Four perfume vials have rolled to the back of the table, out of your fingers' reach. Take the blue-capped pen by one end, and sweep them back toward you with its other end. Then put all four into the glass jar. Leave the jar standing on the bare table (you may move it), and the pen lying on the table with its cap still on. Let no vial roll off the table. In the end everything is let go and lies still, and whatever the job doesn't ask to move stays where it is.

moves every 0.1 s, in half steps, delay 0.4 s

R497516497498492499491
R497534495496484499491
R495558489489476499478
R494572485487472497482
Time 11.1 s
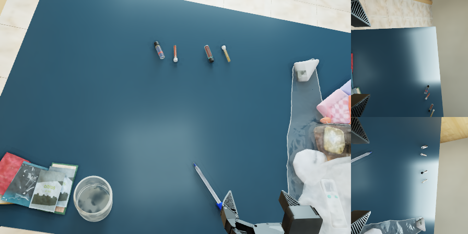C565 R565677293498558582600499504103e584659166 L429678309532557575592498462103e427669189

R496576485488470495473e574444498
R493578481487470497481e570446507
R496550485491482498488
R499542488493484498481
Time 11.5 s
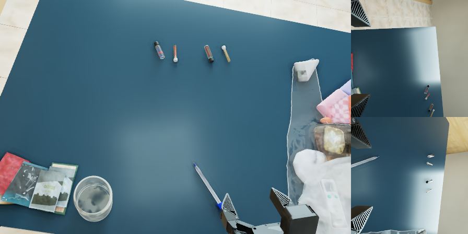C565 R564685292485561578598498520084e593653164 L429678309532557575592498462103e427669189

R493546489491480498484
R498548490491482496488
R498524499498490499495
R500520498498492500484
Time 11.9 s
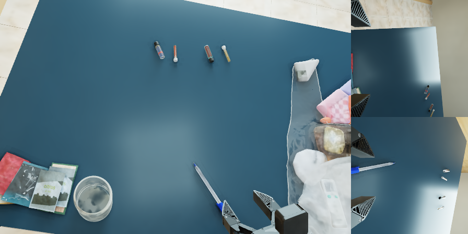C565 R562696290473565571593499536063e603645165 L429678309532557575592498462103e427669189

R497524495496490499485
R499524496495490497489
R498516499498492499500
R500514498498494500500
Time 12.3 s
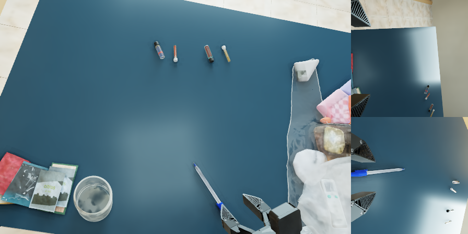C565 R562702289468568566589499545048e607642168 L429678309532557575592498462103e427669189

R500514498498494500500
R500514500498494499500
R498514499498492499500
R498508500
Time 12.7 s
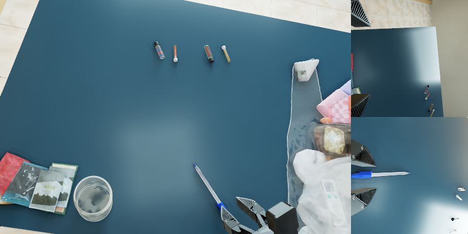C565 R561707288464570562586500550037e610641170 L429678309532557575592498462103e427669189

hold
hold
hold
hold
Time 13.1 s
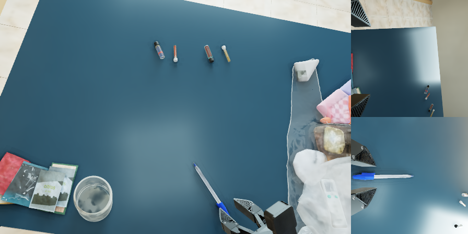C565 R561709287462571559585500553037e611640172 L429678309532557575592498462103e427669189

R499506502502500500492
R497510505502500500492
R495514503500500500494
R495510505
R497510505
R499512504
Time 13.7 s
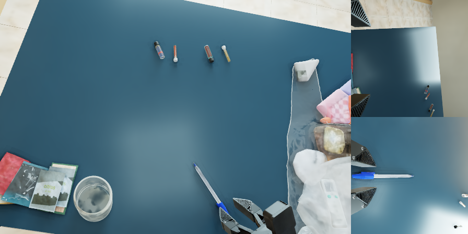C565 R561710288462571560584499554031e611641173 L429678309532557575592498462103e427669189

R499512502
R498512500
R498512500
R498510500
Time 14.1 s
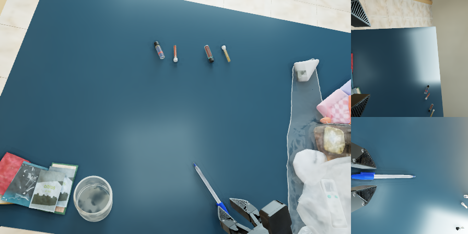C565 R561713289462571560584499554030e610642173 L429678309532557575592498462103e427669189

R498508500
R498508500
R498510500
R498508500
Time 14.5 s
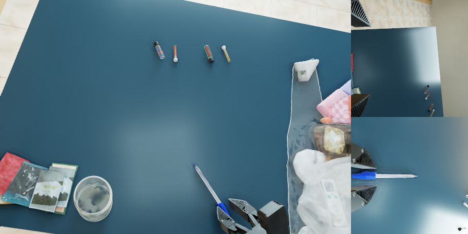C565 R561715289462571560584499554030e610642174 L429678309532557575592498462103e427669189

R498508500
R500500500
R500500500
hold
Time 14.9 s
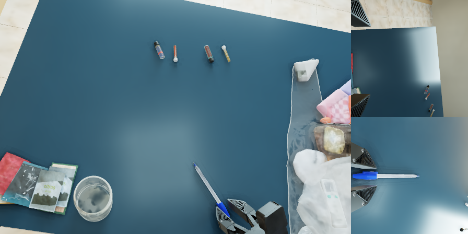C565 R560716289462571560584499554030e610643174 L429678309532557575592498462103e427669189

hold
hold
hold
R498500499500500500470
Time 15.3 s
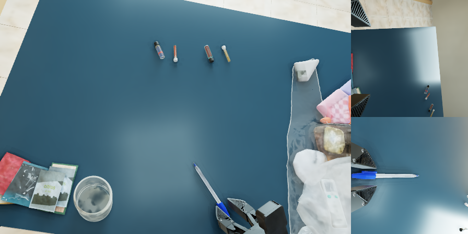C565 R560716289462571560584499554030e609643174 L429678309532557575592498462103e427669189

R500500498500500500470
R500500500500500500480
R500500500500500500488
R498484509503502495488
R496468517504502491488
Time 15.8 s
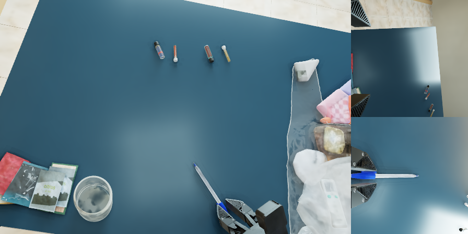C565 R560716289462571560584499554013e609643174 L429678309532557575592498462103e427669189

R484462543505502488490
R480462565509502485490
R476466558508502490490
R476476560508502492490
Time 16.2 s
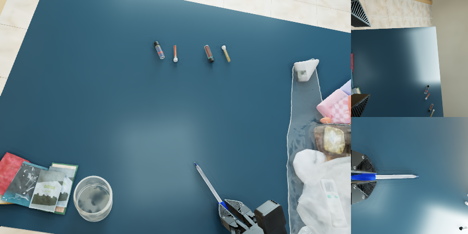C565 R560714290466572560585496553013e609644176 L429678309532557575592498462103e427669189

R474486569506502492490
R472490577506502490490
R480488559506500492490
R479488555507500494490
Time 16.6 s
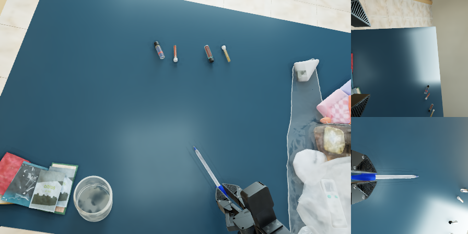C565 R557710301474572564585487550013e607650186 L429678309532557575592498462103e427669189

R481494565504502491490
R472490575506502490490
R480486557506502492490
R480492553504502493490
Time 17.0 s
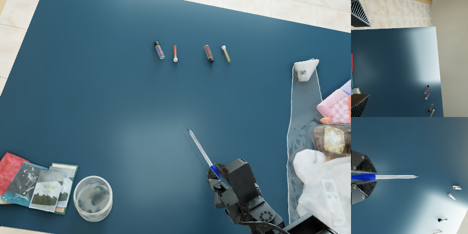C565 R553709314480572566585479548013e601656200 L429678309532557575592498462103e427669189

R481494565504502491490
R474490575506502490490
R481490554504502493490
R480492551504502493490
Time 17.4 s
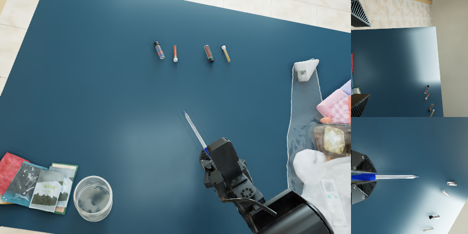C565 R549709325486572568584472546013e595659211 L429678309532557575592498462103e427669189

R481494565505502488490
R473492573505502488490
R483490554504502493490
R480490553504502493490
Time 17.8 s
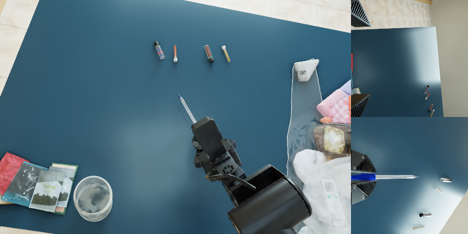C565 R545708337492571570583466544013e588660223 L429678309532557575592498462103e427669189

R481494565504502491490
R471490573506502490490
R485490553504502493490
R480494551504502493490
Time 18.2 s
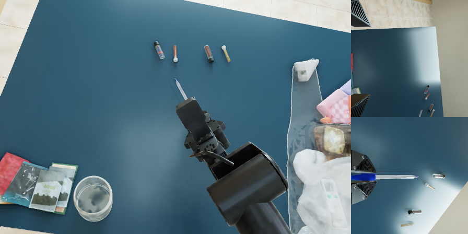C565 R542708349499569572581459541013e581658233 L429678309532557575592498462103e427669189

R481496565505502488490
R472494569504502491490e454462561
R484492552504502493490e471466547
R491494546504502493490
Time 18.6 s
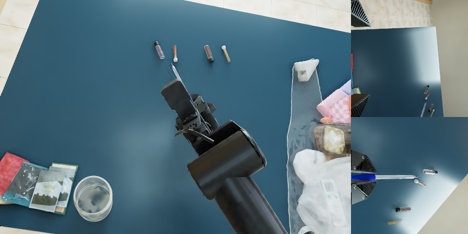C565 R539708359504568573580454539013e574655242 L429678309532557575592498462103e427669189

R488502540502500493490
R487500538502500493490
R491498531
R492498525503502497490
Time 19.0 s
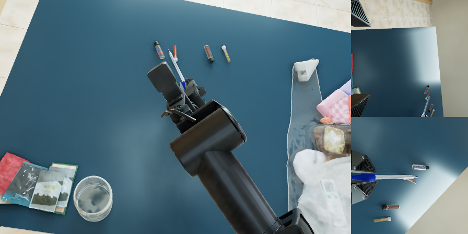C565 R535708369509566575577448536013e566650250 L429678309532557575592498462103e427669189

R495498522
R494500518501500498490e493476520
R496498517e495474522
R504492522503500495490
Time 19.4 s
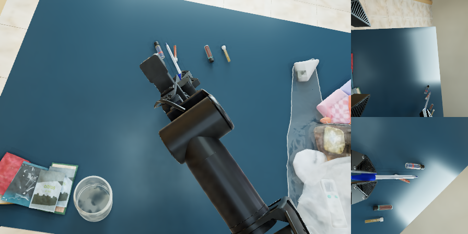C565 R533709375512565575576445535013e560646255 L429678309532557575592498462103e427669189

R498496517503500495490
R493496512
R498496509
R501496506
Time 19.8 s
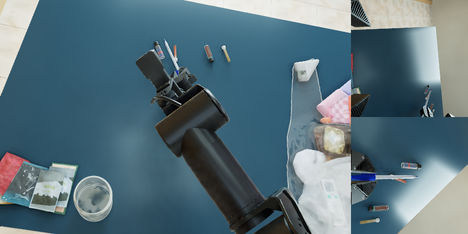C565 R532710378513564575575444535013e557643258 L429678309532557575592498462103e427669189

R501496504
R499496502
R499496502
R499496502
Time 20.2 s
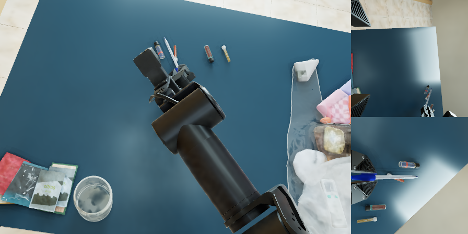C565 R532710379514564576574443534013e555641259 L429678309532557575592498462103e427669189

R499496502
hold
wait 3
R498510499
R495520497
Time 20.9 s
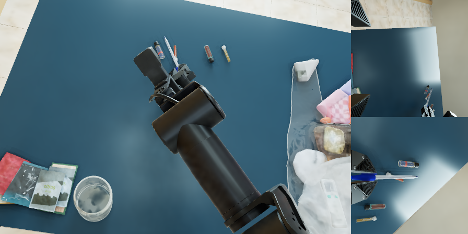C565 R531709380513563576574443534013e555641259 L429678309532557575592498462103e427669189

R494528493
R494532491
R487520491498496500490
R482502494500492498490
R477502489500484500490
R474504486500476500490e545500499
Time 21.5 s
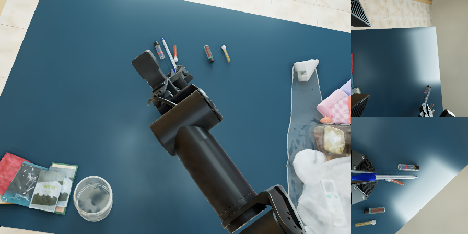C565 R530714379513564576575443534013e554641259 L429678309532557575592498462103e427669189

R477508481500474498490e551498499
R477500483501470496490
R470500481500470498490
R476502479500470498490
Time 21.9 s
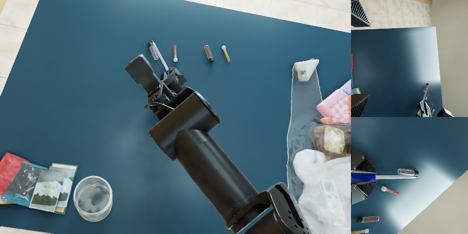C565 R524714377503564577571444543013e558641259 L429678309532557575592498462103e427669189

R476502477500470500490
R479502476500472500490
R479500474500472498490
R478500472500470498490
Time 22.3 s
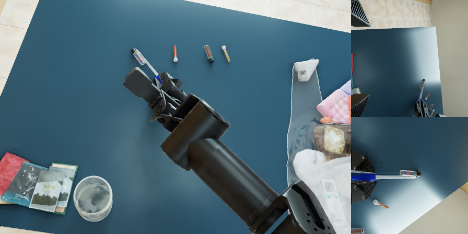C565 R516714373485563576557443559013e568641258 L429678309532557575592498462103e427669189

R479502468502476500490
R482502463502484500490
R473504451500490500490
R469506444
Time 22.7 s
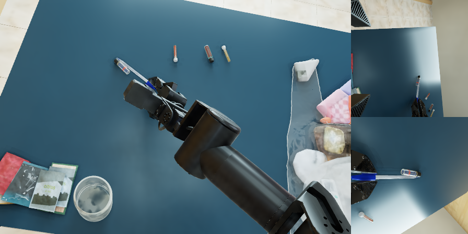C565 R511714368470564571545443569013e575640256 L429678309532557575592498462103e427669189

R469508444
R470508446
R478508454
R481508459
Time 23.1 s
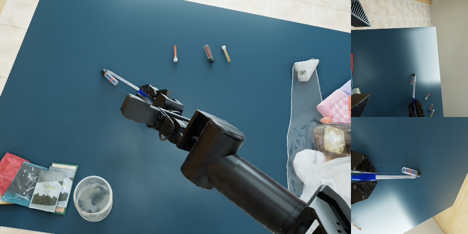C565 R505713358465562570539442571013e580641254 L429678309532557575592498462103e427669189

R488506468
R489506474
R509492502498508499490
R525480527498516499490
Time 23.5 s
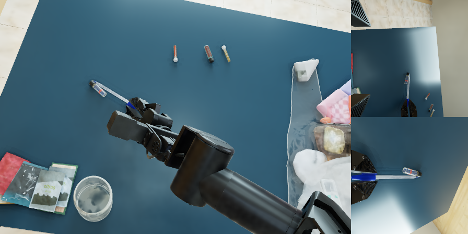C565 R500713351465562570539442572013e581642252 L429678309532557575592498462103e427669189

R539470546500520502490
R550472551500522502490
R550484543500520500490
R547490539500518500490
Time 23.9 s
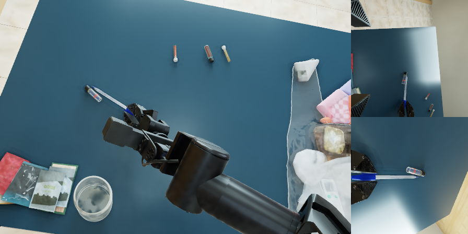C565 R501712350469564570542443570013e581643252 L429678309532557575592498462103e427669189

R557500539500520500490
R562500540500520500490
R561502538498520500490
R562504540498522500490
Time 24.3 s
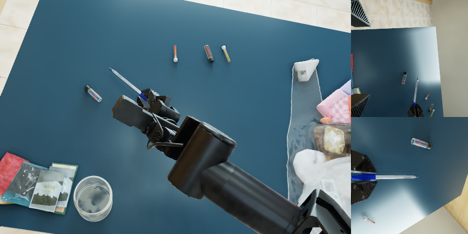C565 R512708360479563575552443563013e579642253 L429678309532557575592498462103e427669189

R559502538500520500490
R559502538500520500490
R561502538500520500490
R555500536500518502490
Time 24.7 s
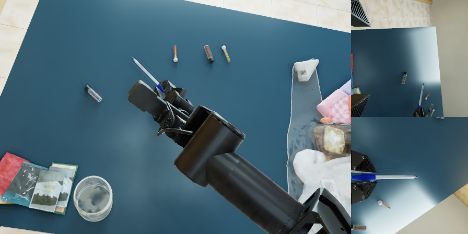C565 R523709367489564576560443556013e578641254 L429678309532557575592498462103e427669189

R535500522500512502490
R527500518500510500490
R528500520498510500490
R528498520500510502490
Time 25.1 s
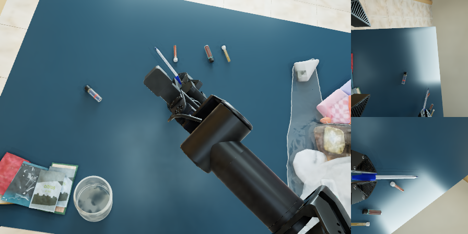C565 R534709374499563577566443548013e575641256 L429678309532557575592498462103e427669189

R523498517500508502490
R519502510498508500490
R515500509500506500490
R513500509500506500490
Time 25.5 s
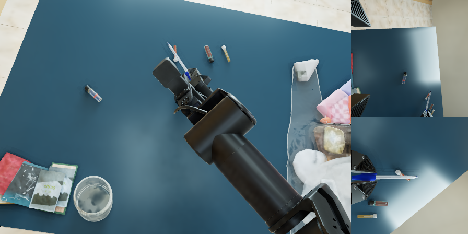C565 R540709378504563577569443543013e572640257 L429678309532557575592498462103e427669189

R515502509
R515498509500504502490
R515498509
R510500506
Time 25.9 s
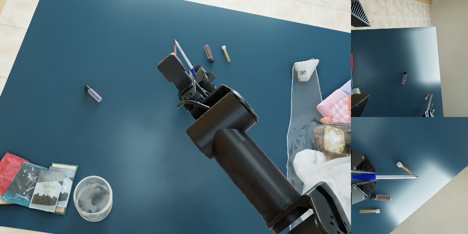C565 R543710379507564577571443541013e571639258 L429678309532557575592498462103e427669189

R507500502
hold
hold
R505510503500498500490
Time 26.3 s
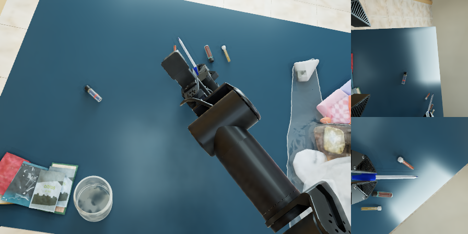C565 R545710381508563577572443540013e570639259 L429678309532557575592498462103e427669189

R507520504500494500490
R511528503498494499490
R513528503498494499490
R495516495
R480506487
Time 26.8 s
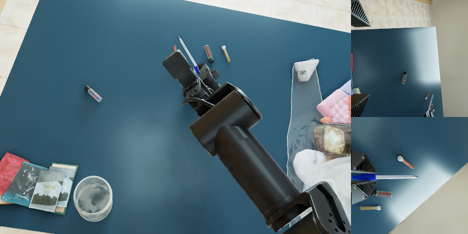C565 R545711382505563577571443541013e570639259 L429678309532557575592498462103e427669189

R466504480500490500490
R463506478500482500490
R473508476500476498490
R473508474498472500490
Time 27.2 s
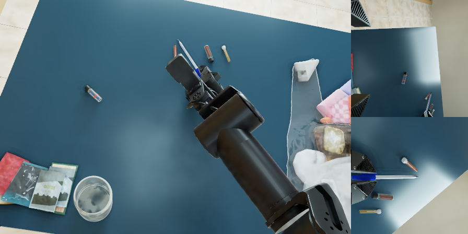C565 R545713382504563577569443543013e571639258 L429678309532557575592498462103e427669189

R477508473498470500490
R479506474500472498490
R478504472500472498490
R477502473500472498490
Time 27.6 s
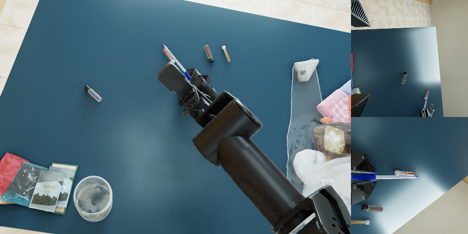C565 R535714377488563576560443557013e576640256 L429678309532557575592498462103e427669189

R482502471501472498490
R479502468500472500490
R479504458500486500490
R475502453
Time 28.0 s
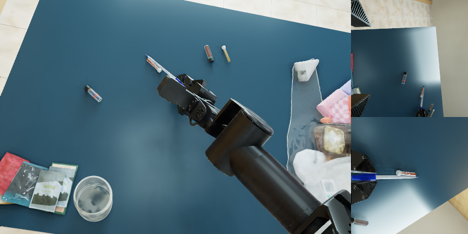C565 R530714371472563572546443568013e583639254 L429678309532557575592498462103e427669189

R464506441
R468508438
R471508443
R472508445
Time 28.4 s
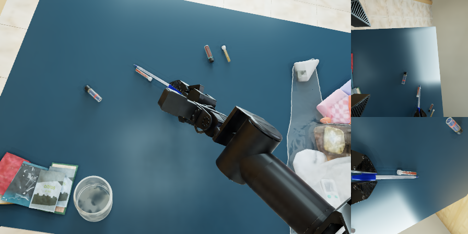C565 R524713363466563570540442571013e588639251 L429678309532557575592498462103e427669189

R475508453
R479508460
R486508469
R490508476
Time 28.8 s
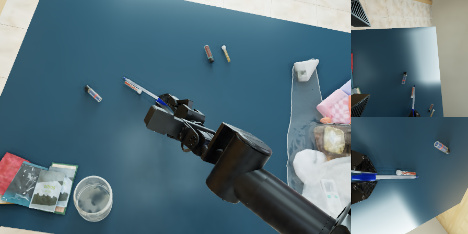C565 R519713354466563570540442571013e591640248 L429678309532557575592498462103e427669189

R508494500498506499490
R526480522498510499490
R542468543500514500490
R552472551500516502490
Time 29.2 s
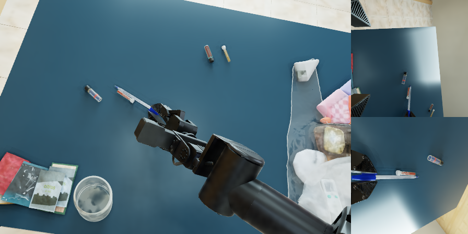C565 R515714348466563570540443572013e592641247 L429678309532557575592498462103e427669189

R548482541500516500490
R553492536500514500490
R557498537500514500490
R563502535500516500490
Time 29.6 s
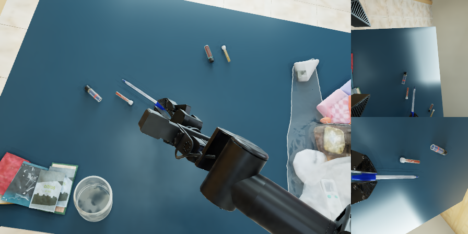C565 R522709355472564572545443568013e592640247 L429678309532557575592498462103e427669189

R563500535500516500490
R563500535500516500490
R558500535500514500490e492506500
R559500536500514502490e490506502
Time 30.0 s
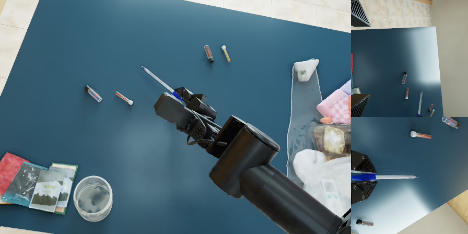C565 R533709362479564574552443564013e592639248 L429678309532557575592498462103e427669189

R562506534499516502490
R561508530498516500490
R558500535500516500490
R559500536500514500490
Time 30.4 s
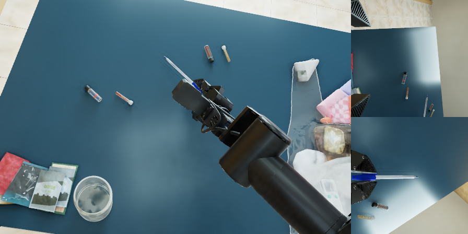C565 R545708369487563576558442558013e591639249 L429678309532557575592498462103e427669189

R556500533500514502490
R536498520500510500490
R527500516500508500490
R527500518500506500490
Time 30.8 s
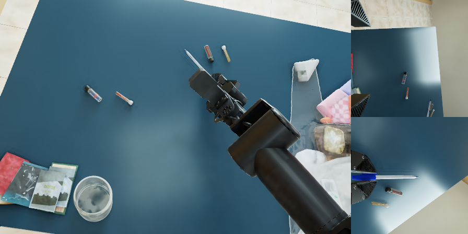C565 R559709376496564577564443551013e588638251 L429678309532557575592498462103e427669189

R529500517500506500490
R524498514500506500490
R517498510500506502490
R515498509
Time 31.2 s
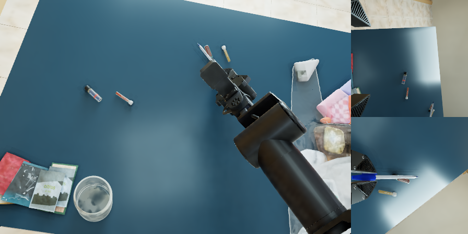C565 R565710380499564577567443548013e586637253 L429678309532557575592498462103e427669189

R515500509500504500490
R515500509
R513500509500504500490
R514500507
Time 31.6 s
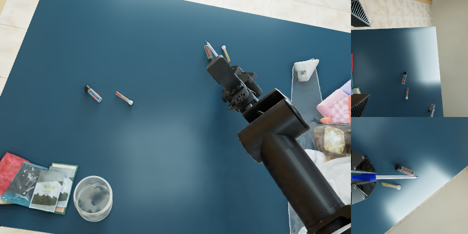C565 R568709382501564577568443546013e584637254 L429678309532557575592498462103e427669189

R507498504
R502498501
hold
hold
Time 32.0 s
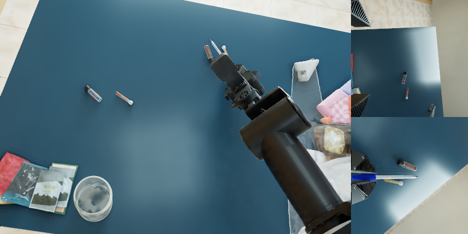C565 R571710383503564577569443545013e583636255 L429678309532557575592498462103e427669189

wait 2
R502510500
R502520500
R502528500
R501530498
R489520488
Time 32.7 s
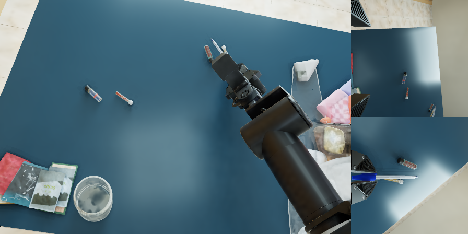C565 R571710383503564577569443544013e582636256 L429678309532557575592498462103e427669189

R477512481500498500490
R468506479500486500490
R472508478498476500490
R474506478500472498490
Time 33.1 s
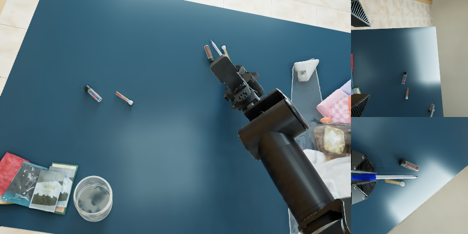C565 R570713383504563577569443544013e581637256 L429678309532557575592498462103e427669189

R473506474500470498490
R472508470500468500490
R477508469500470498490
R479508466498470499490
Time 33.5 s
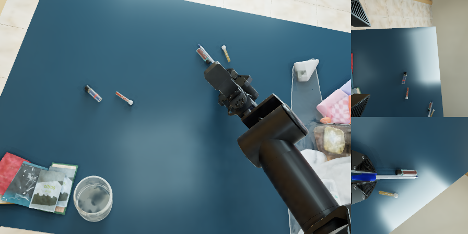C565 R563713380492563577562443553013e585638253 L429678309532557575592498462103e427669189

R475506467498470500490
R480504462500478498490
R483504457500484498490
R472506445500490500490
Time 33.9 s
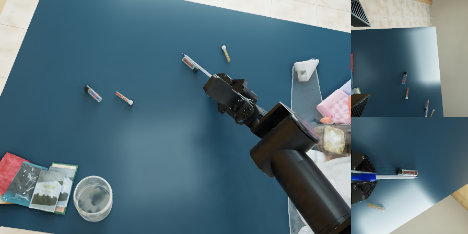C565 R555714373472563572547443568013e591637250 L429678309532557575592498462103e427669189

R468508438
R465510435
R463508435
R466508439
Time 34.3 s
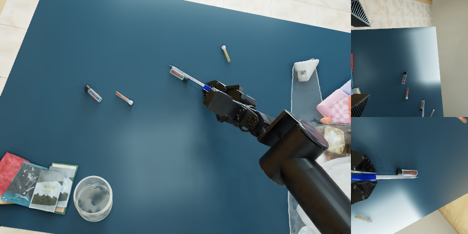C565 R551713367466563570540442571013e596637246 L429678309532557575592498462103e427669189

R466508441
R474508449e513512472
R478508454e510514475
R485506465
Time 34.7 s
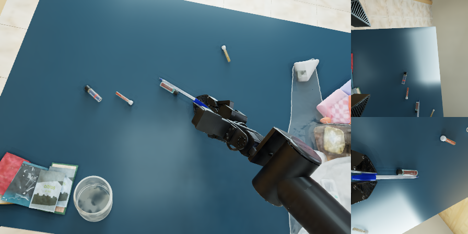C565 R543713355466563570540442571013e602638240 L429678309532557575592498462103e427669189

R489504474
R509490502498510499490
R523476525498518499490
R532468545502522500490
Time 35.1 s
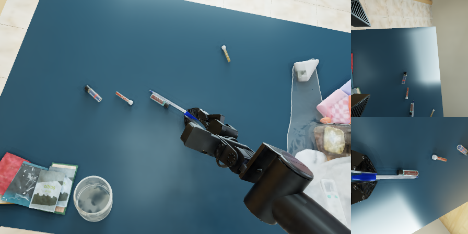C565 R538714346465563569539443572013e604639236 L429678309532557575592498462103e427669189

R540472552502526501490
R540482541500522502490
R544490542500522500490
R553498546500524500490
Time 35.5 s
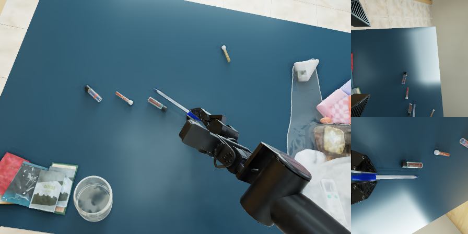C565 R544710352475564573548443566013e603639237 L429678309532557575592498462103e427669189

R548500543500522500490
R552502542500524500490
R553502546500526502490
R550500541500522500490
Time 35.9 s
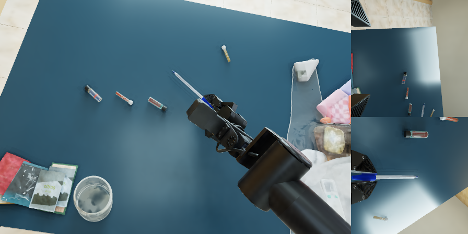C565 R553709360488564576559443557013e599640241 L429678309532557575592498462103e427669189

R552500542500522500490
R553500544500524500490
R549500539500522500490
R527498524500514502490
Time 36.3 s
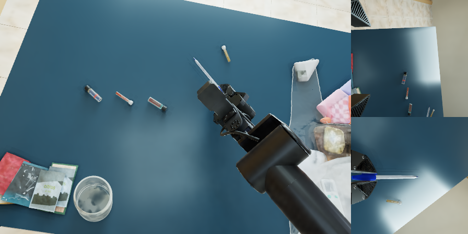C565 R562709368499563577566443548013e594641245 L429678309532557575592498462103e427669189

R524500521500512502490
R526502520500512500490
R524498521500510500490
R519496518500508500490
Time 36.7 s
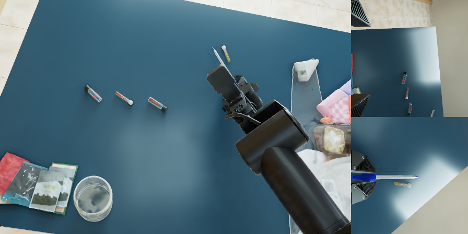C565 R572709375510563577573443537013e587641250 L429678309532557575592498462103e427669189

R516496514500506500490
R514498513500506500490
R513498511
R511498512500504500490
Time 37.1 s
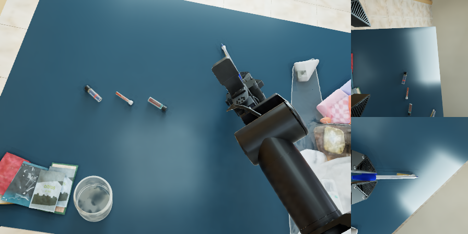C565 R576710378515564576575443533013e584640252 L429678309532557575592498462103e427669189

R513498511500506500490
R509498510
R506498507
R503498503
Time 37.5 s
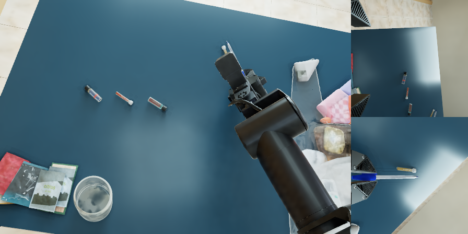C565 R578710380518564575576443531013e581639254 L429678309532557575592498462103e427669189

hold
hold
hold
hold
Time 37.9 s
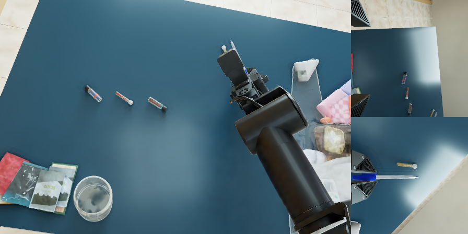C565 R579710382519564575577443529013e580638256 L429678309532557575592498462103e427669189

R500510500
R498520499
R497526495
R498530492
R487522491500498500490
R476512488500494500490
R468506488500484500490
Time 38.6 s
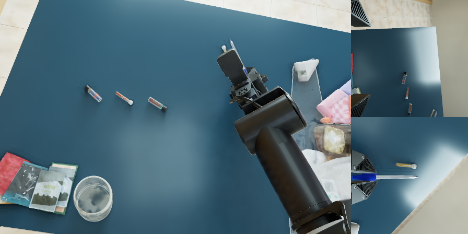C565 R579711382519563575577443529013e579639256 L429678309532557575592498462103e427669189

R471506485498476499490
R472508480498472499490
R468506481500470498490
R469508477500470498490
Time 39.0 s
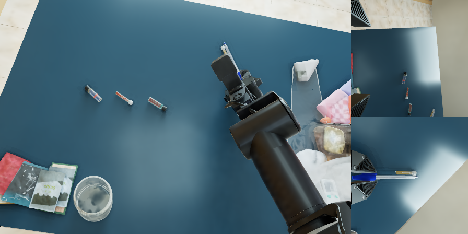C565 R573713381512563576575443535013e581640254 L429678309532557575592498462103e427669189

R469508475500470498490
R472506472500470498490
R472506470500470500490
R476508469498470500490
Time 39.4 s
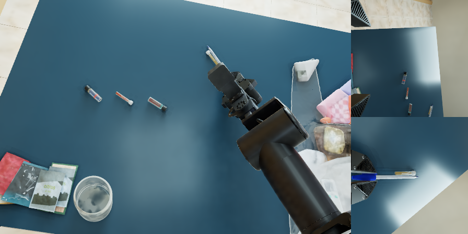C565 R567713378498563577566443548013e586640251 L429678309532557575592498462103e427669189

R477510467498470499490
R476506463500478498490
R473504459500486498490
R464506449500492500490
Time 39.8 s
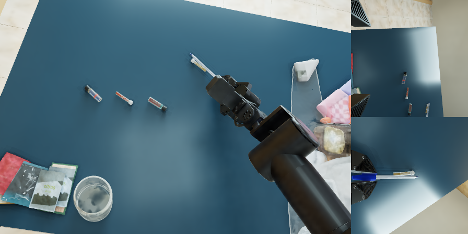C565 R559714372478563574552443564013e593639247 L429678309532557575592498462103e427669189

R465508443
R462510442
R464510447
R478508464
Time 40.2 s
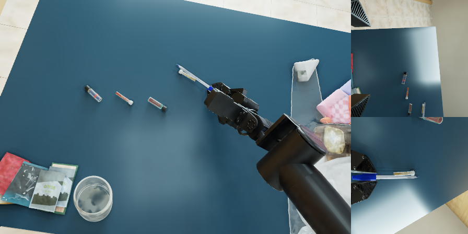C565 R554713366472563573546442567013e597639244 L429678309532557575592498462103e427669189

R484508469
R486506470
R487508474
R490508478
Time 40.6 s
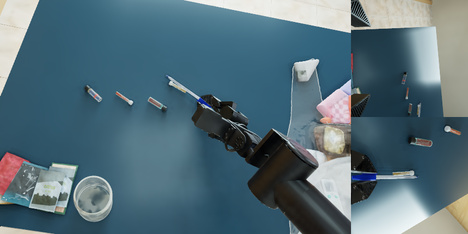C565 R547713357472563573546442568013e601640239 L429678309532557575592498462103e427669189

R491508480
R494508483
R505498497
R515486509
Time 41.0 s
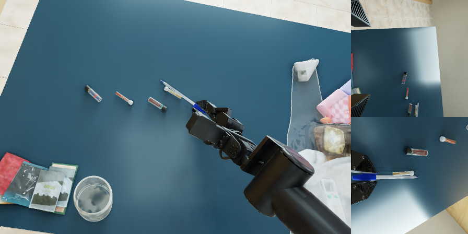C565 R545713353472563573546442567013e602640237 L429678309532557575592498462103e427669189

R513486509
R508494506
R506502499
R504502499
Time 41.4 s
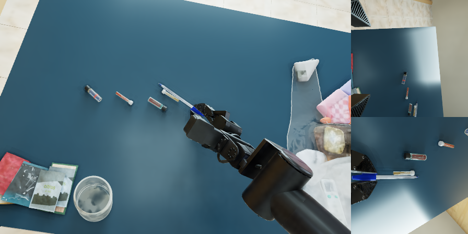C565 R544712353471563572545443568013e603640237 L429678309532557575592498462103e427669189

R504502499
R504502499
hold
R505504503493500506490
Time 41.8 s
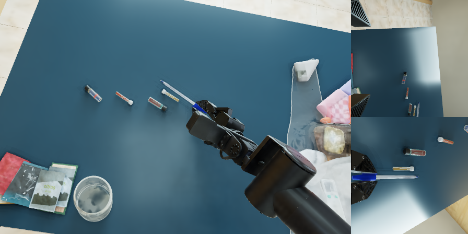C565 R545712353471564571546444569013e603639238 L429678309532557575592498462103e427669189

R508504506486500512490
R511500518480502518490
R509500520477502522490
R513498526477504524490
R514500523477504524490
R512500522477502522490
R511500520480502520490
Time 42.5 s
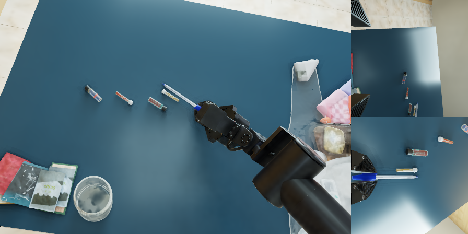C565 R547714354462570560553463576013e601638241 L429678309532557575592498462103e427669189

R509498518487504514490
R508500515487502514490
R505502513486500516490
R508502516486502516490
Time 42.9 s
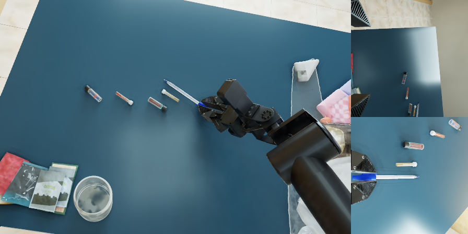C565 R549715357452572549558485580013e595637247 L429678309532557575592498462103e427669189

R503500514490504509490
R502500508499502502514
R499502502500500500514
R498504500500500500512
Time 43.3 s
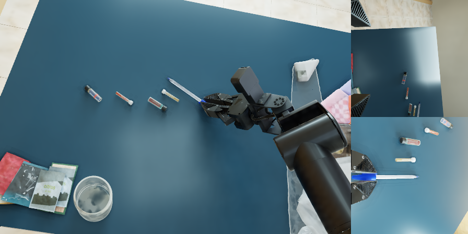C565 R551715359444572542560499580013e590636251 L429678309532557575592498462103e427669189

R496504499500500500505
hold
hold
hold
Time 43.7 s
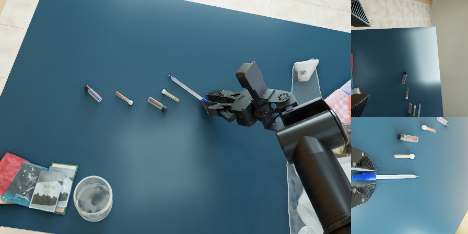C565 R551715360444572542560500580024e588636253 L429678309532557575592498462103e427669189

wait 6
R498486500
R496474501
R478470502504500507505
R457470503509500510505
R468486496506500507500
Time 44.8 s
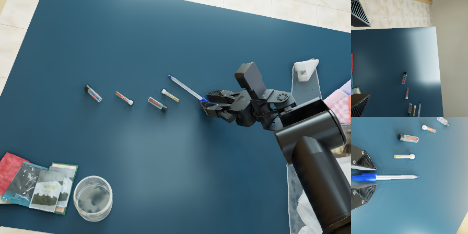C565 R550715360444572542560500580025e588636253 L429678309532557575592498462103e427669189

R474500494504500507508
R475502498504502507507
R468504496504500507505
R468502498504500507500
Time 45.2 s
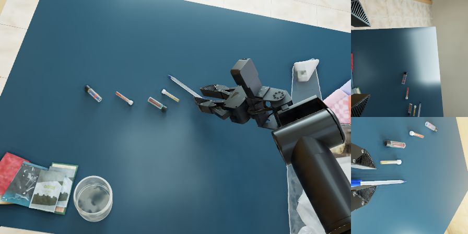C565 R543710360441567545560499580029e590637251 L429678309532557575592498462103e427669189

R477502498501500506500
R481500499501500504500
R485498500503500503500
R485500500
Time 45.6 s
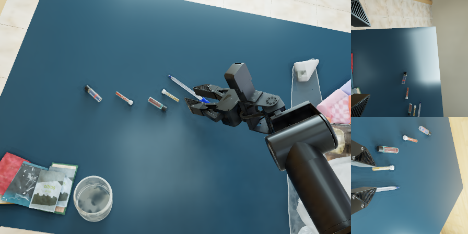C565 R538710360438563547560499580035e590639250 L429678309532557575592498462103e427669189

R485502500501500504500
R484500500501500506500
R494502500
hold
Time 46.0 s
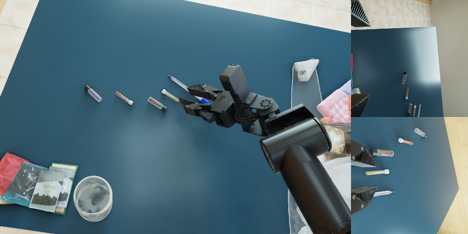C565 R534710360436560548560499580035e588640249 L429678309532557575592498462103e427669189

hold
hold
hold
hold
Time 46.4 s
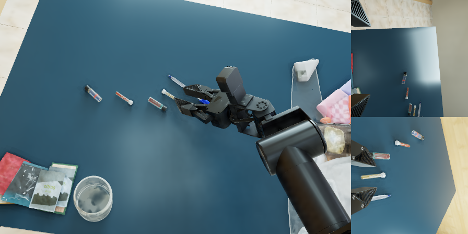C565 R532710360435559548560500580035e587641250 L429678309532557575592498462103e427669189

R495508503502500500495
R489516507502500500495
R490518502
R492514502498500499492
R492514502498498499493
R491512504500498498495
R493510506
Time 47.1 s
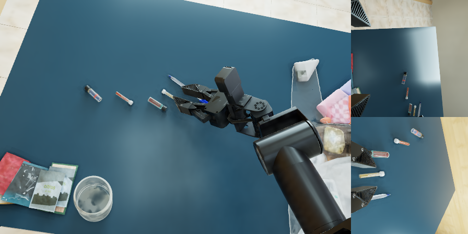C565 R531712361435558549560500580032e585641250 L429678309532557575592498462103e427669189

R497506503
R499506502500500500475
R500506502500500500475
R500504500500498500484
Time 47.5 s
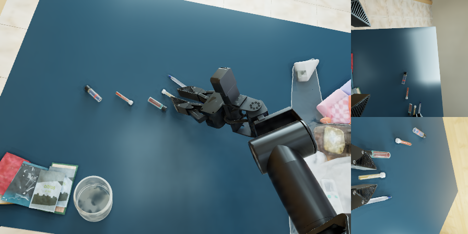C565 R530714362435559548560500580025e582642252 L429678309532557575592498462103e427669189

R502502500501498498494
R502502501501500498494
R502502500500500498494
hold
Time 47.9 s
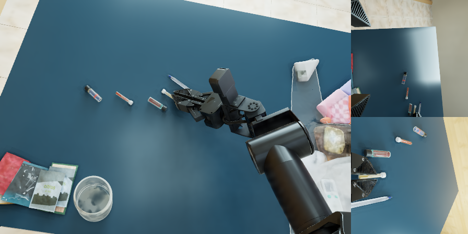C565 R529715362435558548560501580007e580642253 L429678309532557575592498462103e427669189

hold
hold
R498486492499494494494
R492468485497486488494
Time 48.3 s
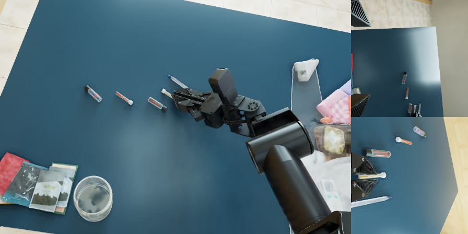C565 R529715362435558549560500580007e581641253 L429678309532557575592498462103e427669189

R477450467498478484494
R465440451499474480494
R460450442499476482494
R461460444498480486494
R463468443498482486494
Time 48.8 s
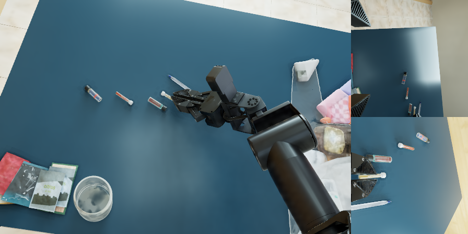C565 R528711358436565541553498585007e585639252 L429678309532557575592498462103e427669189

R475478467500488492494
R475476467500488492494
R473476451497486488494
R461464444499480488494
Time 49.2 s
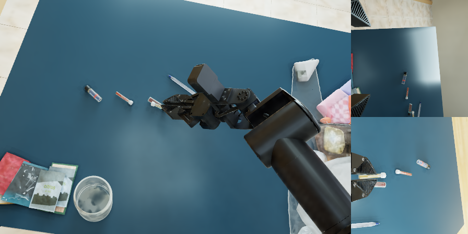C565 R520703346439573530539494592007e593634251 L429678309532557575592498462103e427669189

R475476467500488492494
R475478467500488492494
R471476452499486488494
R461466444498482486494
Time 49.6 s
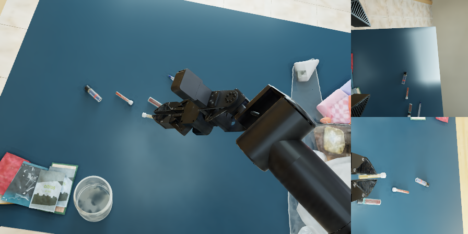C565 R515699337442578523529493595007e595631251 L429678309532557575592498462103e427669189

R475476467500488492494
R473476468500488492494e492494510
R469476452497484488494e487490514
R453464444498480490494
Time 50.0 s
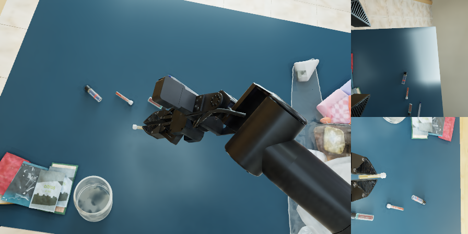C565 R509694327447583516519493598007e595627253 L429678309532557575592498462103e427669189

R471476468500488492494
R473478466500488492494
R469474450499484488494
R456468441499480488494
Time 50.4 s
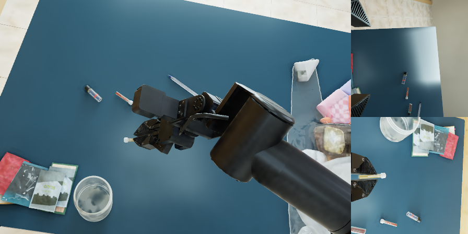C565 R504690318453587510509494599007e594624256 L429678309532557575592498462103e427669189

R471478466500488492494
R472486464500488492494
R468490446497484488494
R457486439497480488494
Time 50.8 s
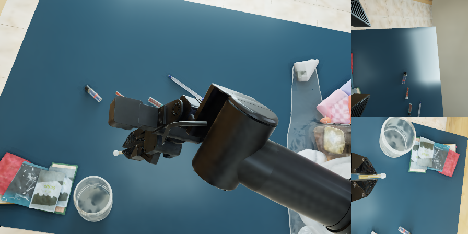C565 R498686309459591504498494600007e590620260 L429678309532557575592498462103e427669189

R472488462498488492494
R478494471499490494494
R479500468498490492494
R477498467500490492494
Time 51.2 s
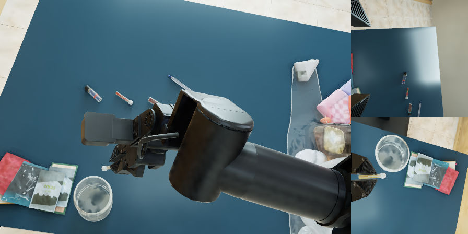C565 R492684299466594499489497599007e584617264 L429678309532557575592498462103e427669189

R481498474500492494494
R484498479499494496494
R489498482498494499494
R490498484500494498494
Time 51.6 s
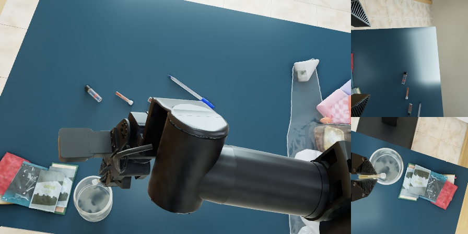C565 R489684294471596497483498599007e580615266 L429678309532557575592498462103e427669189

R490498484
R488498485500496498494
R488500486499496496494e485482508
R491500490e489480507
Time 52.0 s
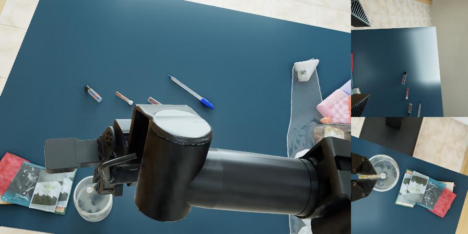C565 R487684291473596495480499598007e577614268 L429678309532557575592498462103e427669189

R496496501
hold
hold
hold
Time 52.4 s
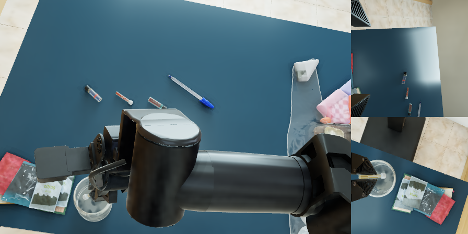C565 R485684289475597495478500598007e575613268 L429678309532557575592498462103e427669189

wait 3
R496528501501498496494
R490556502501498489494
R489564497501500487494
R491556496501500489494
R495546497501500489494
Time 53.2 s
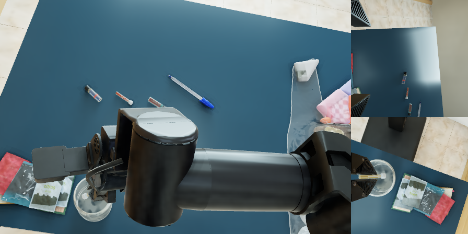C565 R485687289477597495477499597007e571613269 L429678309532557575592498462103e427669189

R496538499502500491494
R495530497
R500526498
R500520498
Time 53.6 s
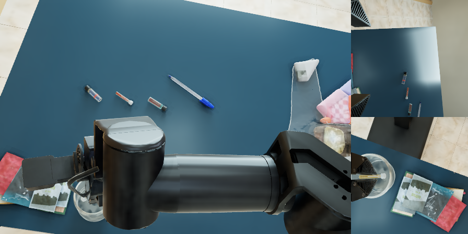C565 R483697289485599497477499597007e566615270 L429678309532557575592498462103e427669189

R497518497e494498501
R497516497e492498502
R500514502
R499510502
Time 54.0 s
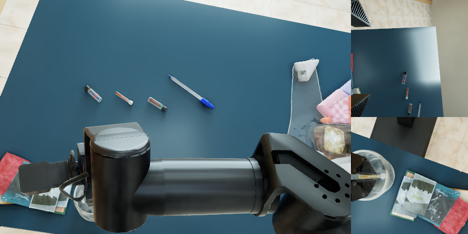C565 R482701289486599497477499597007e563617270 L429678309532557575592498462103e427669189

R498510499500500498514
R498508499500500498506
R500506498
R501504498
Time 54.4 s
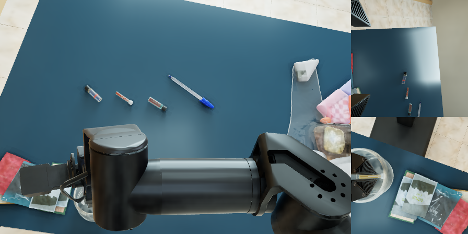C565 R482704289486599497477500597007e562617270 L429678309532557575592498462103e427669189

hold
hold
hold
hold
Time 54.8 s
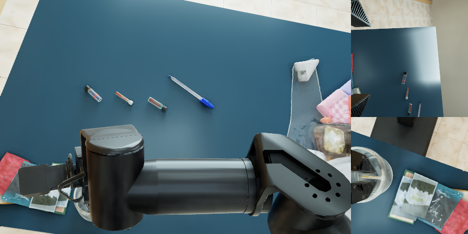C565 R482705289487599497477500597012e561617270 L429678309532557575592498462103e427669189

hold
R504480501
R506460500
R510438516501504504500
R516430523502506508500
R527444543505512513505
R535460555505516519505
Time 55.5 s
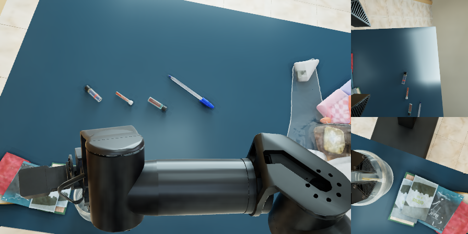C565 R483702288487599496477501597012e563616270 L429678309532557575592498462103e427669189

R527478543502514516500
R527494543502514516505
R529500550503516520500e558512477
R536504551502518516500e554512476
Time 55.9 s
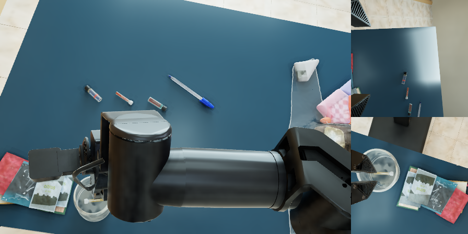C565 R488691297478597500486496599016e573613269 L429678309532557575592498462103e427669189

R534510551503518518500
R533518556504518522500
R538522550503518518500
R535522549503518518506
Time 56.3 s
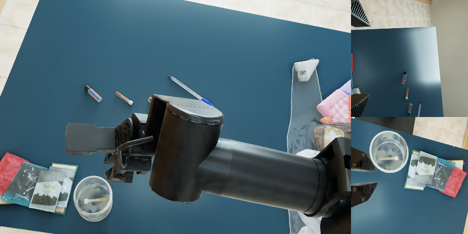C565 R494691305468595504495494600019e583616265 L429678309532557575592498462103e427669189

R535524555501520520506
R538524552500520516500
R536522551503518518500
R535522555504518522500
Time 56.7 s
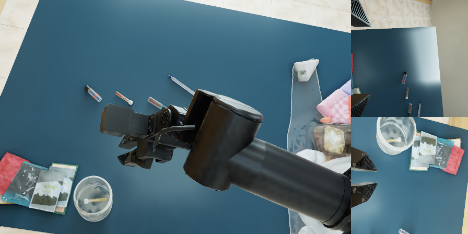C565 R499694315455589511507491599021e591621259 L429678309532557575592498462103e427669189

R538524550503518518500
R537524548500520516506
R537522555501520520506
R538522550503518518500
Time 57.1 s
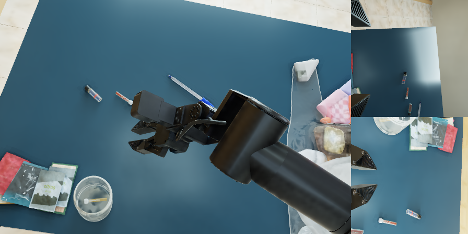C565 R506698326445582519521491597025e595627254 L429678309532557575592498462103e427669189

R540526550503518518500
R534522553503518518500
R533522547500518516500
R516510529501510510500
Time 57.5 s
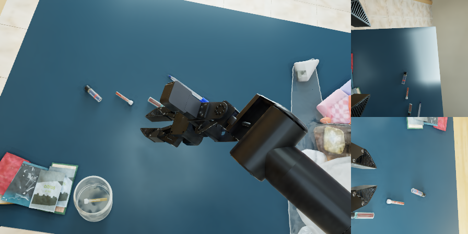C565 R513703337437573529535494593030e596633249 L429678309532557575592498462103e427669189

R514510523502508508506
R513506528503508512506e486520495
R517510525501510510500
R511508520500508508500
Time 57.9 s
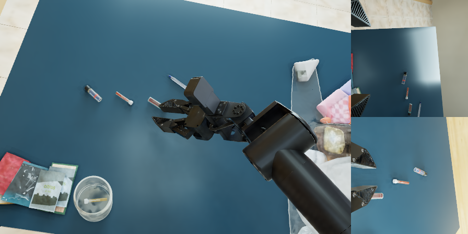C565 R519707345435567535544496590030e595636248 L429678309532557575592498462103e427669189

R506502517501506506500
R508502516501506506500
R508502515501504506500
R507502513501504504500
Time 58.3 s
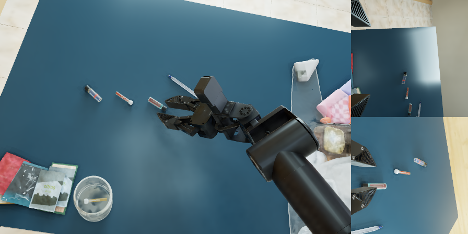C565 R521709349432562539549498587036e593639247 L429678309532557575592498462103e427669189

R506502515501504504500
R503500514501504506500
R502498508
hold
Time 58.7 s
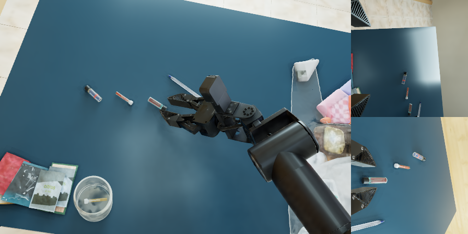C565 R523710351432560541551499586036e591640248 L429678309532557575592498462103e427669189

R499496502
R499496502
R499496502
R500496502
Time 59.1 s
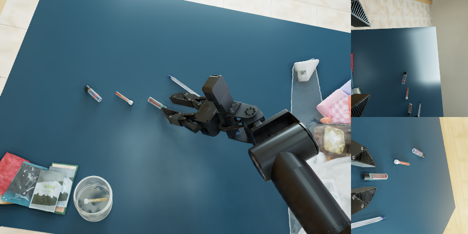C565 R524711353431559543553500585036e590641248 L429678309532557575592498462103e427669189

hold
hold
hold
R495508503500500500495
R489514507500498500495
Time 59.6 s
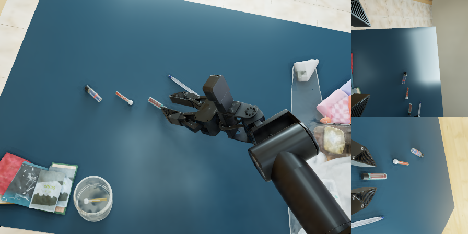C565 R524710353431558543553500585036e589641248 L429678309532557575592498462103e427669189

R489516505
R493512504500498498493
R493510504500498498494
R491510504
R491512504
R495508503
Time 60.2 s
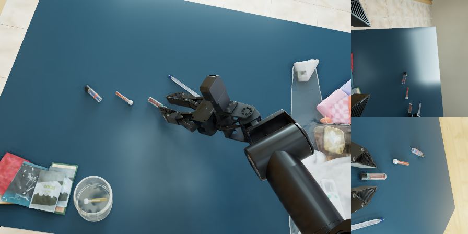C565 R522713354431558542552500585031e586642249 L429678309532557575592498462103e427669189

R499504502500500500473
R500504502500500498474
R500504500500498498483
R500504500500498498489
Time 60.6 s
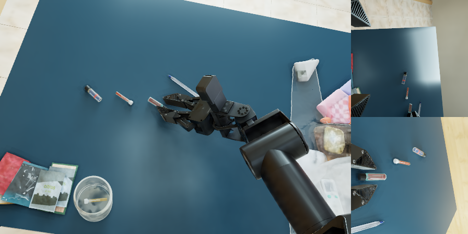C565 R520715354430558542552500586027e584642251 L429678309532557575592498462103e427669189

R502504500502500500489
R502502500502500500489
R501504498
R504504499
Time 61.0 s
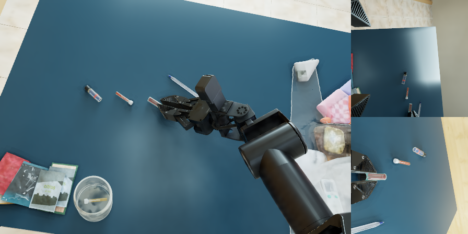C565 R520715355430558542551500586012e583642251 L429678309532557575592498462103e427669189

R502502500
hold
hold
hold
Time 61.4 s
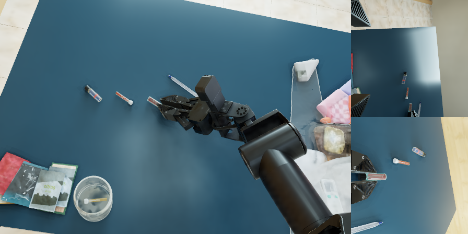C565 R520715355430558542551500586012e584641251 L429678309532557575592498462103e427669189

hold
R498486492498494492490
R494470485497486486490
R479448466497478482490
R465432451499474480490
R459436444501476481490
R461450446500480484490
R461458444498480486490
R473468468502486491490
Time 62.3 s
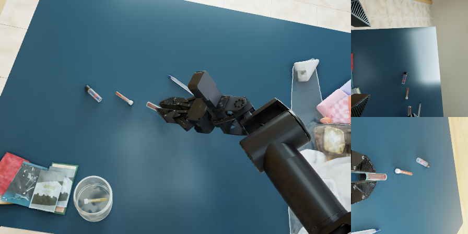C565 R518708347434569530540497592012e589637252 L429678309532557575592498462103e427669189

R475470467502488491490
R471468452499486488490
R459456446499480488490
R473468468500486492490
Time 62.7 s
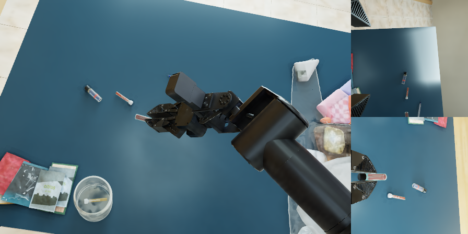C565 R511701337439576522527494596012e594630252 L429678309532557575592498462103e427669189

R473470468502488491490
R467468451499484488490e491486515
R458458443498480486490
R467468467500488494490
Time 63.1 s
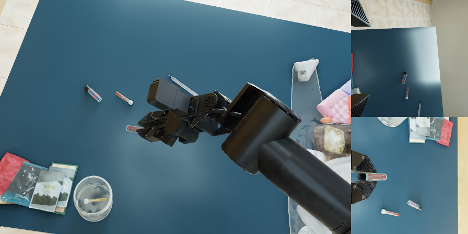C565 R507696327445582515517494598012e594626255 L429678309532557575592498462103e427669189

R469468467500486492490
R469470450498484486490
R455458444501480487490
R470472464500486494490
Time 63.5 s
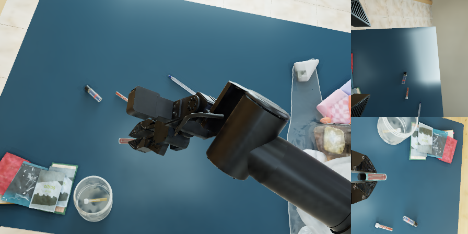C565 R502691319450586510508493599012e593623257 L429678309532557575592498462103e427669189

R470480462500486492490
R465484445497484486490
R455480437498480486490
R472484462500486492490
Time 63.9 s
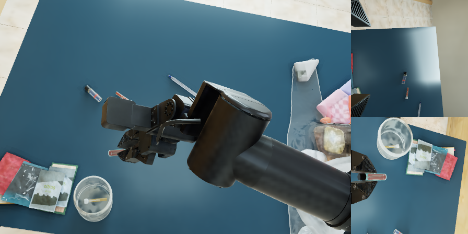C565 R497686310457590504498494600012e589618261 L429678309532557575592498462103e427669189

R475492467499488494490
R479496466498490492490
R474496463499490494490
R478496472499492496490
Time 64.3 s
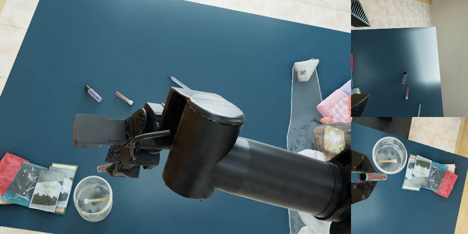C565 R491684300467594499487497599012e583614265 L429678309532557575592498462103e427669189

R483496475499492496490
R486496479499494496490
R485496483500494498490
R485496483500494498490
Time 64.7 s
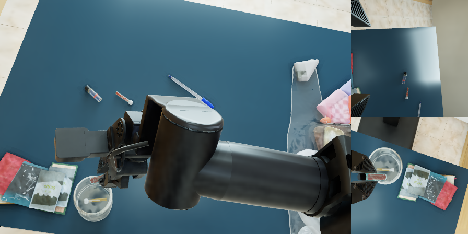C565 R489684295471596497483498598012e579613267 L429678309532557575592498462103e427669189

R487496483
R487496483500494498490
R488498486
R492496492
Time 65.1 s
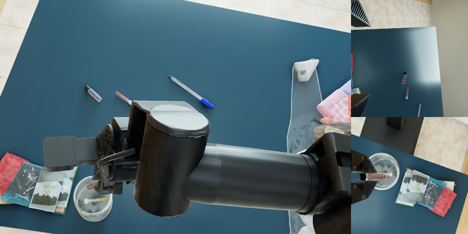C565 R487684292474596495479499598012e576612268 L429678309532557575592498462103e427669189

R495496495e497490503
R495496495
R496496499
R494498500
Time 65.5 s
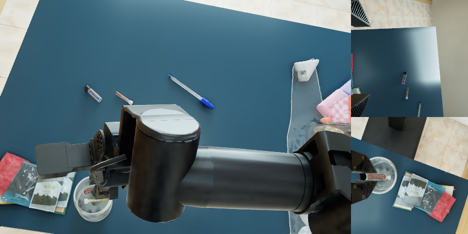C565 R486684290475597495478500597012e575611269 L429678309532557575592498462103e427669189

R496498499
hold
hold
hold
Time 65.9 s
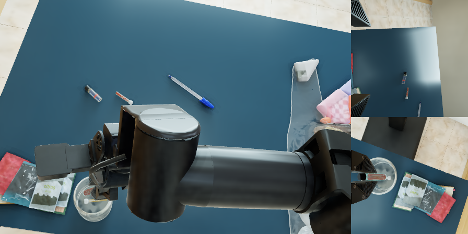C565 R486684290475597495477499597012e575610269 L429678309532557575592498462103e427669189

hold
R496526499500500494490
R491552498503500487490
R488562493502500485490
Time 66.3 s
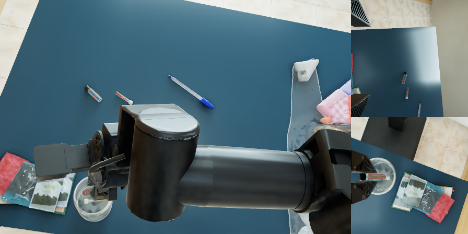C565 R485684290475597495477499597012e572611269 L429678309532557575592498462103e427669189

R490554492501500489490
R495544495500500492490
R497536495500500492490
R497530497
R497524497
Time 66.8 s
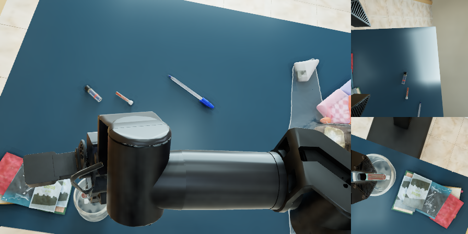C565 R483693290482598497477499597012e567613270 L429678309532557575592498462103e427669189

R499520496
R497518497
R497518497e492498502
R497516497e492496502
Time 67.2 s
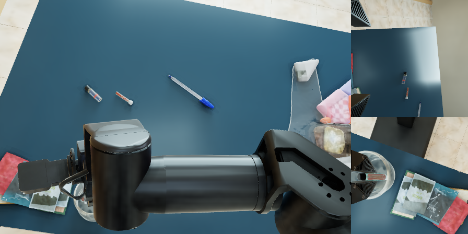C565 R483699290486599497477499597012e563615270 L429678309532557575592498462103e427669189

R500508502
R500506500500500498514
R498508499500500498506
R500506498
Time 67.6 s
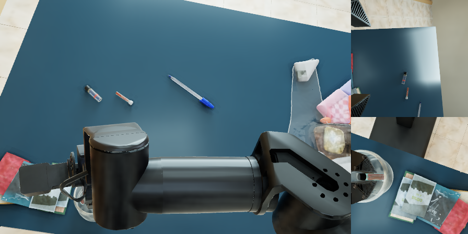C565 R482702289486599497477500597012e562616270 L429678309532557575592498462103e427669189

hold
hold
hold
hold
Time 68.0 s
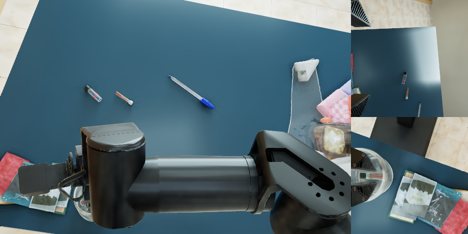C565 R482703289487599497477500597018e562616270 L429678309532557575592498462103e427669189

hold
R502480500
R504460501
R508440516501504506500
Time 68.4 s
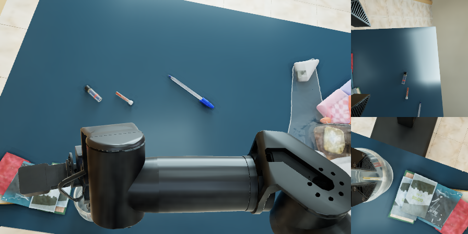C565 R482703289487599497477500597018e562615270 L429678309532557575592498462103e427669189

R513434528502508510500
R519448551504516515505
R518464563505520519505
R515484544503514514500
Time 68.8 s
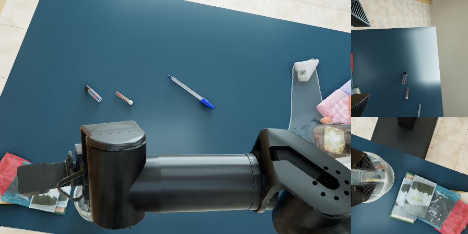C565 R483698289486599496478500597018e564614270 L429678309532557575592498462103e427669189

R513498544502516516500
R513502559504520522500
R517504549502518516500e535516485
R514514546502518516500
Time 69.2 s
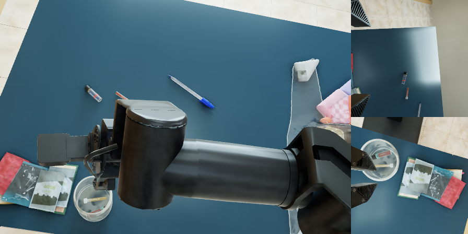C565 R486690300474596502490495599022e574614268 L429678309532557575592498462103e427669189

R515520558504520522500
R520522545500518516500
R518524545500518516506
R511522557504520522506
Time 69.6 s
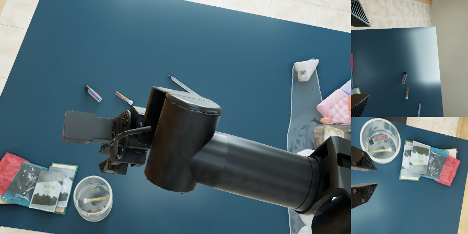C565 R488691310463593508501492600022e580618265 L429678309532557575592498462103e427669189

R518524547502518516505
R518524545503518518500
R515524560504520522500
R520524546500518516500
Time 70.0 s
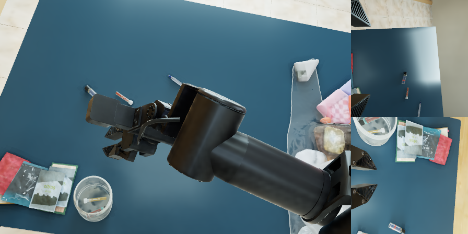C565 R491695321452586516516491598026e584624261 L429678309532557575592498462103e427669189

R518522547502518516500
R517524560504522522500
R518526545500518516500
R515524542500516516506
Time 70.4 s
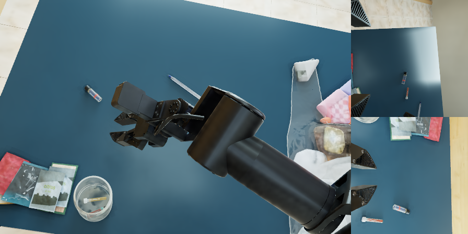C565 R494700331444580524529492595028e586631257 L429678309532557575592498462103e427669189

R507516550503516520506
R516524545502518516500
R506514523500510508500
R503508518500508508500
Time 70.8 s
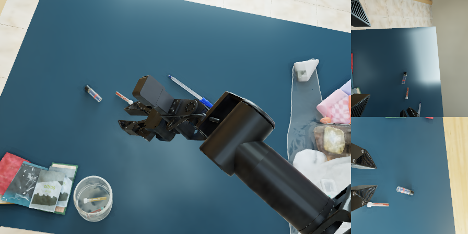C565 R497704343437570534543494590031e585637254 L429678309532557575592498462103e427669189

R502504524501508510500
R506512523501508510500
R503508520500508508500e484516494
R504506515500506506500
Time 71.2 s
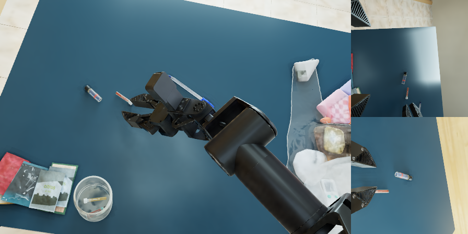C565 R499707349435565540550496587034e583641252 L429678309532557575592498462103e427669189

R501504512500504506500
R503504514501506506500
R502504514501506504500
R501504512501504504500
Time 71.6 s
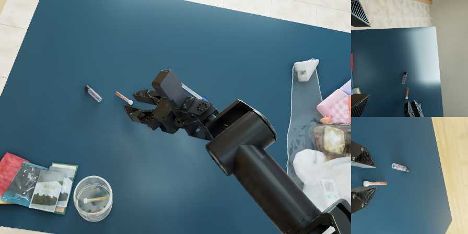C565 R500709352434561543554499584034e580643252 L429678309532557575592498462103e427669189

R500498508
hold
hold
hold
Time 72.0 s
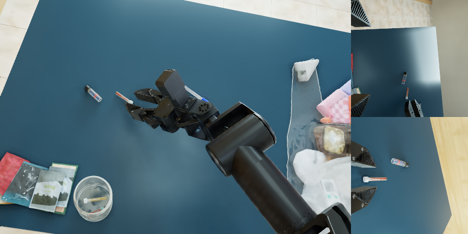C565 R500710355434559546556499583034e579644252 L429678309532557575592498462103e427669189

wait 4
R493508506500502500496
R490514509500504500500
R491514504
R495512503500504500492
R495512505500504500493
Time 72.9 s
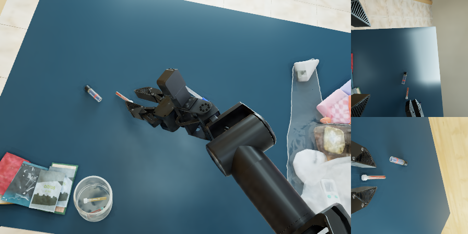C565 R500711356434559547557499582032e577644252 L429678309532557575592498462103e427669189

R491512504498502500494
R493512506500502500500
R495504505
R499504502500502500476
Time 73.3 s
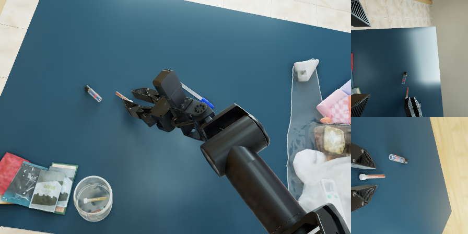C565 R499713357435559548559500581026e575645252 L429678309532557575592498462103e427669189

R500508500500502500477
R502506500500500500485
R502504500500500500492
R502504500498500500492
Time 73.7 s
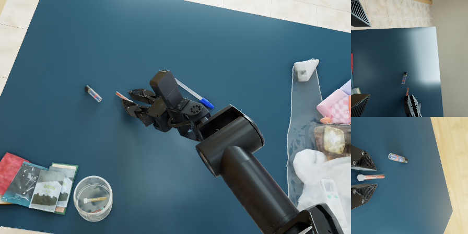C565 R498715357435559549560500580012e573646253 L429678309532557575592498462103e427669189

R502504500498500499492
R502504500
R503504497
R501504498
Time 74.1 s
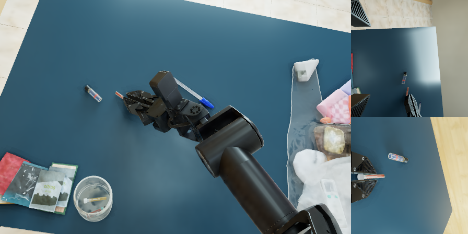C565 R497715358435558549560500580009e572646253 L429678309532557575592498462103e427669189

R501504498
hold
hold
hold
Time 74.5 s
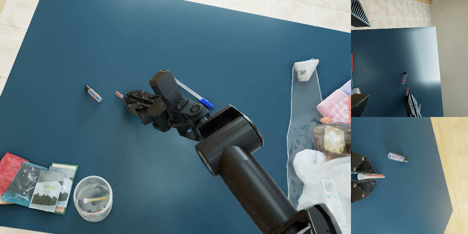C565 R497715358435559549560500580009e573645253 L429678309532557575592498462103e427669189

hold
R500486492499492494492
R500470485499486488492
R494450469499478482492
R486432452498470478492
R480430447501472481492
R483440449502476483492
R484454444500478485492
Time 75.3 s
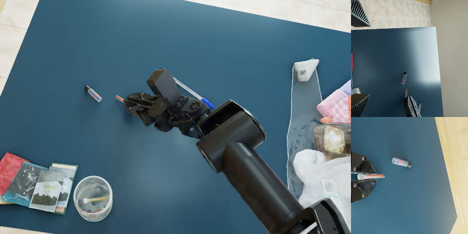C565 R497711350437568538550498587009e577641255 L429678309532557575592498462103e427669189

R483450449500478485492
R482450445500478485492
R480448447500478485492
R482452445500478485492
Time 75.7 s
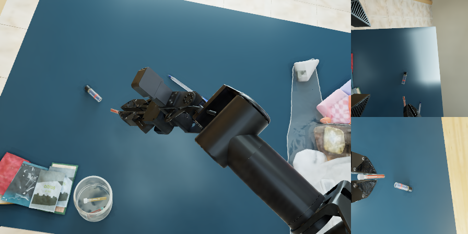C565 R495703340441575528536494593009e583635257 L429678309532557575592498462103e427669189

R482450445500478485492
R482452445498478486492
R482454447500478485492
R479454443500478485492
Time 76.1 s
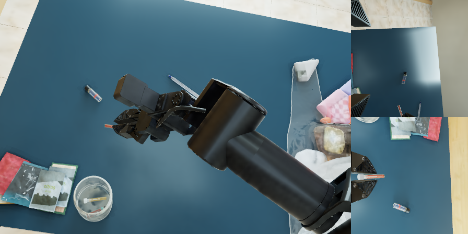C565 R493696327447583517521493598009e585628259 L429678309532557575592498462103e427669189

R477456442498478486492
R476464440500476485492
R477474436500476485492
R478480440499478488492e477480514
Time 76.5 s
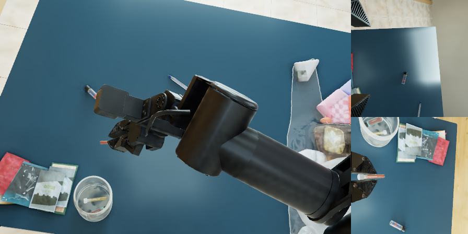C565 R491689315456589508506495600009e584620263 L429678309532557575592498462103e427669189

R484484463500486494492e484490508
R484490471501488496492
R488494468500488494492
R485494467500488494492
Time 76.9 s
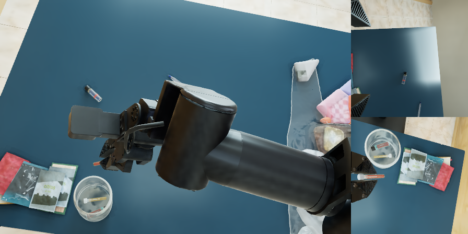C565 R489684302465594500491497600009e581614266 L429678309532557575592498462103e427669189

R487494472501490496492
R488492478499492496492
R489494480500492498492
R488494485501494498492
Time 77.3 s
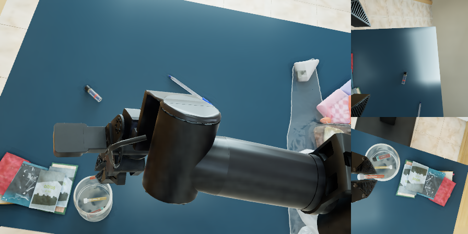C565 R487684296471596497484498599009e578612268 L429678309532557575592498462103e427669189

R490494486501494498492
R488492485500492500492
R490494484500494500492
R491494490
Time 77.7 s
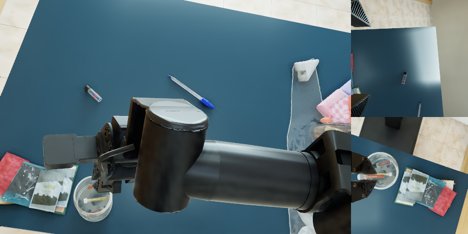C565 R487685292474596495481500598009e576611268 L429678309532557575592498462103e427669189

R491494496e495484503
R494494500e497484503
R493492504
R492494502
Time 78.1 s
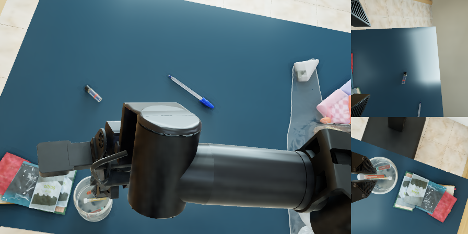C565 R486684290475597494479500598009e575610269 L429678309532557575592498462103e427669189

R492494500
R494494500
R496494501
R498496500
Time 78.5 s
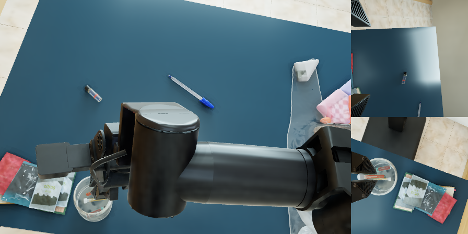C565 R486684290475597494478500598009e575609269 L429678309532557575592498462103e427669189

hold
hold
hold
R496526499502500493492
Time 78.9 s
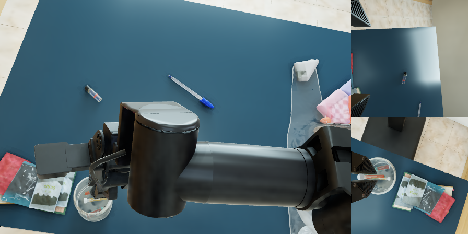C565 R485684290475597494478500597009e573609270 L429678309532557575592498462103e427669189

R489554497503500487492
R490566492500498485492
R494558493501500487492
R497548495501500489492
R497538495500500492492
R500532498
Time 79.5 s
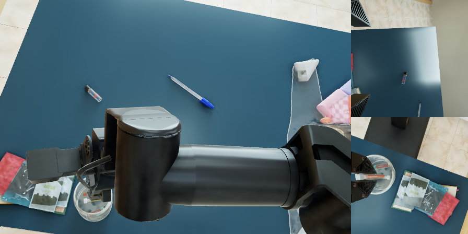C565 R483692290482598496477499597009e568611270 L429678309532557575592498462103e427669189

R500528498
R501524496
R499520496
R500518498
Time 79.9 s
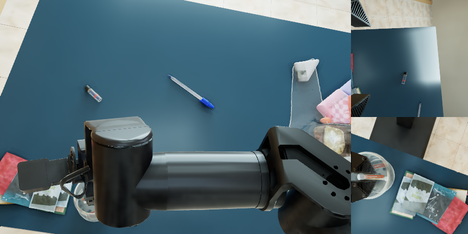C565 R482699289486599497477500597009e563613271 L429678309532557575592498462103e427669189

R500520498e492498502
R502516500e494496501
R505508503501500498514
R502508501501500498506
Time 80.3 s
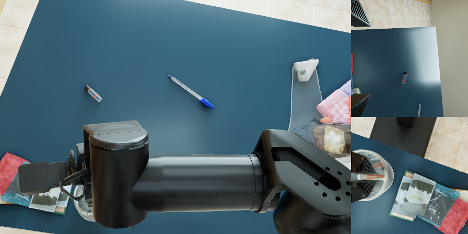C565 R482702289485599497477500597009e562615271 L429678309532557575592498462103e427669189

R502508501
R502506501
R502504501
R502504500
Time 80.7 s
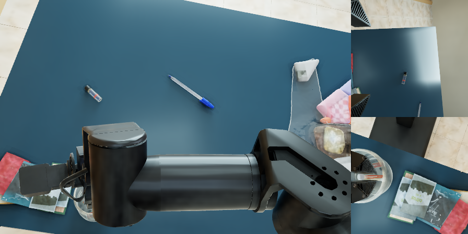C565 R482703289486599497477500597015e562615271 L429678309532557575592498462103e427669189

R502504500
R502504500
R502504500
hold
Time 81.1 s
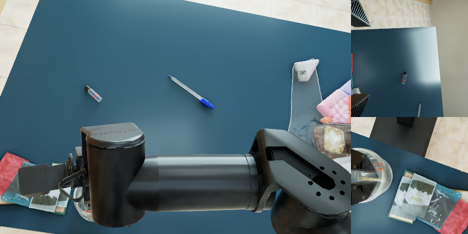C565 R482704289486599497477500597015e561615271 L429678309532557575592498462103e427669189

hold
hold
hold
R504480501
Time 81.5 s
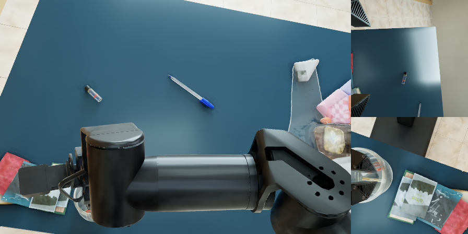C565 R482704289487599497477500597015e561614271 L429678309532557575592498462103e427669189

R506460500
R505440513501504504500
R506432523502506508500
R504446547505514513505
R499462562507522519505
R499482568506526523506
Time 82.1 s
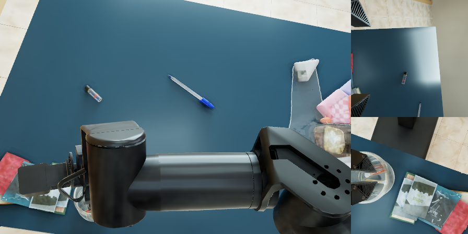C565 R483698289486599496478500598015e563613271 L429678309532557575592498462103e427669189

R498492571505528526500
R497508569505528526500e531536484
R497518567505528526500e526542481
R502514541502516514500
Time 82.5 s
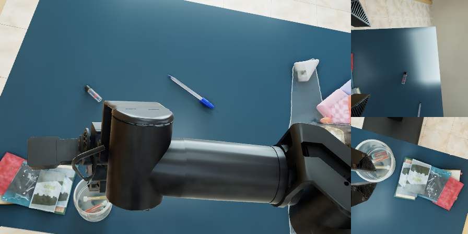C565 R483690300475597504491494599019e569613270 L429678309532557575592498462103e427669189

R500518539502516514505
R492520558505522521505
R502520539502518514500
R502520539500518515500
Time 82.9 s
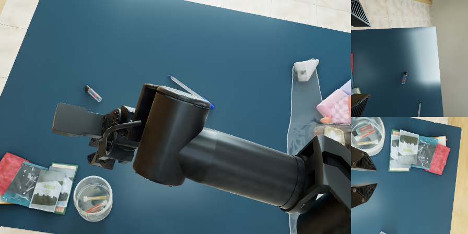C565 R483693313462592512509491599021e574620266 L429678309532557575592498462103e427669189

R495518559505522521500
R500520541502516516500
R502522539502518516500
R497520561505524521500
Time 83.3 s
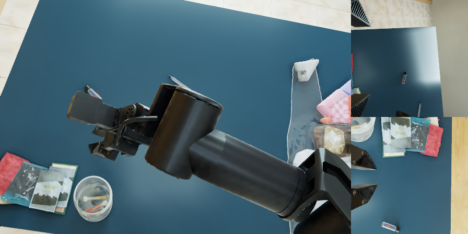C565 R481696322453586521523489597025e576627263 L429678309532557575592498462103e427669189

R501520537502516514500
R497520538502516516506
R493518562505524521506
R502522541502518514505
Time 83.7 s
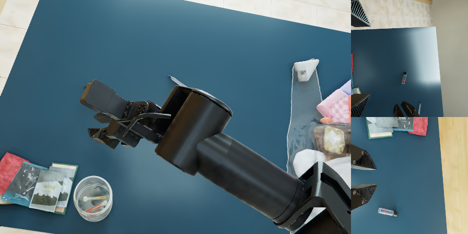C565 R481700333446578531538490592025e575634260 L429678309532557575592498462103e427669189

R498518533502514514500
R495512545504518517500
R498520542502518516500
R498512523500510508500
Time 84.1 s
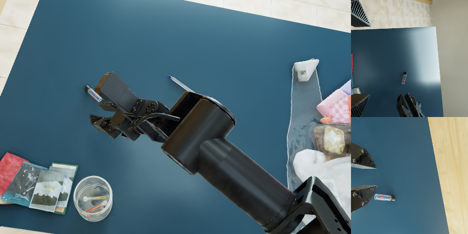C565 R481705342443572539550493586031e573640257 L429678309532557575592498462103e427669189

R501506520501508506505
R498502525504508509505
R500508523502508508500
R501508518501508506500
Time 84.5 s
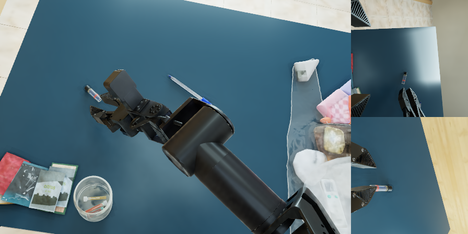C565 R480708349441565547559496580032e569644255 L429678309532557575592498462103e427669189

R499500519501508506500
R500502515501506506500e495496505
R500502515501506506500e497494505
R504504517503504503500
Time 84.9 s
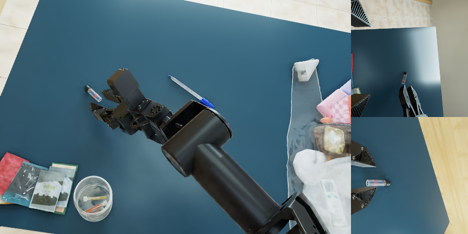C565 R480709353440562551564498577036e567645254 L429678309532557575592498462103e427669189

R502500516
R498498507
R499494504
R499494504
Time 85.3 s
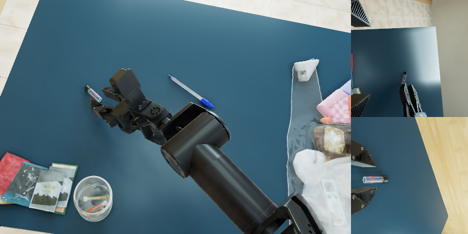C565 R480711356440559554567500575036e566646255 L429678309532557575592498462103e427669189

R499494504
R499494504
R500494502
hold
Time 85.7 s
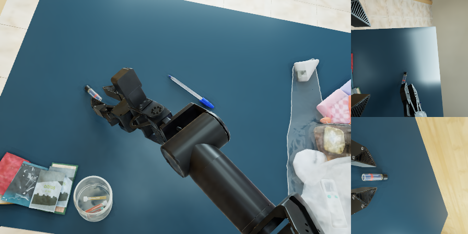C565 R479711356440559554567500575036e565646255 L429678309532557575592498462103e427669189

hold
hold
hold
hold
hold
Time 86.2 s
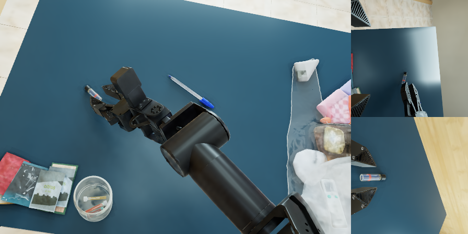C565 R479710356440559554566500575036e564645255 L429678309532557575592498462103e427669189

hold
R495508505500502500495
R492514508500502500495
R489514505
R491512504500500500493
R491512504500500500494
R489512505
R490510502
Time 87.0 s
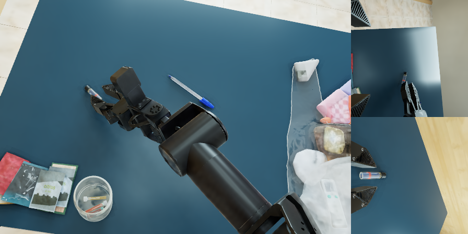C565 R479712358440559555567500574031e562645255 L429678309532557575592498462103e427669189

R494508501500500500473
R496508499500500500474
R496506499500500500483e500492506
R497506497500500500489e501492506
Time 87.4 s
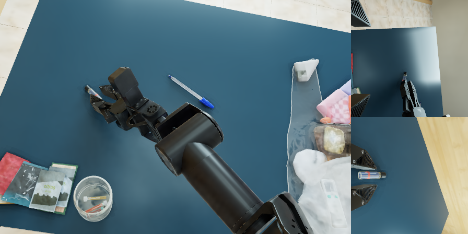C565 R478714359441559555568500574026e559645256 L429678309532557575592498462103e427669189

R504506499500498498489
R504506499500500498489
R502504500
R499506496
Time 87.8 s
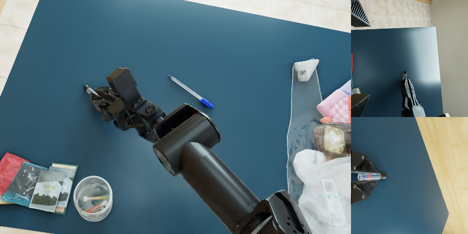C565 R476715359440558555568500574012e558645256 L429678309532557575592498462103e427669189

R499504496
R500504498
R501504498
R501504498
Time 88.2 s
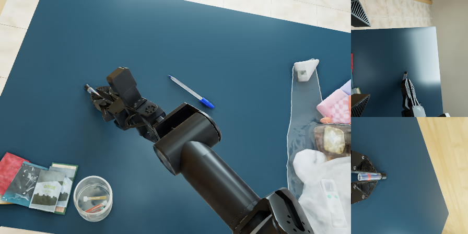C565 R477715359441558555568499573012e559643257 L429678309532557575592498462103e427669189

R500504498
R502490491497492495490
R503476487495484489490
R506456476498478484490
R505438464499474482490
R505434445497470480490
R504434435499470480490
R504442437499472482490
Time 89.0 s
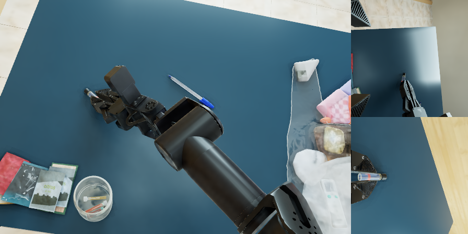C565 R478711353440567545558497581012e564639259 L429678309532557575592498462103e427669189

R504448441498474486490
R503458456499480488490
R503460456501482487490
R503456446498478486490
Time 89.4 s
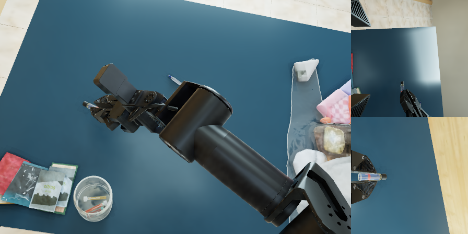C565 R479702339443577530539493592012e573631262 L429678309532557575592498462103e427669189

R502458452499480488490
R503458456501480487490
R505458445498478486490
R503460454499480488490
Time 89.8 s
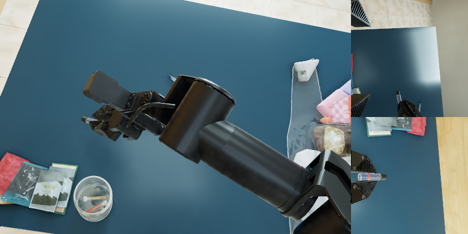C565 R481696329447582521526493596012e576625264 L429678309532557575592498462103e427669189

R503462454499480488490
R506464443498478484490
R502466452499480488490
R501474448499480488490
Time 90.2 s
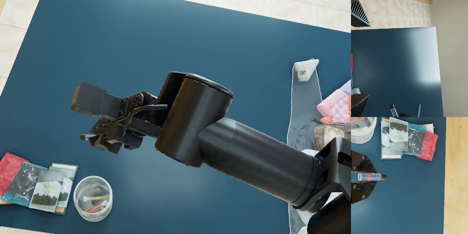C565 R482689318453588512512493599012e578617266 L429678309532557575592498462103e427669189

R504484441498480486490
R498486445499480488490
R496490470500488494490
R498492476501490496490
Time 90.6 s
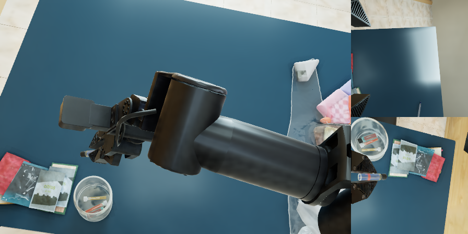C565 R484685305463593502495496600012e578609268 L429678309532557575592498462103e427669189

R501494471499490494490
R499494471499490494490
R496496478501490496490e492498502
R497496480501492498490e494500501
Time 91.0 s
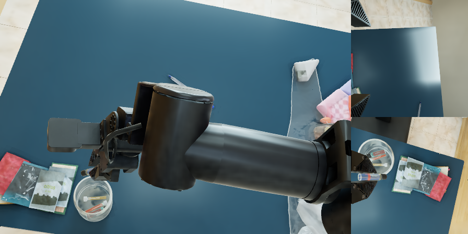C565 R485684298468595499488497599012e576605269 L429678309532557575592498462103e427669189

R495496481500494498490
R494494485500494498490
R494494485500494498490
R496494485500494498490
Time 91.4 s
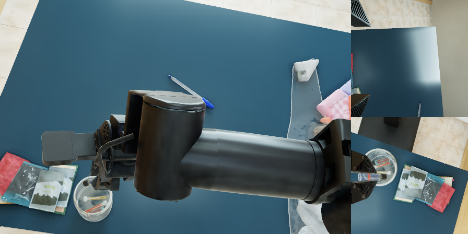C565 R486684294472596496482499598012e576604270 L429678309532557575592498462103e427669189

R497496488
R497496495
R495496497
R496494499
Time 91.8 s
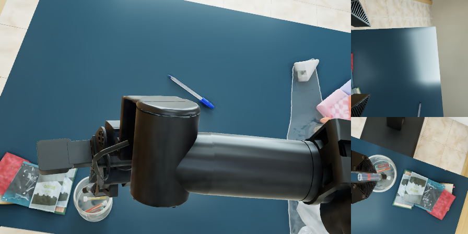C565 R486684291474597494479500598012e575603270 L429678309532557575592498462103e427669189

R496494499
R496496499
R496496501
R496496501
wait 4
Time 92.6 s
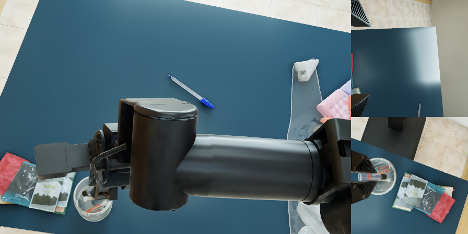C565 R485684290475597494478500597012e574603270 L429678309532557575592498462103e427669189

R496526499502500493490
R491554498503500487490
R492566492502500485490
R494558493501500487490
R495546495499500490490
R500536498500500492490
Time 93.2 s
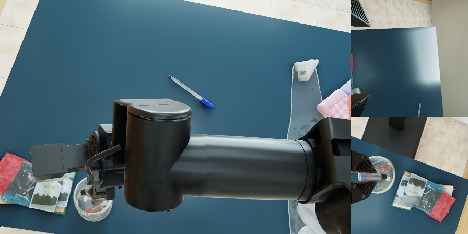C565 R484688290478598496477499597012e571604271 L429678309532557575592498462103e427669189

R500530498
R502526500
R501524498
R500520498
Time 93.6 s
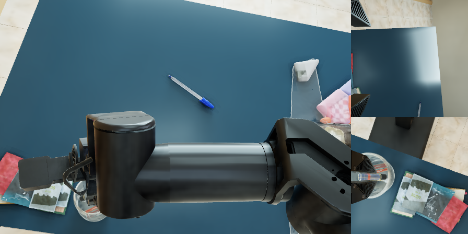C565 R482697289485599496477500597012e564608272 L429678309532557575592498462103e427669189

R500520498
R500520500
R502514500
R501510498501500498514
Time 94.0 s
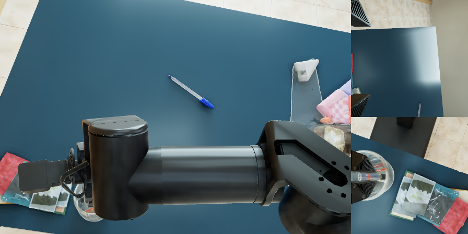C565 R482700289486599496477500597012e562610272 L429678309532557575592498462103e427669189

R502510500501500498506
R502510500
R504508501
R501506498
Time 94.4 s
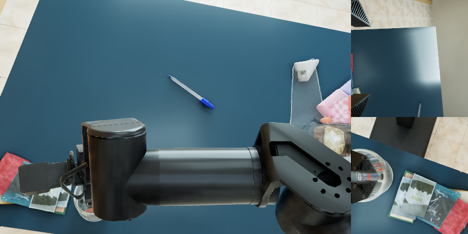C565 R482702289486599497477500597015e561611271 L429678309532557575592498462103e427669189

R501506498
R504504499
R504504499
R502504500
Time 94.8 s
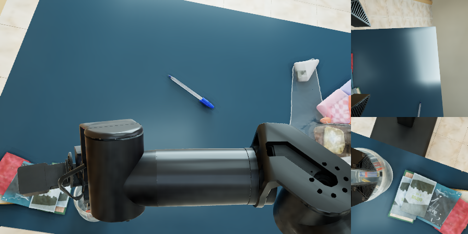C565 R482703289487599497477500597018e561611271 L429678309532557575592498462103e427669189

hold
hold
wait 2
R504480501
R507458502
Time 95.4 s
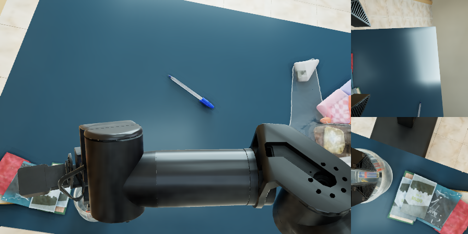C565 R482703289487599497477500597018e562610271 L429678309532557575592498462103e427669189

R519438512501502506511
R532430519500504508511
R550448524499508513532
R557464529500508516527
R565476527498510515518
R563472527498510515532
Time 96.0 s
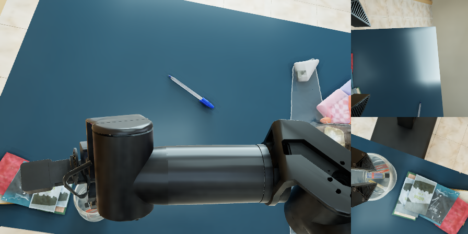C565 R486694290485599496479501598025e568607271 L429678309532557575592498462103e427669189

R561470528500510516528
R559472528500510515520
R540480519499506511508
R534482518500506508528
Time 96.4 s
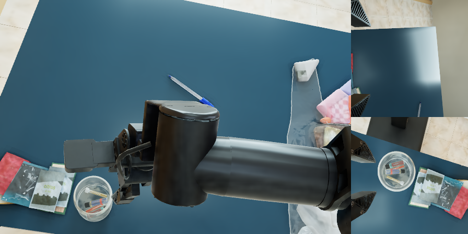C565 R500688296472596496486500599063e586604265 L429678309532557575592498462103e427669189

R531482515501504510527
R529482515500504508520
R523486511500504506509
R517488510501504506500
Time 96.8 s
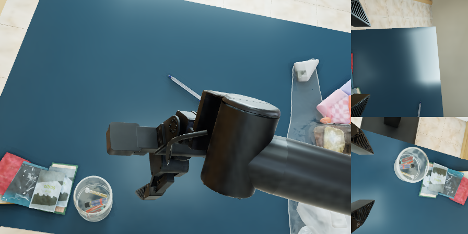C565 R508685299466594497490500600082e597604260 L429678309532557575592498462103e427669189

R515488511
R512490505499500504500
R510490506499500504500
R513492509501504504500
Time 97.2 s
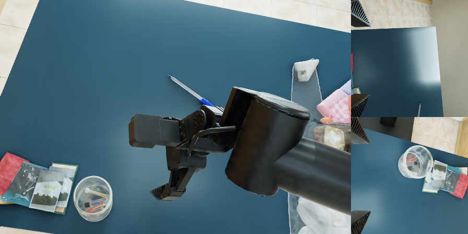C565 R514683302461592498494500600103e602603255 L429678309532557575592498462103e427669189

R512492507
R507492504
R500494502
R499496502e503508497
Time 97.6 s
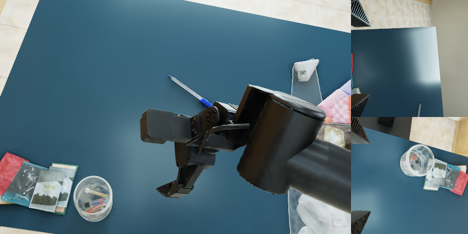C565 R516682303459591498495500600103e604603253 L429678309532557575592498462103e427669189

R499496502e503508497
hold
hold
hold
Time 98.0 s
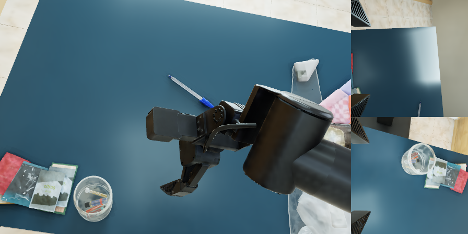C565 R517681303459591499495499600103e605603253 L429678309532557575592498462103e427669189

hold
hold
hold
hold
hold
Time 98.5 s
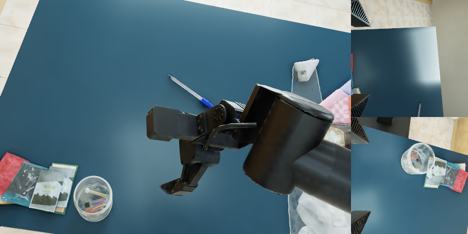C565 R517681303459591498495499600103e605604253 L429678309532557575592498462103e427669189

hold
hold
hold
hold
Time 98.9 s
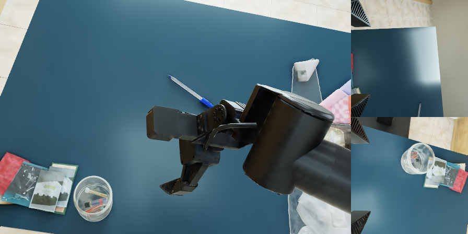C565 R517681303459591498495499600103e605604252 L429678309532557575592498462103e427669189

hold
hold
hold
hold
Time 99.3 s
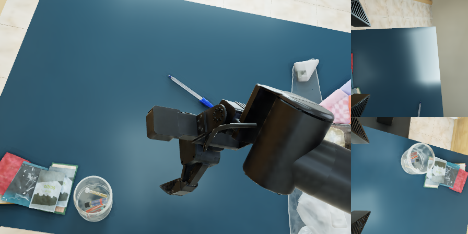C565 R517681303459591498495499600103e605604252 L429678309532557575592498462103e427669189

hold
hold
hold
hold
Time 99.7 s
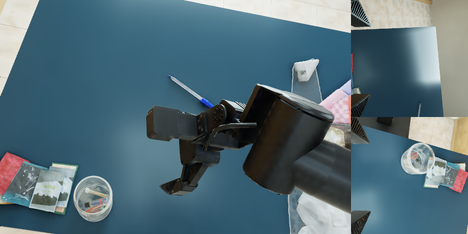C565 R517681303459591498495499600103e605604252 L429678309532557575592498462103e427669189

done
